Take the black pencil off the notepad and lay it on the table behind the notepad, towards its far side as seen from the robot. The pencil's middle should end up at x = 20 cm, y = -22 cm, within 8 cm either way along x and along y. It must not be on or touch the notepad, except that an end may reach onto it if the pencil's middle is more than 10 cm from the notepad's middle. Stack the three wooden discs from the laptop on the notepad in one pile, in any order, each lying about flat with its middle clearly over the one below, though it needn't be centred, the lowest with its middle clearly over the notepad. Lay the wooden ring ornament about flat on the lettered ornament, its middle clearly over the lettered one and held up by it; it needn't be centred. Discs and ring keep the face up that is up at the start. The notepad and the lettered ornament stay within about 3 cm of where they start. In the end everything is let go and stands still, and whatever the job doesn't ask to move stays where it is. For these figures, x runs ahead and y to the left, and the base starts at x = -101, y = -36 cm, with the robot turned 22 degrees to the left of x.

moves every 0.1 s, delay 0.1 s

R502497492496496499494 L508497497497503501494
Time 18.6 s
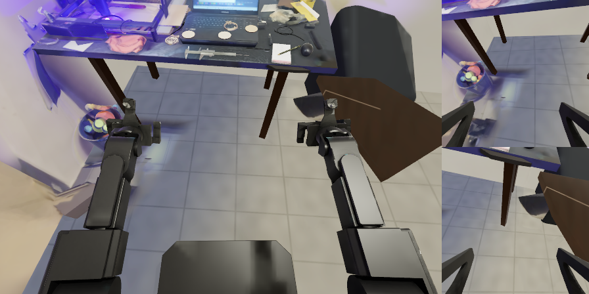C560 R577632348512555583599484496099e580607231 L433630350488553584599517503099e428607232

R504492484493493497494 L516494495493505502494
R512483476490488494489 L528485494490509503489
R513480470487485493489 L537479493488512504491
R515477468486484491489 L543473493487515505494
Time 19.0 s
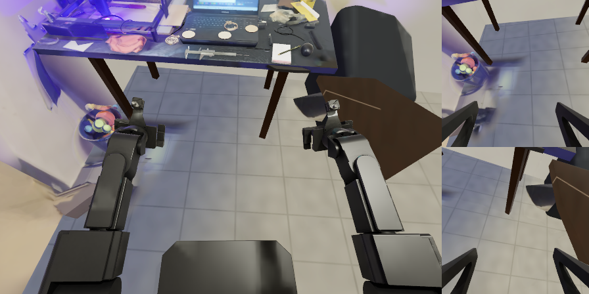C560 R578632341504567574598482511087e587604228 L440631345493566575598519492087e428607233

R512477468486483492489 L546466496486516506500
R511478468486482492489 L549465496485516505500
R513480466485482491489 L551467495485517504500
R512480466485482491489 L552470494484517504500
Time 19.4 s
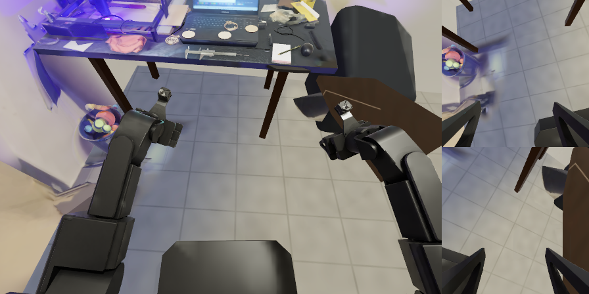C560 R583625326494585553589480542068e605595225 L458623338500586551591521463084e426603246

R510481466485482491489 L555471493484517503500
R509483466484482492489 L555471494484516503500
R509483467484482492489e544455508 L535476490483519514500e426372628
R511483469485482491489e545448511 L531482485480518514500e463376615
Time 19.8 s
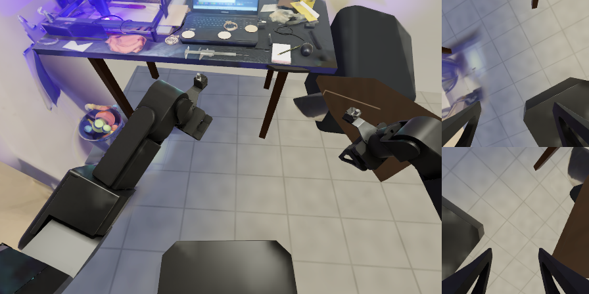C560 R586620313491594532576486563052e618584226 L478614336511593534583510446084e420591267

R513482469485481490489 L535485480477518514500e497387598
R507485473487484493489 L525489483480515514500e514408575
R504488476488487494489e525456514 L514488496488511513500
R503490479490489495489e524455514 L512492503493506508500
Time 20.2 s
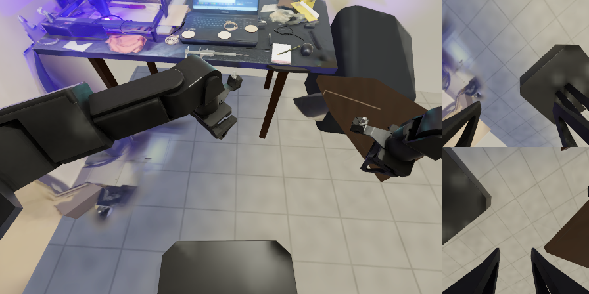C560 R590615302495599509559495580035e631568229 L492607328504600507568502426084e416559297

R510488482493490493493 L519497496493504503500e521476519
R501494489496494498500 L509499499497503503500
R495499494499497500500e503492503 L501496507
R496499498e502495502 L498499505
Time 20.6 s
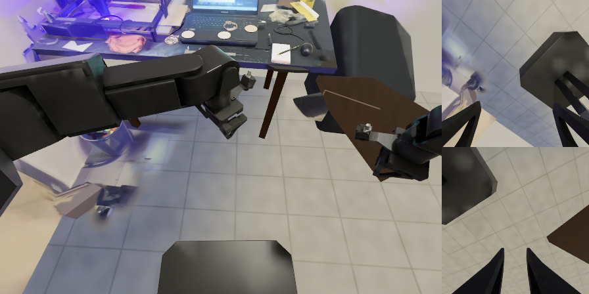C560 R592612297501600501552499586026e637556233 L497606327500600500563500422084e422549305

R498498498 L498500503
R500497499 L499500503
R500498498 L499500503
R500498499 L499500503
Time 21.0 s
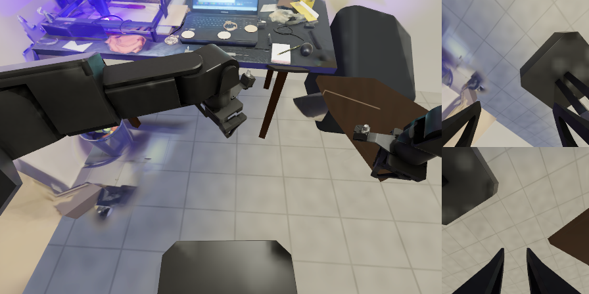C560 R591612296500600501551500586026e637556233 L496606327499600500563500423084e422549305

L499499502
hold
B505501499
B510501499
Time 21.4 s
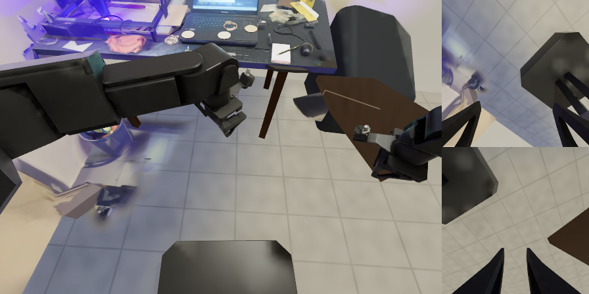C560 R591611296500600501551499586026e637555234 L496606328499600500564500423084e422549305

B515501500
B519502500
B521502500
B521503500
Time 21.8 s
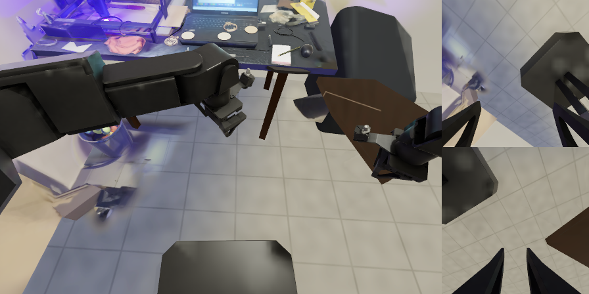C560 R591611296500600501551499586026e637555233 L496606328499600500564500423084e422549305

B521503500
B521503500
B521503500
B521503500
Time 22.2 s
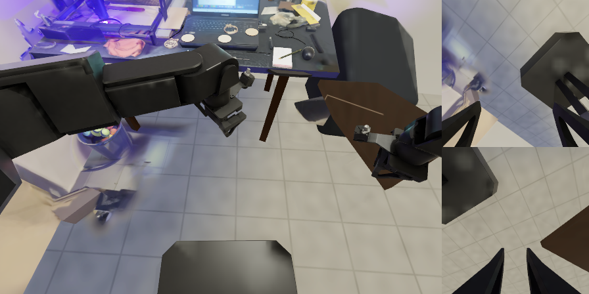C560 R591611296500600501551499586026e637555233 L496606328499600500564500423084e422549305

B521503500
B521503500
B521503500
B521502500
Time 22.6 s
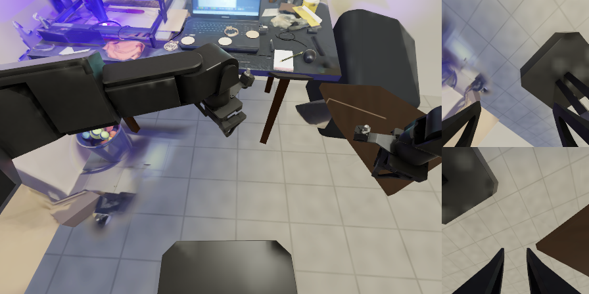C560 R591611296500600501551499586026e637555233 L496606328499600500564500423084e422549305

B521502500
B521502500
B521503500
B521503500
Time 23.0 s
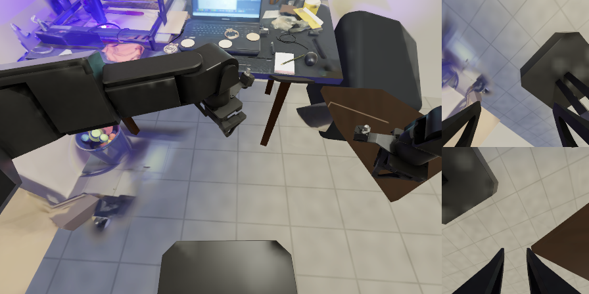C560 R591611296500600501551499586026e637555233 L496606328499600500564500423084e422549305

B521503500
B521503500
B521503500
B521503500
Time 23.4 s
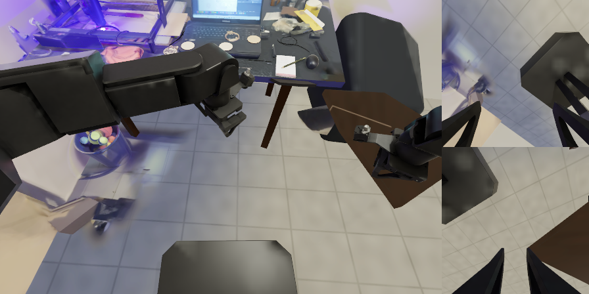C560 R591611296500600501551499586026e637555233 L496606328499600500564500423084e422549305

B521503500
B521503500
B521503500
B521503500
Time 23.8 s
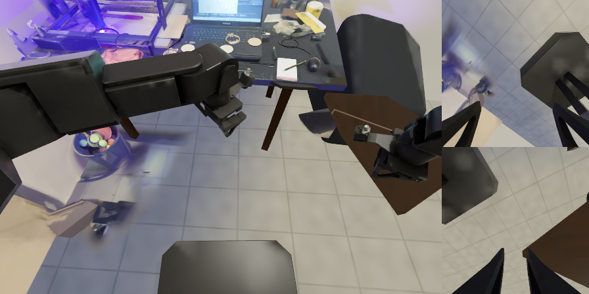C560 R591611296500600501551499586026e637555233 L496606328499600500564500423084e422549305

B520503500
B520503500
B520503500
B521503500
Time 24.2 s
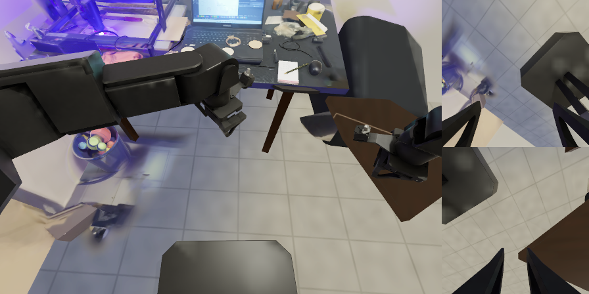C560 R591611296500600501551499586026e637555233 L496606328499600500564500423084e422549305

B521503500
B521502500
B521502500
B521502500
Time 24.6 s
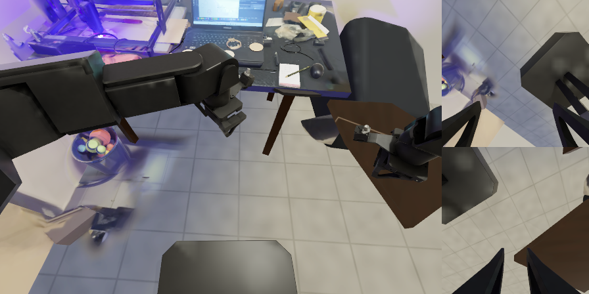C560 R591611296500600501551499586026e637555233 L496606328499600500564500423084e422549305

B521503500
B521503500
B521503500
B521503500
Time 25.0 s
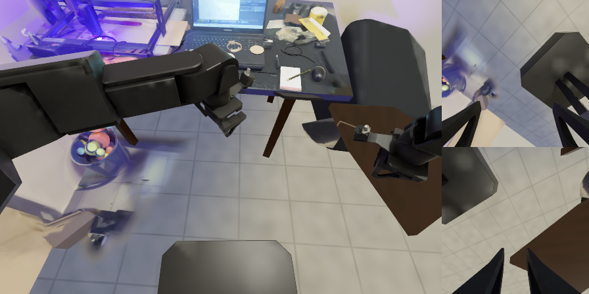C560 R591611296501600501551499586026e637555233 L496606328499600500564500423084e422549305

B521503500
B521503500
B521503500
B521503500
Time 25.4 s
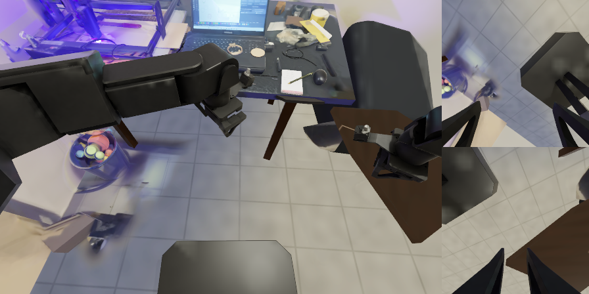C560 R591611296501600501551499586026e637555233 L496606328499600500564500423084e422549305

B521503500
B521503500
B521503500
B521503500
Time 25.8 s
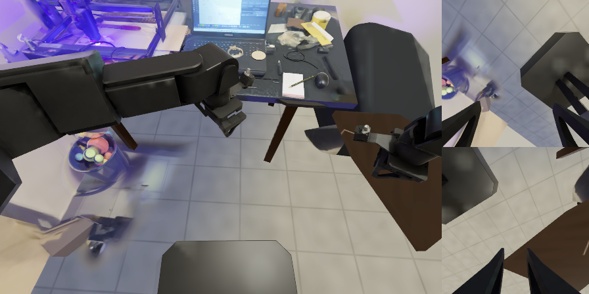C560 R591611296501600501551499586026e637555233 L496606328499600500564500423084e422549305

B521503500
B521503500
B521503500
B521502500
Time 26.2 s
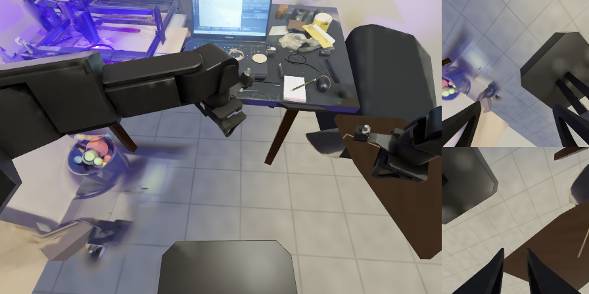C560 R591611296501600501551499586026e637555233 L496606328499600500564500423084e422549305

B521502500
B521502500
B521503500
B520503500
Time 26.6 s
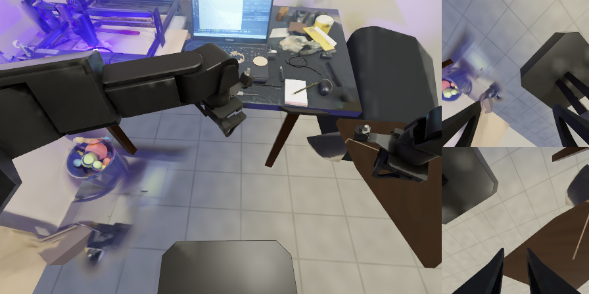C560 R591611296501600501551499586026e637555233 L496606328499600500564500423084e422549305

B520503500
B520503500
B521503500
B521503500
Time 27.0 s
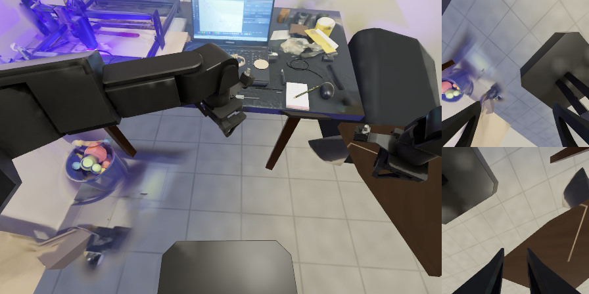C560 R591611296501600501551499586026e637555233 L496606328499600500564500423084e422549305

B521503500
B521503500
B521503500
B521503500
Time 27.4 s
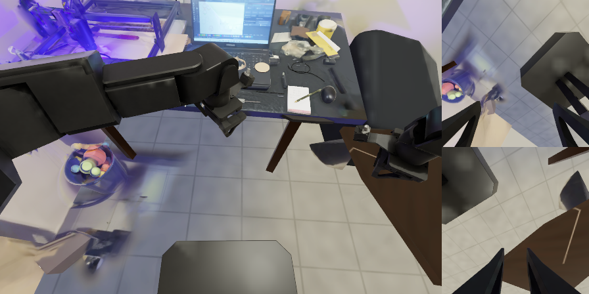C560 R591611296501600501551499586026e637555233 L496606328499600500564500423084e422549305

B521503500
B521503500
B521503500
B521503500
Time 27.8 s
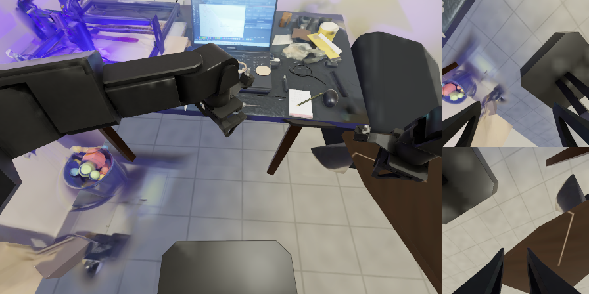C560 R591611296501600501551499586026e637555233 L496606328499600500564500423084e422549305

B521503500
B521502500
B521502500
B521502500
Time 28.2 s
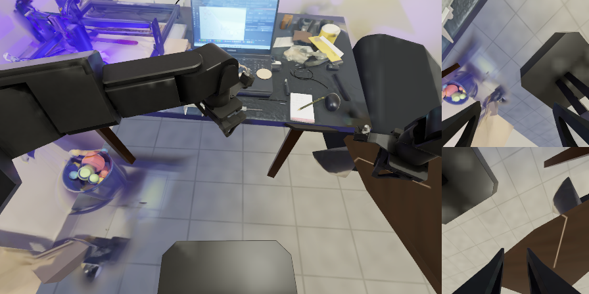C560 R591611296501600501551499586026e637555233 L496606328499600500564500423084e422549305

B521503500
B521503500
B521503500
B521503500
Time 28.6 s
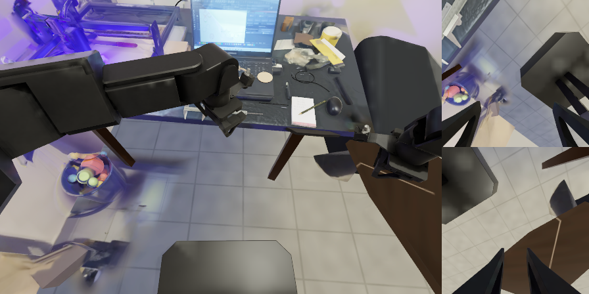C560 R591611296501600501551499586026e637555233 L496606328499600500564500423084e422549305

B521503500
B521503500
B521503500
B521503500
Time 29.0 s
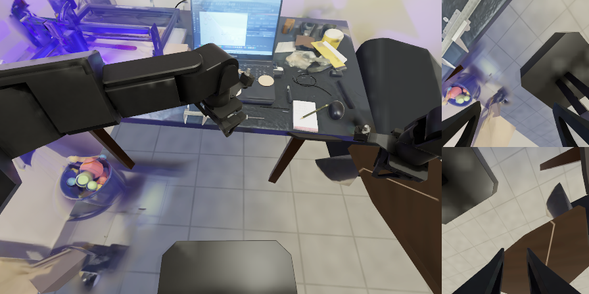C560 R591611296501600501551499586026e637555233 L496606328499600500564500423084e422549305

B521503500
B520503500
B520503500
B520503500
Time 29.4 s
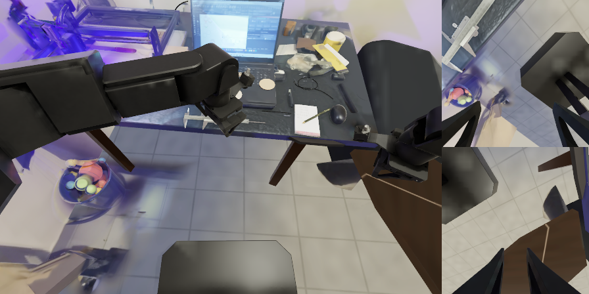C560 R591611296501600501551499586026e637555233 L496606328499600500564500423084e422549305

B521503500
B521503500
B521503500
B521502500
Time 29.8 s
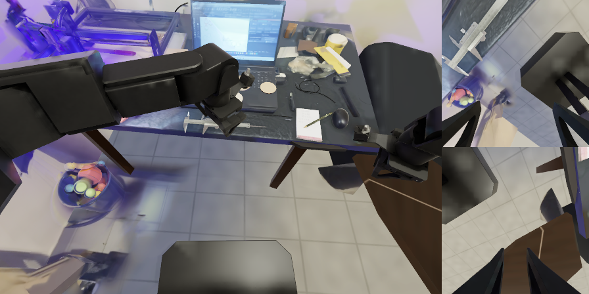C560 R591611296501600501551499586026e637555233 L496606328499600500564500423084e422549305

B521502500
B521502500
B521503500
B521503500
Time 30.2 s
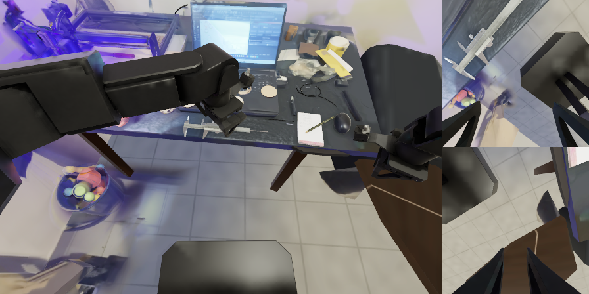C560 R591611296501600501551499586026e637555233 L496606328499600500564500423084e422549305

B521503500
B521503500
B521503500
B521503500
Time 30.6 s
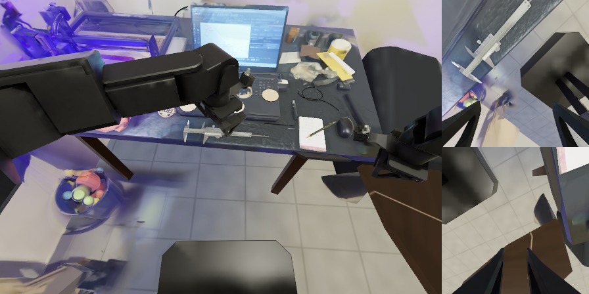C560 R591611296501600501551499586026e637555233 L496606328499600500564500423084e422549305

B521503500
B521503500
B521503500
B521503500
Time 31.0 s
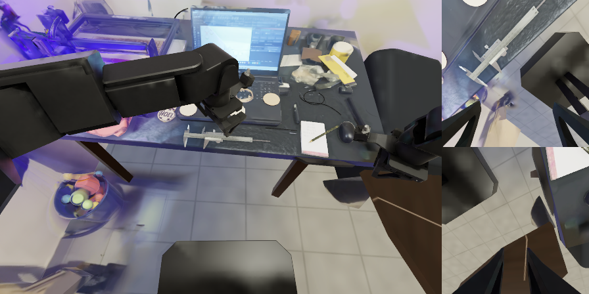C560 R591611296501600501551499586026e637555233 L496606328499600500564500423084e422549305

B521503500
B521503500
B521503500
B521503500
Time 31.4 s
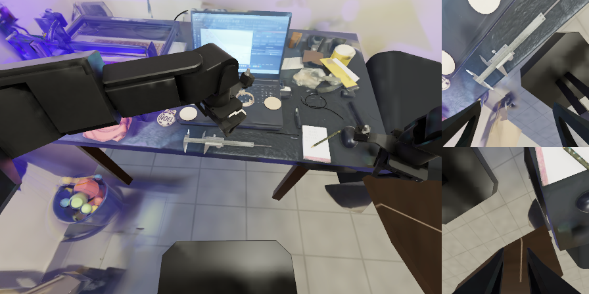C560 R591611296501600501551499586026e637555233 L496606328499600500564500423084e422549305

B521503500
B521502500
B521502500
B521502500
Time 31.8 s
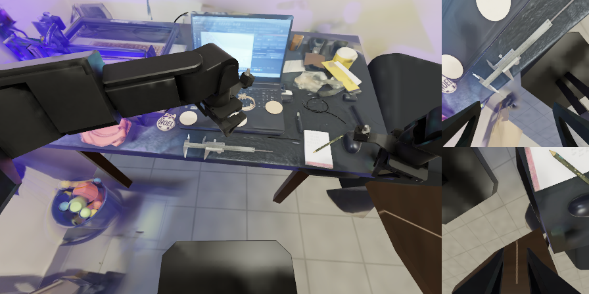C560 R591611296501600501551499586026e637555233 L496606328499600500564500423084e422549305

B520503500
B520503500
B520503500
B521503500
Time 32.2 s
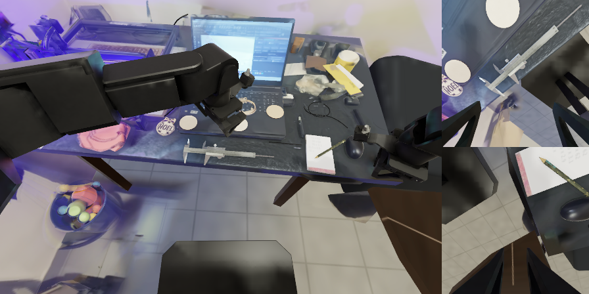C560 R591611296501600501551499586026e637555233 L496606328499600500564500423084e422549305

B521503500
B521503500
B521503500
B521503500
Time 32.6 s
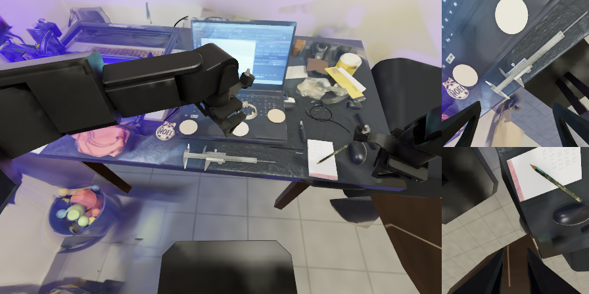C560 R591611296501600501551499586026e637555233 L496606328499600500564500423084e422549305

B521503500
B521503500
B521503500
B521503500
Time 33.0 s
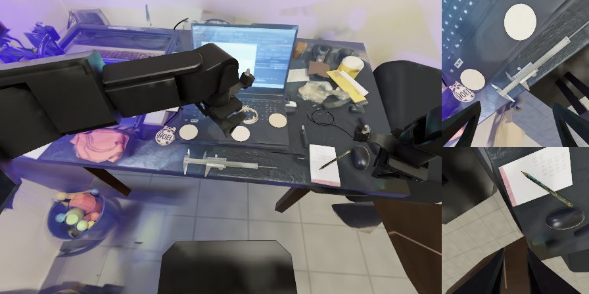C560 R591611296501600501551499586026e637555233 L496606328499600500564500423084e422549305

B521503500
B521503500
B521503500
B521502500
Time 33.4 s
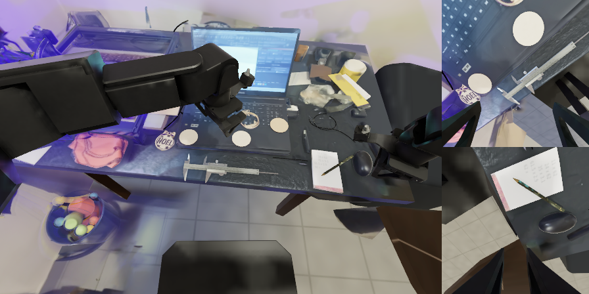C560 R591611296501600501551499586026e637555233 L496606328499600500564500423084e422549305

B521502500
B521502500
B521503500
B521503500
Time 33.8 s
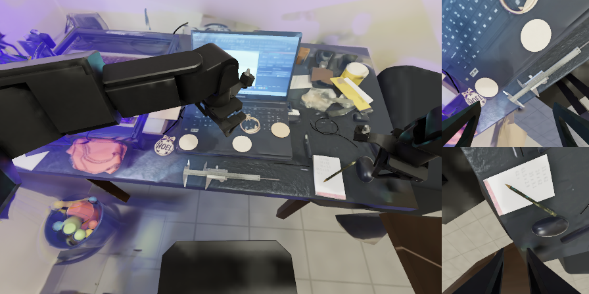C560 R591611296501600501551499586026e637555233 L496606328499600500564500423084e422549305

B521503500
B521503500
B521503500
B521503500
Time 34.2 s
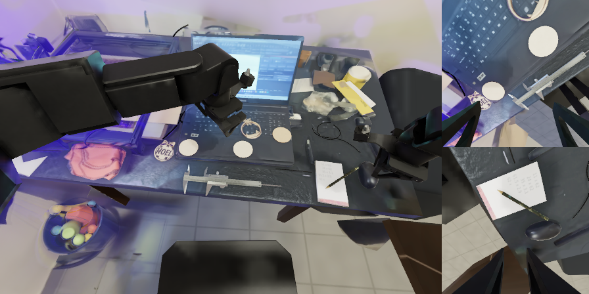C560 R591611296501600501551499586026e637555233 L496606328499600500564500423084e422549305

B521503500
B521503500
B516502500
B511502500
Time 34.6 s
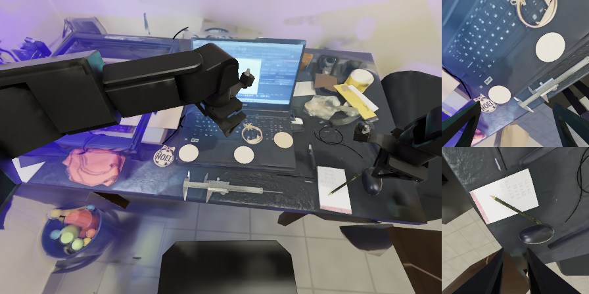C560 R591611296501600501551499586026e637555232 L496606328499600500564500423084e422549304

B506502500
hold
hold
hold
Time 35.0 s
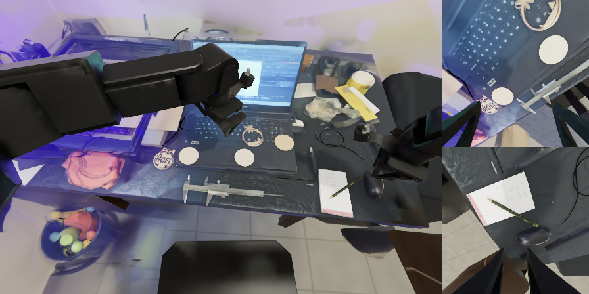C560 R591611296501600501551499586026e637555233 L496606328499600500564500423084e423549305

hold
R498509500500490500500 L509505503500497499500
R496518499500480500500 L518510506500494499500
R497525499499476500500e499496518 L532519509499489500500e537501512
R496529500498475500500e498497521 L540526511499487500500e548502513
R499528499497473498500 L542530513499486503500
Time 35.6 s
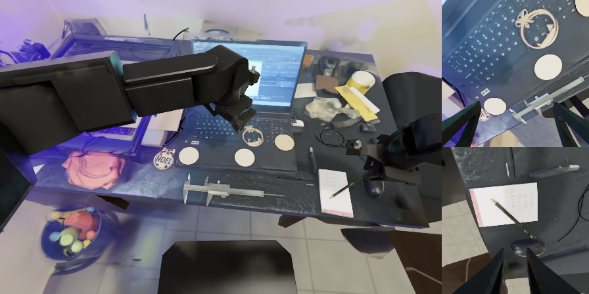C560 R589617296499600503522498598026e637555237 L505610331502600500572499431084e431550307

R500527500498474499500 L545528519500483501500
R496529501499474501500 L538535514499484501500
R491529500498474502500 L530541506497485501500e548514497
R492527501498476502500e487520510 L515541502497486501500e533512495
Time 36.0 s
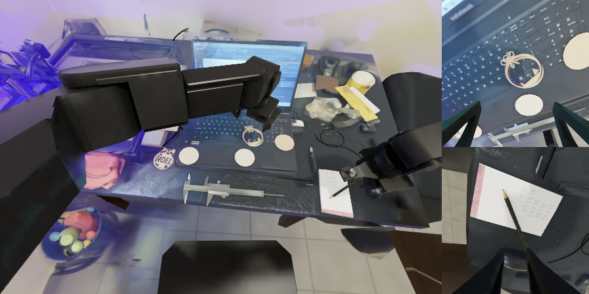C560 R590627295502600501479500598026e634558242 L522619337502600501585499447084e452553309

R493525503500476502500e492508514 L504535504499489503500
R495518501500483501500 L500530499498493502500
R489515496499490502500 L500529493497496501500
R493512497499496501500 L501521493
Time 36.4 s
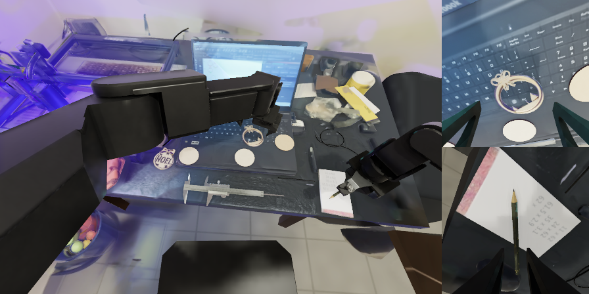C560 R589637296501600501454500589026e632561247 L524630340500600501591500458084e460556308

R498509498e501490511 L502515494
R498505500e502490509 L503510493
R506503498 L503507493
R507502498 L503506493
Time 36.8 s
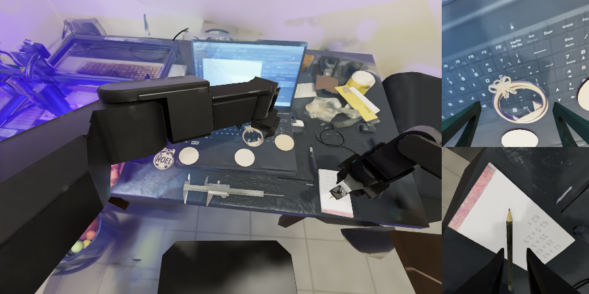C560 R586639296499600501451499587026e632559250 L524633340500600501591501459084e461558307

R505502499 L503506493
R505502499 L503506493
R504502499 L503506492
R504502499 L502505494
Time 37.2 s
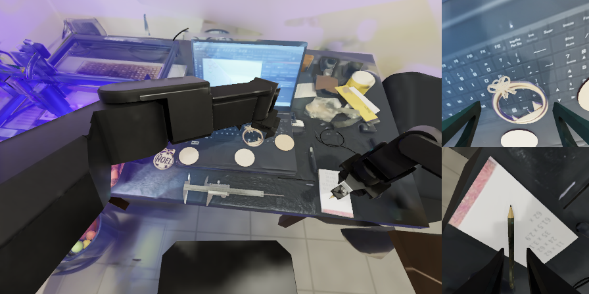C560 R587639296499600501451499587026e632559250 L524634340500600500591500459084e462558306

R502501500 L501503496
hold
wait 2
R503504500 L500504497
R506508499 L500508496
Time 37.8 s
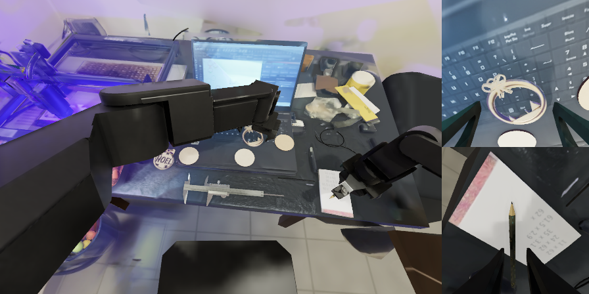C560 R587639296499600501452499587026e632559250 L525635338500600500591500459084e462560306

R507508498 L500508496
R503506497 L499506498
R500503499500499500494e501493507 L499502501500500500494
R499502499500499500494e501492508 L498503501500500500494
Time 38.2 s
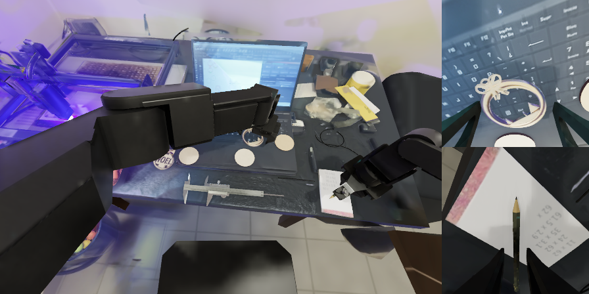C560 R589641296500600501452499588025e632558250 L525636337500600499591499459083e462561305

R501501498499499499489 L499503500500500500489
R497501499499500500489 L499502499500501500489
R496501500500500501491 L500502499500501500489e501496502
R497501500500500501495 L500502498500501500489e502496502
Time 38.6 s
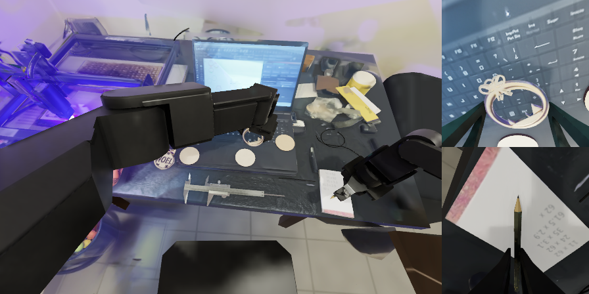C560 R590642295501600500452500587008e633556252 L525636338501600499592499460070e462560306

R498493500500499500495 L498494498500503501494
R498486500500499500495e504488504 L497484498500505501494
R497477507501502501495e505485504 L484477497501511501494
R503469512502504499495 L470472501503515500504
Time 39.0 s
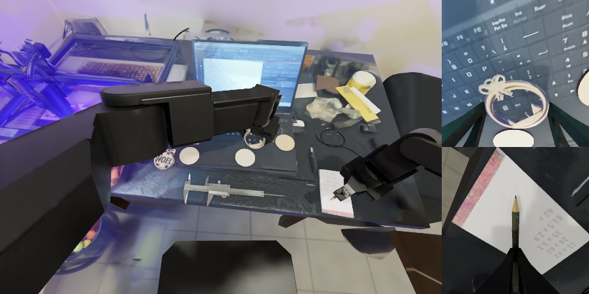C560 R589638295500600499453501588005e633554252 L525634334501600496588497453070e457558307

R503477517502512500495 L447480502504518500500
R502483525503519500504 L438489496503522500500
R505492529502523500500e497499508 L432495489501525501500
R504499530501524500500e496500511 L429494488502526501500
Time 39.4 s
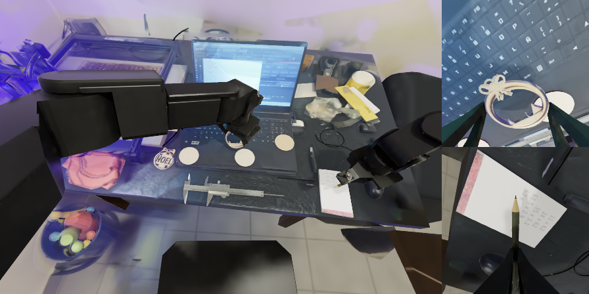C560 R590631300500600499470501595005e634552253 L507631332501600497573498432070e440553307

R502500529501523499500 L428491490503526500500
R500504523500522500500 L427492489502526500500
R500503523499522501500 L430493490502524501500
R501501525500522500500 L433493491501522501500
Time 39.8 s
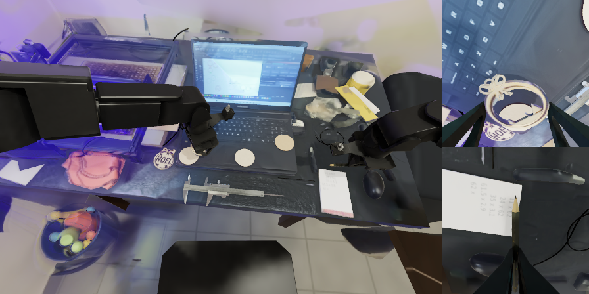C560 R592631311500600500508500600005e632553256 L477631326500600499537499407070e414544302

R500504526501522500500 L442493492501520501500
R498507524500522501500 L446493494502517501500
R498512520500522501500 L458502495501514500500e475490484
R497516517501522501500 L466510496501510500500e483498487
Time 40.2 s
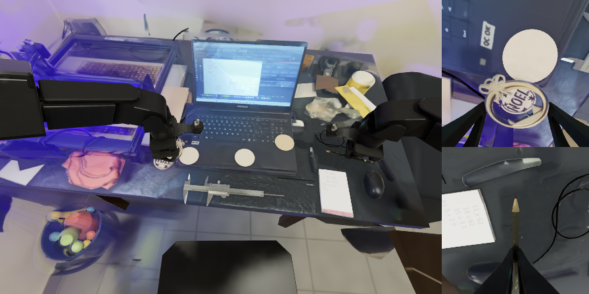C560 R594634320502600500539499592005e629557259 L456631322499600499509499400070e401538297

R496517508500515501500 L481517500501504500500
R495520500499508502500 L488522500
R496516500500503501500 L492520501
R498512501 L495518500
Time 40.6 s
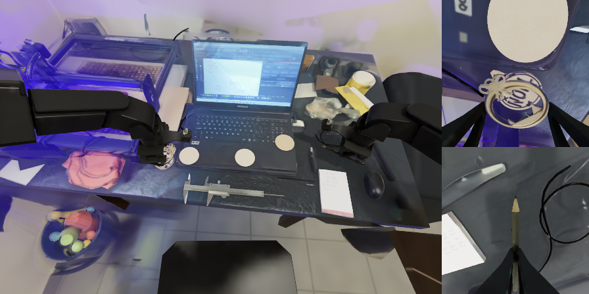C560 R594640322501600500552499585005e627560260 L452638322500600500505500400070e399540294

R496508501 L498512501
R496508500 L498508503
R495505499 L497504502
R496504499 L497502502
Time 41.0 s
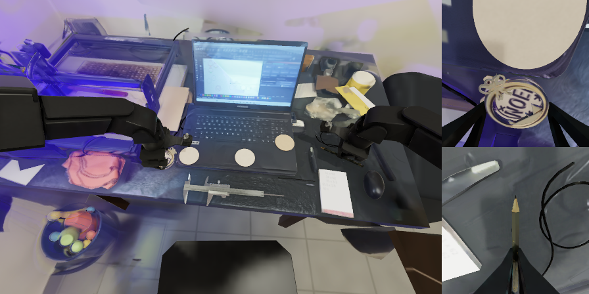C560 R594642322501600501552499585005e626561260 L452641322500600500505500400070e400542295

R496502499 L497501501
R496502500 L497501501
R496502500 L497501501
R496502500 L497501501
R496502500 L498500502
R498501500 L498499502
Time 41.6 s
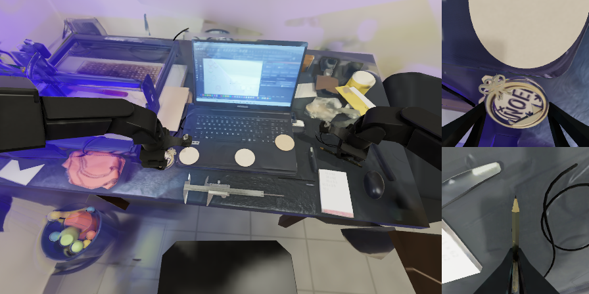C560 R593642322500600500552499585005e626562260 L452642321500600500505500400070e401542295

hold
hold
hold
R500500500500500500521 L500499501500499500515
R500500500500500500521 L500499501500499500515
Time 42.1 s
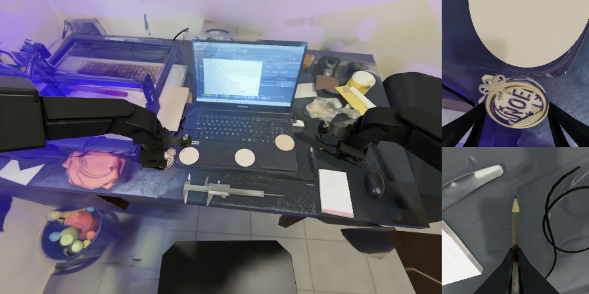C560 R593643322500600500552499585010e626562260 L452642322500600500506500400072e400542295

R500491500500500500515 L500490500500500500512
R500482500 L500481500
R495468502500501501540 L501466501
R492457505502501501540 L500455500
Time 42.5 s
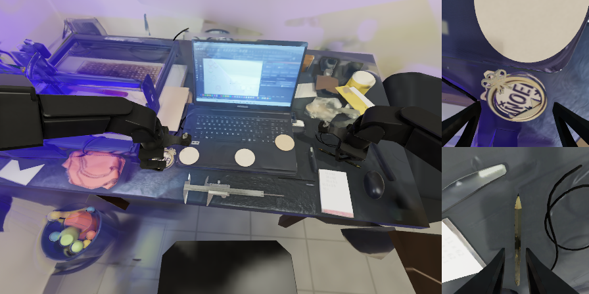C560 R591640321501600497553502585037e626562260 L451637321498600499506499400083e397539293

R477460512503502501540 L488452489502494495500
R459468516503503501520 L479452480502488492500
R441483517503502502509e482506527 L465464467502486492500
R426491517503500504500e473509534 L461474465503486493500e452486440
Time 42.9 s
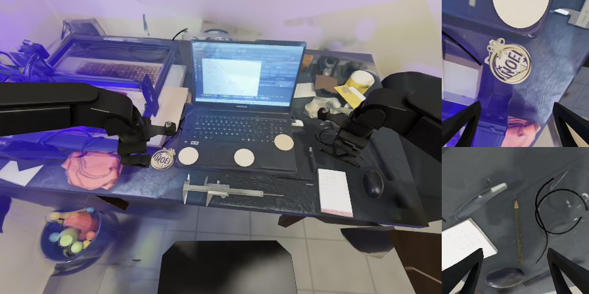C560 R585630325503600498560499580076e625561262 L443624316502600500518500402083e387531285

R435494513501499502500 L465481464502487493500e460489441
R445497509500500502500 L469486465501488493500
R455499508500500501500 L474488470501491495500
R461499509501500500500e480495527 L477488476502491495500
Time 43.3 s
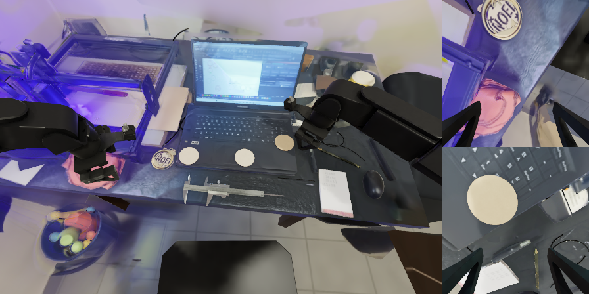C560 R562628330500600500563500578076e615566273 L427617305509599504536500407083e372525264

R471504508e485490525 L483490480501493496500
R481507505500499499500 L485492481500494497500
R490513502 L491493486501496497500
R494516499e493495510 L492494487500496497500
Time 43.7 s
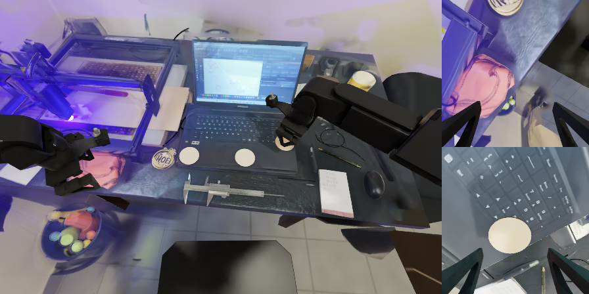C560 R550630334499600501564500577076e609565281 L418615297513599507546501411083e367521252

R500514498e498490510 L498495492
R505508499 L501496496
R505500503 L505497497
R504499501 L505497498
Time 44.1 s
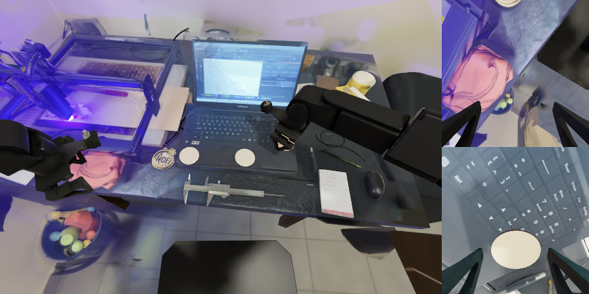C560 R549635333499600501563500578076e607564283 L416614296513599508548500412083e366519249

R503499500 L505497498
R503499500 L505497498
R502499501 L503498498
R502499501 L501499498
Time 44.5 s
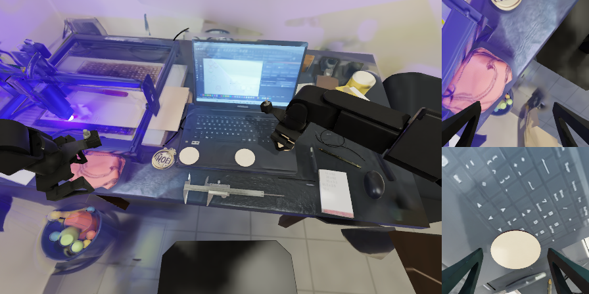C560 R549635333500600501563500578077e607564283 L417613296514599508548500412083e366519249

hold
hold
hold
hold
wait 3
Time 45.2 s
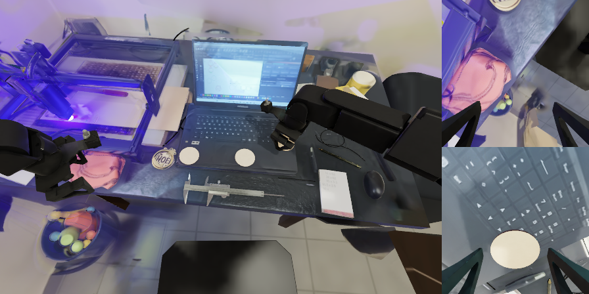C560 R549634333500600501563500578077e607564283 L417613296515599508548500412083e366519248

hold
hold
R501503499
R502507497
R502508497
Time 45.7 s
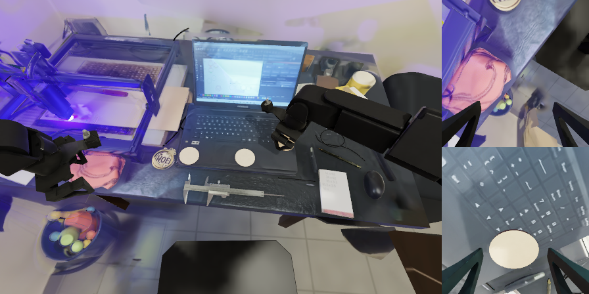C560 R549635333499600501563500577077e607563283 L417613296515599508548500412083e366519248

R502507497e500494505
R501506496499500499494e500492506
R502502498499499498494
R500502498500499500489
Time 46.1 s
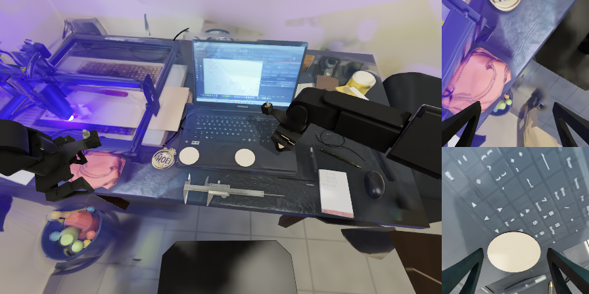C560 R550636333500600501563500577073e607562284 L417613296515599508548500412083e366519248

R500501499500500500489
R501502499500500499489
R501502499500500499492e500492505
R501492498500500500489e504487505
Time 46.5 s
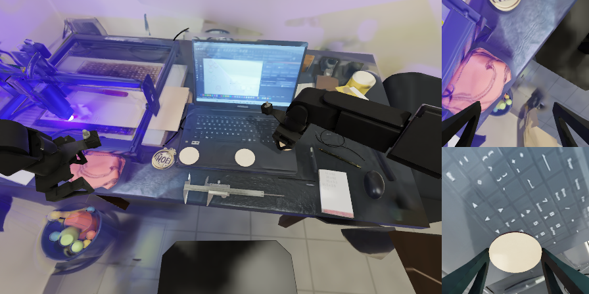C560 R550636333499600501563500577060e607561285 L417613296515599508548500412083e366519248

R503483496500499499494
R509476486500500501494
R511474477501500502494
R522482461501501502505
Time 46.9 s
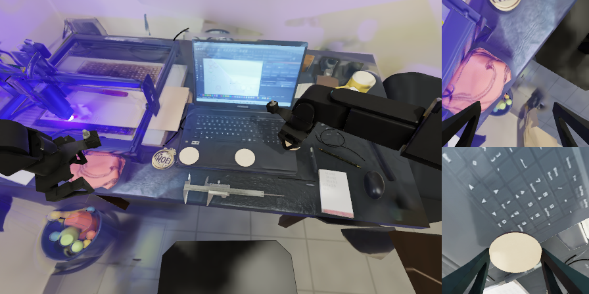C560 R555631329502600500565499576059e614556281 L417613296515599508548500412083e366519248

R529492450500502502500e539484465
R531497443500501502500e539482461
R532497442499500501500
R526498445499500502500
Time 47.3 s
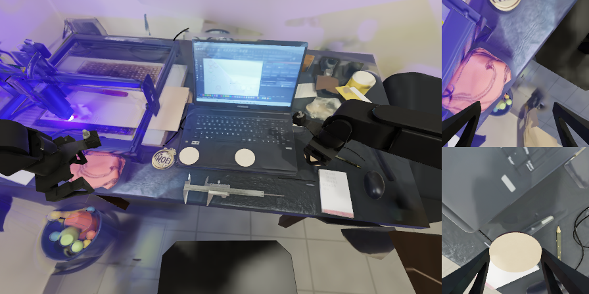C560 R570629311501600501570499572059e627549268 L417613296515599508548500412083e366519248

R525499449
R519504461500500501500
R515512467
R505520478
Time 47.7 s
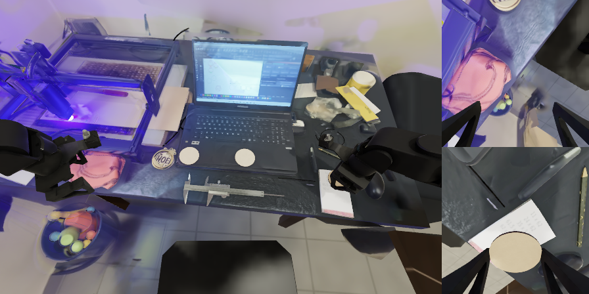C560 R581631296501600501571499570059e635544257 L417613296515599508548500412083e366519248

R501522485
R498520494
R499519498
R495514500
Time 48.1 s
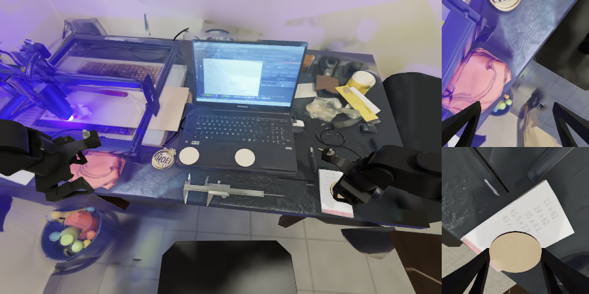C560 R583637292501600501571499570059e636545255 L417613296515599508548500412083e366519248

R491511500
R491506499
R492504499
R492503499
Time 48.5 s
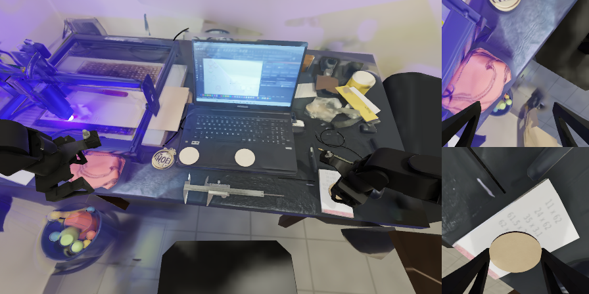C560 R583640292501600501572499570059e635547256 L417613296515599508548500412083e366519248

R492503499
R492503499
R492503499
R493502499
R497501500
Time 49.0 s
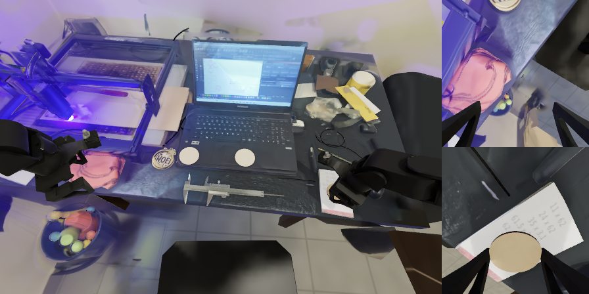C560 R582640292501600500571499570059e634547256 L417613296515599508548500412083e366519248

hold
hold
R499500500500500500515
R500499500500500500515
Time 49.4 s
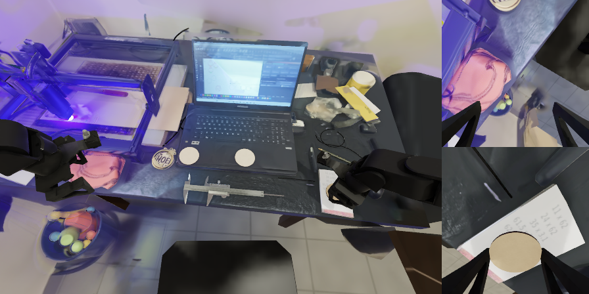C560 R581641292500600501571499571062e634547256 L417613296515599508548500412083e366519248

R499489500500500500511
R499480501
R490467506501502501505
R483458511502504501505
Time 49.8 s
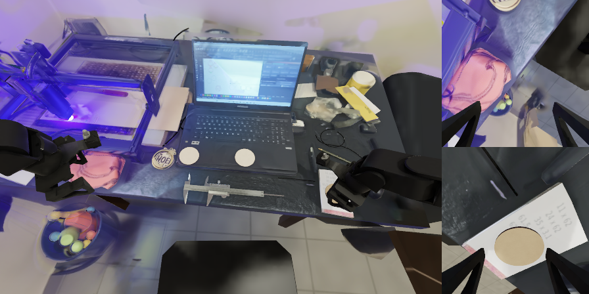C560 R580639291502600498571500571073e634548257 L417613296515599508548500412083e366519248

R462465522503506502500
R444478528502507502500
R422490532502506505500
R417493534503506505500
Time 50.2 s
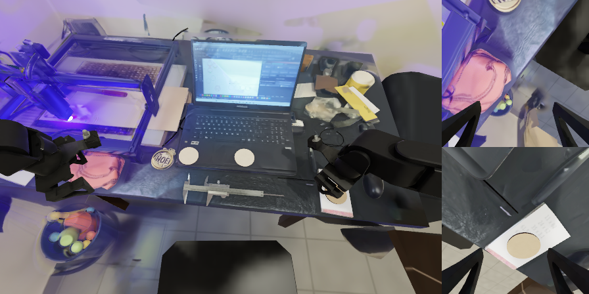C560 R563630298502600498579500561076e626553266 L417613296515599508548500412083e366519248

R429493535502507502500
R436495536502508501500
R445496534502508501500
R449497529501508501500e451501539
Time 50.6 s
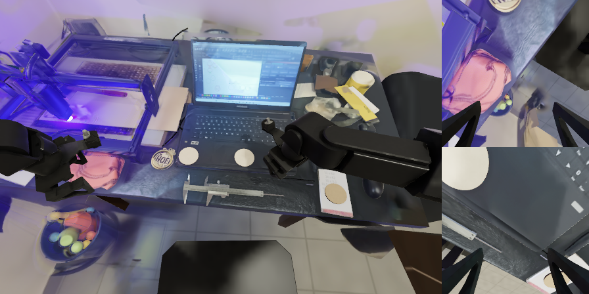C560 R536629309500600499584501554076e606564282 L417613296515599508548500412083e366519248

R459498526501507500500e457493536
R465498524501504498500
R473506517500504499500
R478512511499503499500
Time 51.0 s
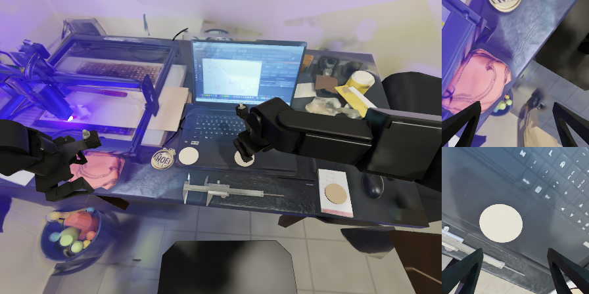C560 R520628318499600501588500547076e591565293 L417613296515599508548500412083e366519248

R490514508499503499500e483494512
R496516504e489492510
R504509506
R503505506
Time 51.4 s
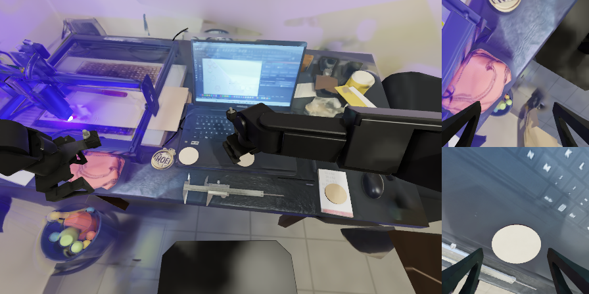C560 R517634320500600500589500545076e585565296 L417613296515599508548500412083e366519248

R501502503
Re499495504
Re499494504
R500497502
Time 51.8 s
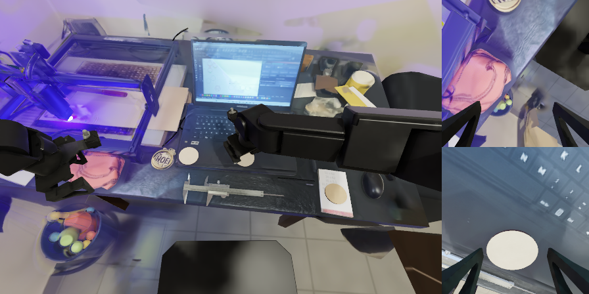C560 R517636319500600499589500545076e585565296 L417613296515599508548500412083e366519248

R499495504
R499496503
R499497502
hold
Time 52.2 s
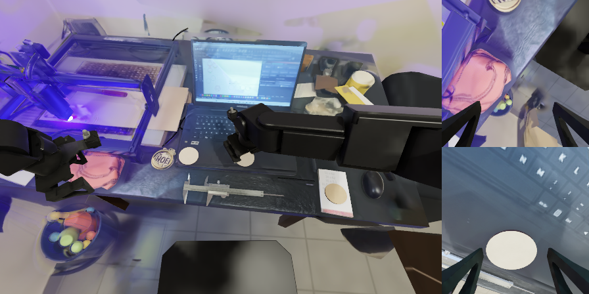C560 R517635320500600500589500545076e585564297 L417613296515599508548500412083e366519248

hold
hold
R498503497
R497506494
R497507494
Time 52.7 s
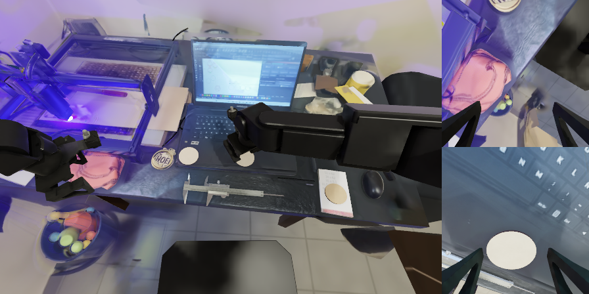C560 R517635321500600501590500545076e584564297 L417613296515599508548500412083e366519248

R499507495
R501506496500500500494e499496503
R502505497500500500494e499494504
R503502499500499498489
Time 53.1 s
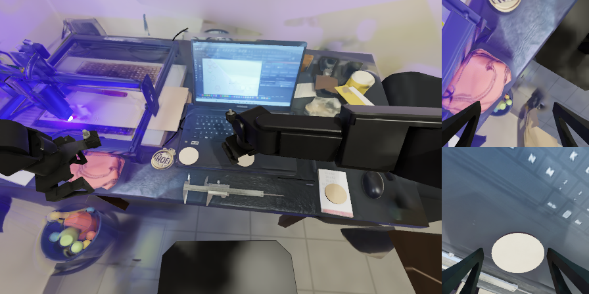C560 R516636320499600501590501544073e583564297 L417613296515599508548500412083e366519248

R502501498500500499489
R501501498500500500489
R501502499500500500492
R503492499500500500489
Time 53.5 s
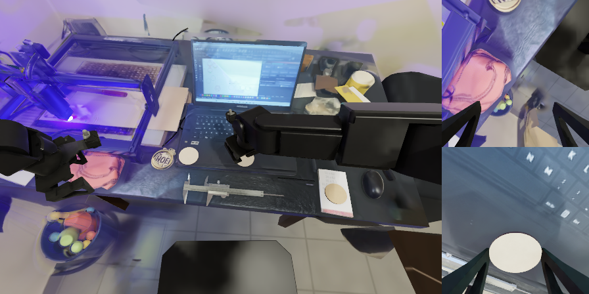C560 R516636320500600501590500545060e583563298 L417613296515599508548500412083e366519248

R504482499500500500494
R517476493500499500494e520480503
R532476490501499500494e534476497
R556487482501500499505
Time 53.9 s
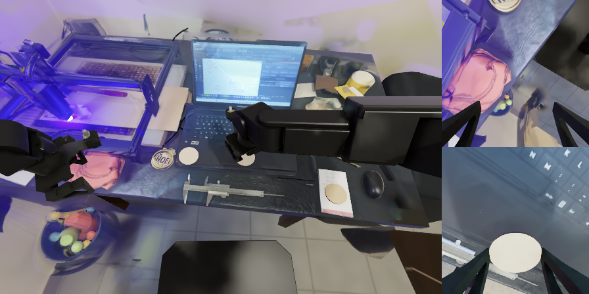C560 R520630317500600500589500545059e590559297 L417613296515599508548500412083e366519248

R564496475
R569499469
R571501465
R569499466
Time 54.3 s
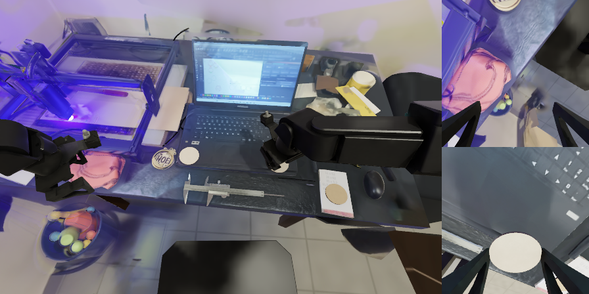C560 R545629308500600501589500545059e610552286 L417613296515599508548500412083e366519248

R568499468
R560499472
R556499474e539481452
R546504477e529486459
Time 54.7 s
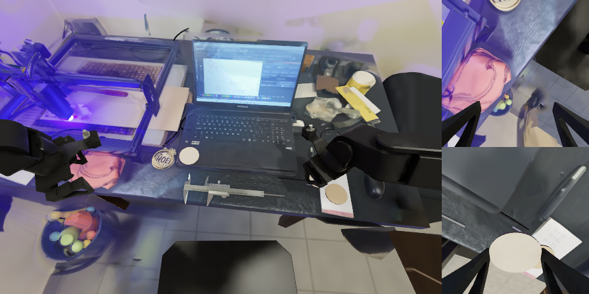C560 R566629299500600501589500546059e627545272 L417613296515599508548500412084e366519248

R540508482
R526513492
R519520496
R513522498
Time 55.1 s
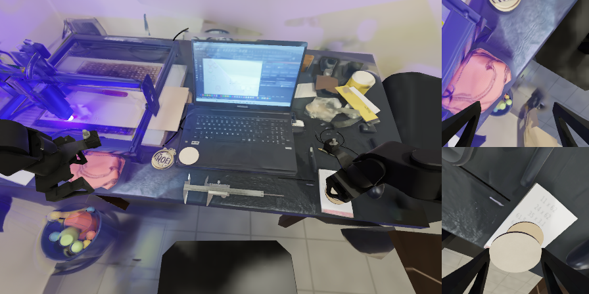C560 R578634292499600501589501546059e634542261 L417613296515599508548500412084e366519248

R509519500
R504514500
R500511499
R501506499
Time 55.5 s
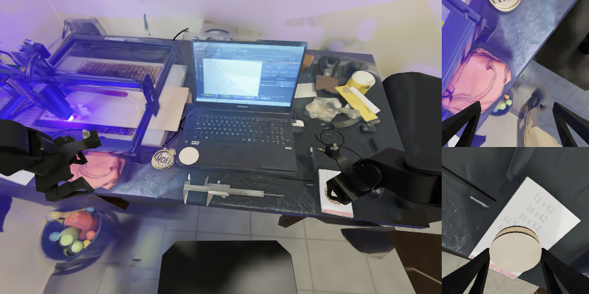C560 R581638292500600501589500545059e633544261 L417613296515599508548500412084e366519248

R501504500
R501503500
R501502500
R501502500
R500502499
R500502499
hold
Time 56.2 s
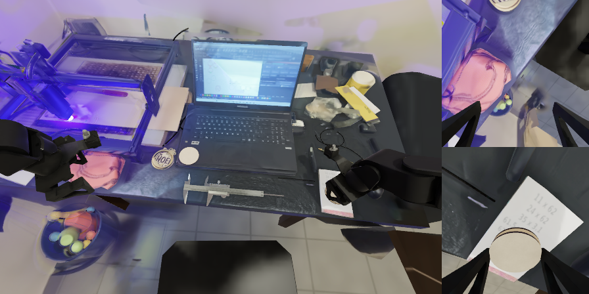C560 R581639292500600501589500545059e633544261 L417613296515599508548500412084e366519248

hold
hold
hold
R500500500500500500515
R500500500500500500515
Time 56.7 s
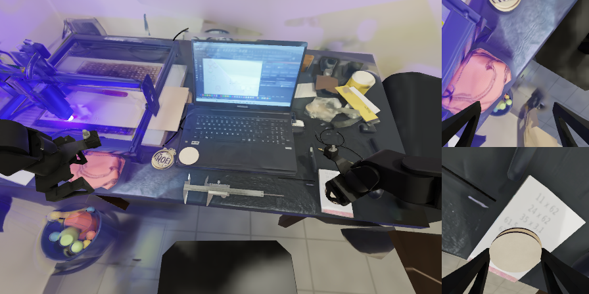C560 R581640292500600501589500545062e633544261 L417613296515599508548500412084e366519248

R500490500500500500511
R500481501
R490469504501500501505
R480460509502500501505
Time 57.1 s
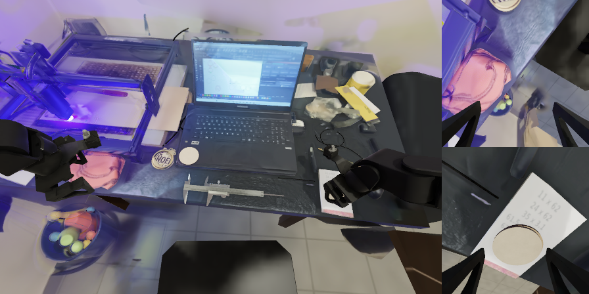C560 R580636291501600499589499545074e632545263 L417613296515599508548500412084e366519248

R459469513
R440481520502498503500
R419491523502495505500
R417492524502495504500e450536546
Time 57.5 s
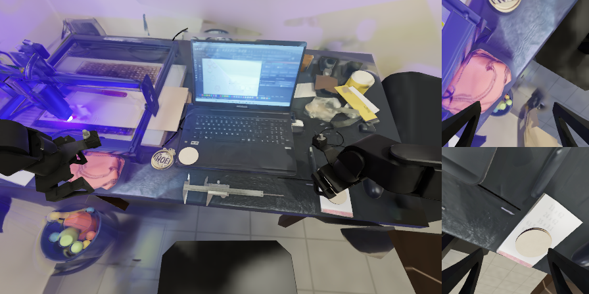C560 R562630296502600498590499544076e624549272 L417613296515599508548500412084e366519248

R424493523502497502500e446530544
R427495525
R429496526
R430496527502499501500
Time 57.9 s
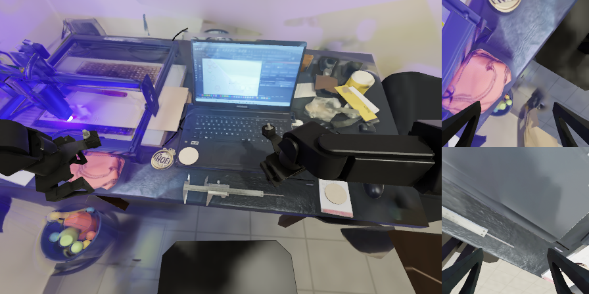C560 R535628303500600499588500547076e605559287 L417613296515599508548500412084e366519248

R431499524
R433500524500499499500e431497532
R435499525e431491528
R438497526
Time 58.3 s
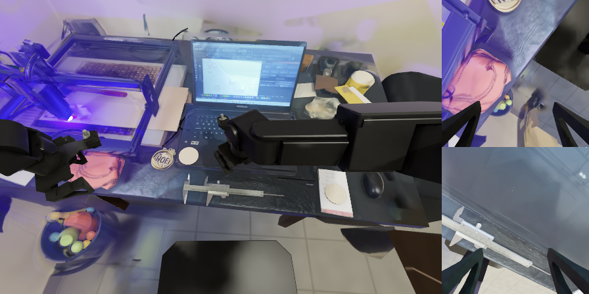C560 R504628311499600499587502550076e576563300 L417613296515599508548500412084e366519248

R446499523
R452500520500501499500
R459499519e455488507
R464499519e459486506
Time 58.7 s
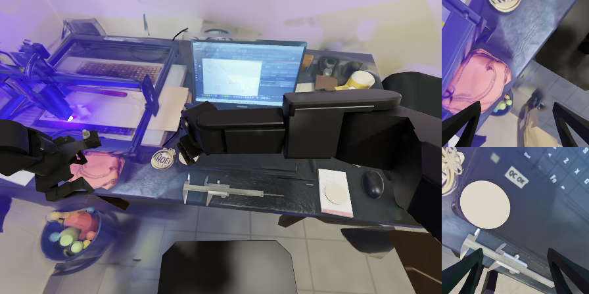C560 R485629317499600499587501550076e556561305 L417613296515599508548500412084e366519248

R474503517
R480510512
R491514508
R497517503
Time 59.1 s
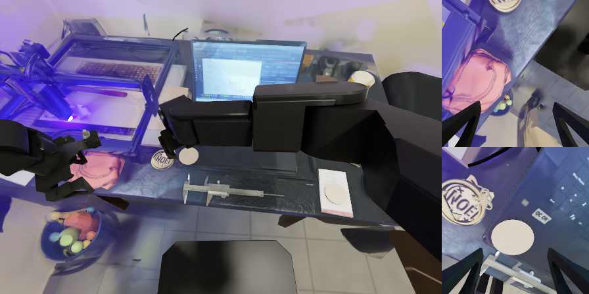C560 R473631323499600502587500550076e543559305 L417613296515599508548500412084e366519248

R501513500
R502509499
R500503499
R499502498
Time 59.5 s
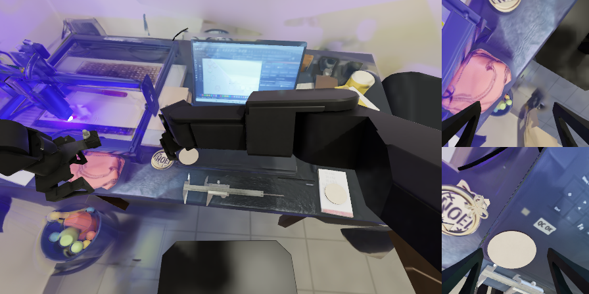C560 R474634323500600501587499549076e541561304 L417613296515599508548500412084e366519248

R499501498
R499500498
R500500498
hold
hold
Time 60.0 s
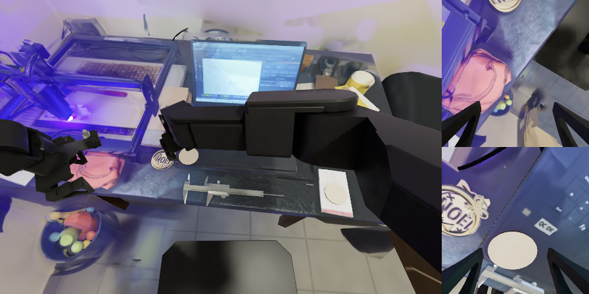C560 R473635323500600501587500549076e541561304 L417613296515599508548500412084e366519248

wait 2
R500503497
R500507494
R500507494
R500505497
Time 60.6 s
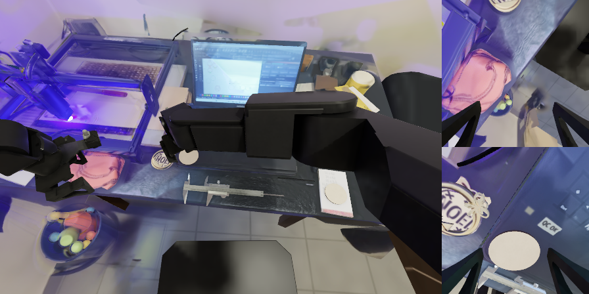C560 R473636321500600500587500549076e541562304 L417613296515599508548500412084e366519248

R500502500500499500494
R500502500501500500494
R500502500501500500489
R500502499500499500489
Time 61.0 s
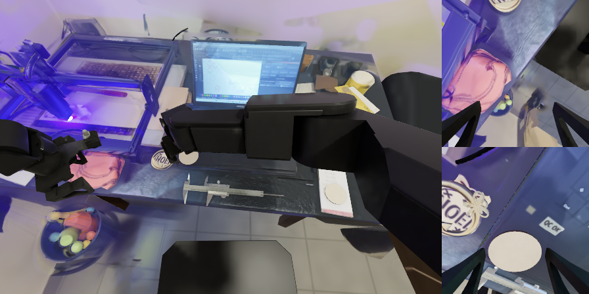C560 R473636321500600501587500549069e541562303 L417613296515599508548500412084e366519248

R500502498500499500489
R501500499500500500491
R503491499500500500489
R504481499500500500489
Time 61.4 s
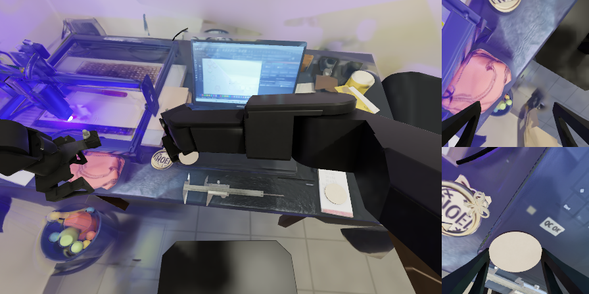C560 R473636321500600500587500549059e542561304 L417613296515599508548500412084e366519248

R516475497501499500494e521483511
R532474499502499501494e535481513
R555485495501499500494
R566494489501500500505
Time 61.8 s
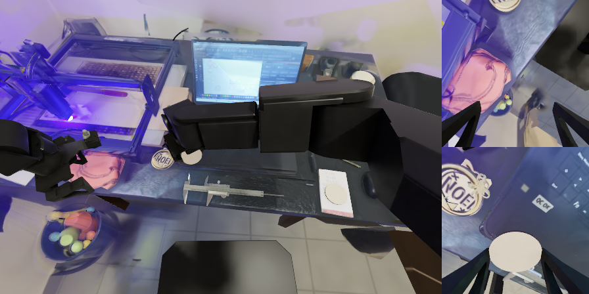C560 R479629318500600500587501549059e549558306 L417613296515599508548500412084e366519248

R571497483
R571496480
R573497478
R574498478
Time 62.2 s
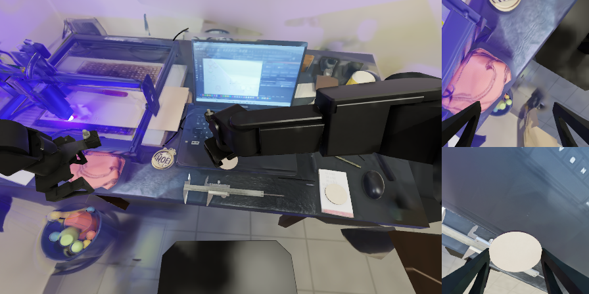C560 R510629312500600500587500549059e578556303 L417613296515599508548500412084e366519248

R574497479
R573497479
R573496479
R574497479
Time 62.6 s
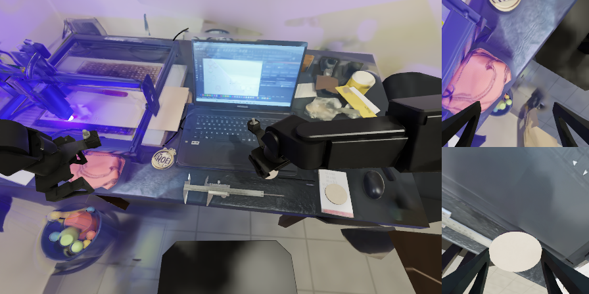C560 R534629305499600500587500550059e601553293 L417613296515599508548500412084e366519248

R572497480e562482450
R570497482e556480448
R562497483
R556494490
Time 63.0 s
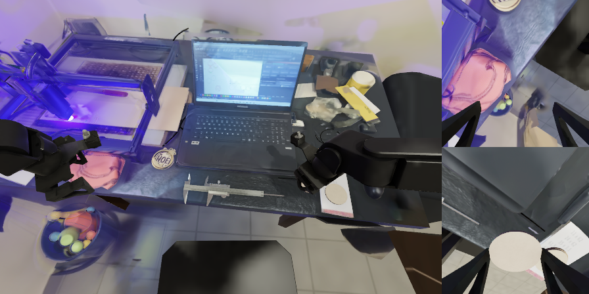C560 R564630295500600499586501551059e625545275 L417613296515599508548500412084e366519248

R546498494
R541504493
R530513496
R525518500500503497500
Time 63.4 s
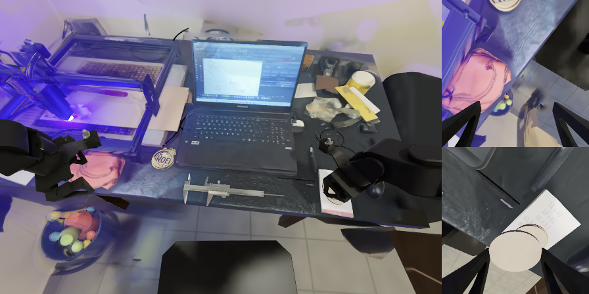C560 R577631292498600500586501551059e633539264 L417613296515599508548500412084e366519248

R515519502
R509517501e499510496
R504512501e499509497
R500507505
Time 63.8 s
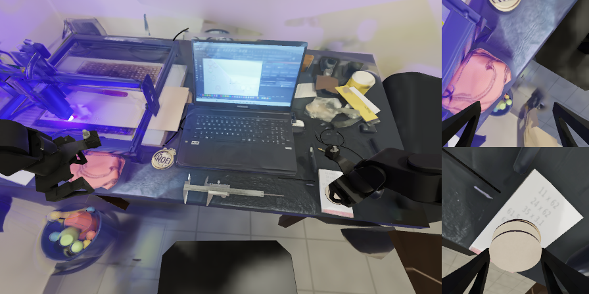C560 R581638289501600498587501550059e633541263 L417613296515599508548500412084e366519248

R500500510503500500500
R500498510503501500500
R500497509
R500497508
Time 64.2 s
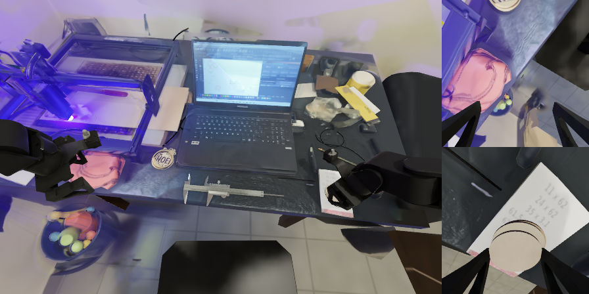C560 R581640289500600498587501550059e633542263 L417613296515599508548500412084e366519248

R500497508
R500497508
R500498506
R500499504
R500499503
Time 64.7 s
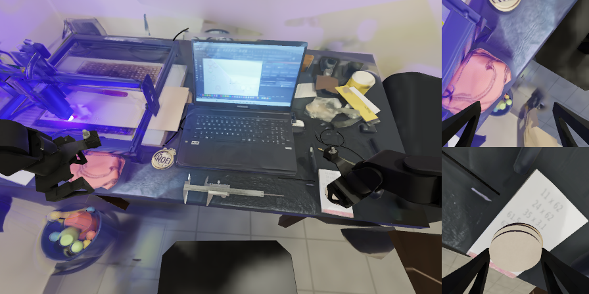C560 R581639291500600499587500549059e633542263 L417613296515599508548500412084e366519248

R500499502
hold
hold
R500500500500500500517
R500500500500500500517
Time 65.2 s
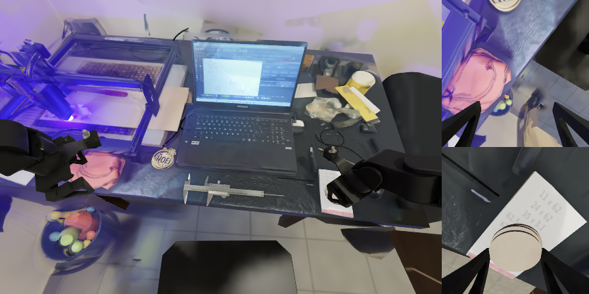C560 R581639291500600499587500549063e633542263 L417613296515599508548500412084e366519248

R500491500500500500512
R500482501
R503468500
R505458496
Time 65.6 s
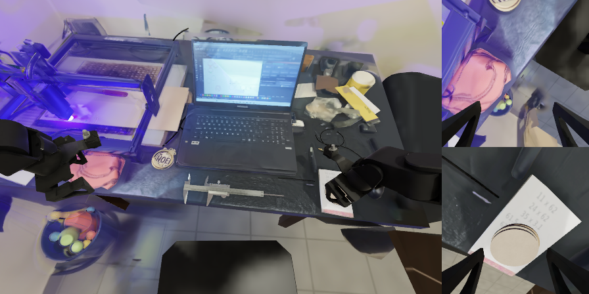C560 R581636292501600499587500550074e634540262 L417613296515599508548500412084e366519248

R517458489
R522461485
R527470482
R527476483
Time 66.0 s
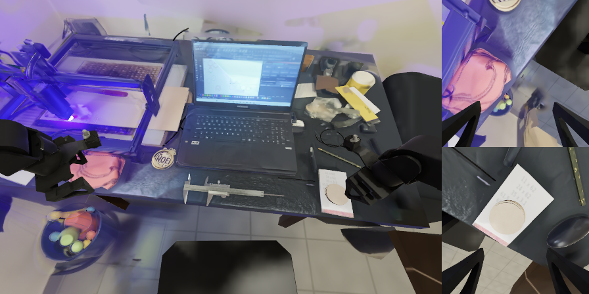C560 R587622289501600501587499550074e639530254 L417613296515599508548500412084e366519248

R522483484
R518485486
R513487489
R512488490
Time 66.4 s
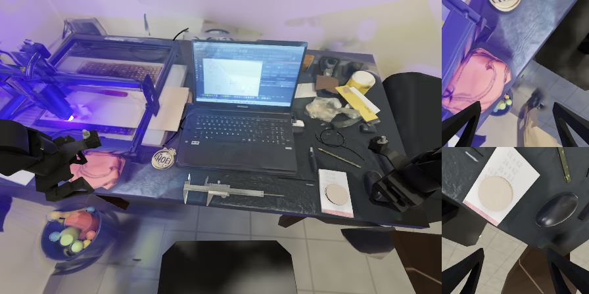C560 R596617284501600500587499550074e642522244 L417613296515599508548500412084e366519248

R506492494
R502495495
R499496497
R499496497
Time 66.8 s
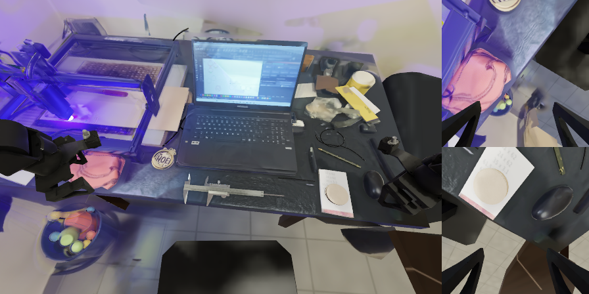C560 R598615283502600500587498550074e643520241 L417613296515599508548500412084e366519248

R499496497
R499497497
R500497497
R500498498
hold
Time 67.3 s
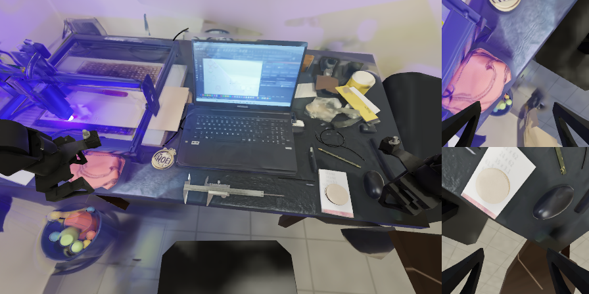C560 R598614282501600500587499549074e643520241 L417613296515599508548500412084e366519248

hold
hold
hold
hold
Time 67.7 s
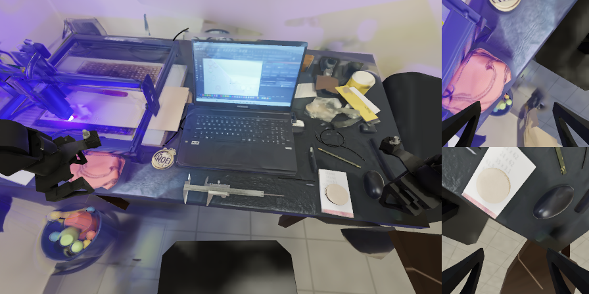C560 R598614282501600500587499549074e643519240 L417613296515599508548500412084e366519248

hold
hold
hold
hold
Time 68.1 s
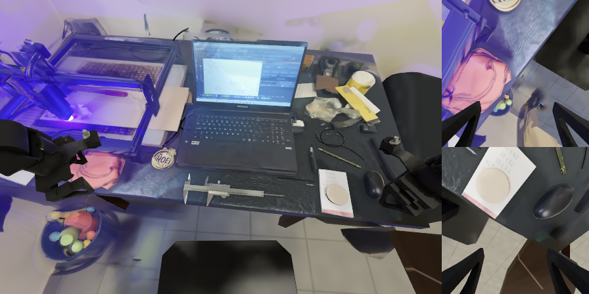C560 R598614282501600500587499549074e643519240 L417613296515599508548500412084e366519248

hold
hold
hold
hold
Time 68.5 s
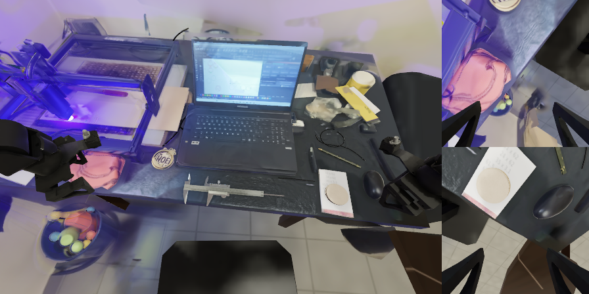C560 R598614282501600500587499549074e643519240 L417613296515599508548500412084e366519248

done
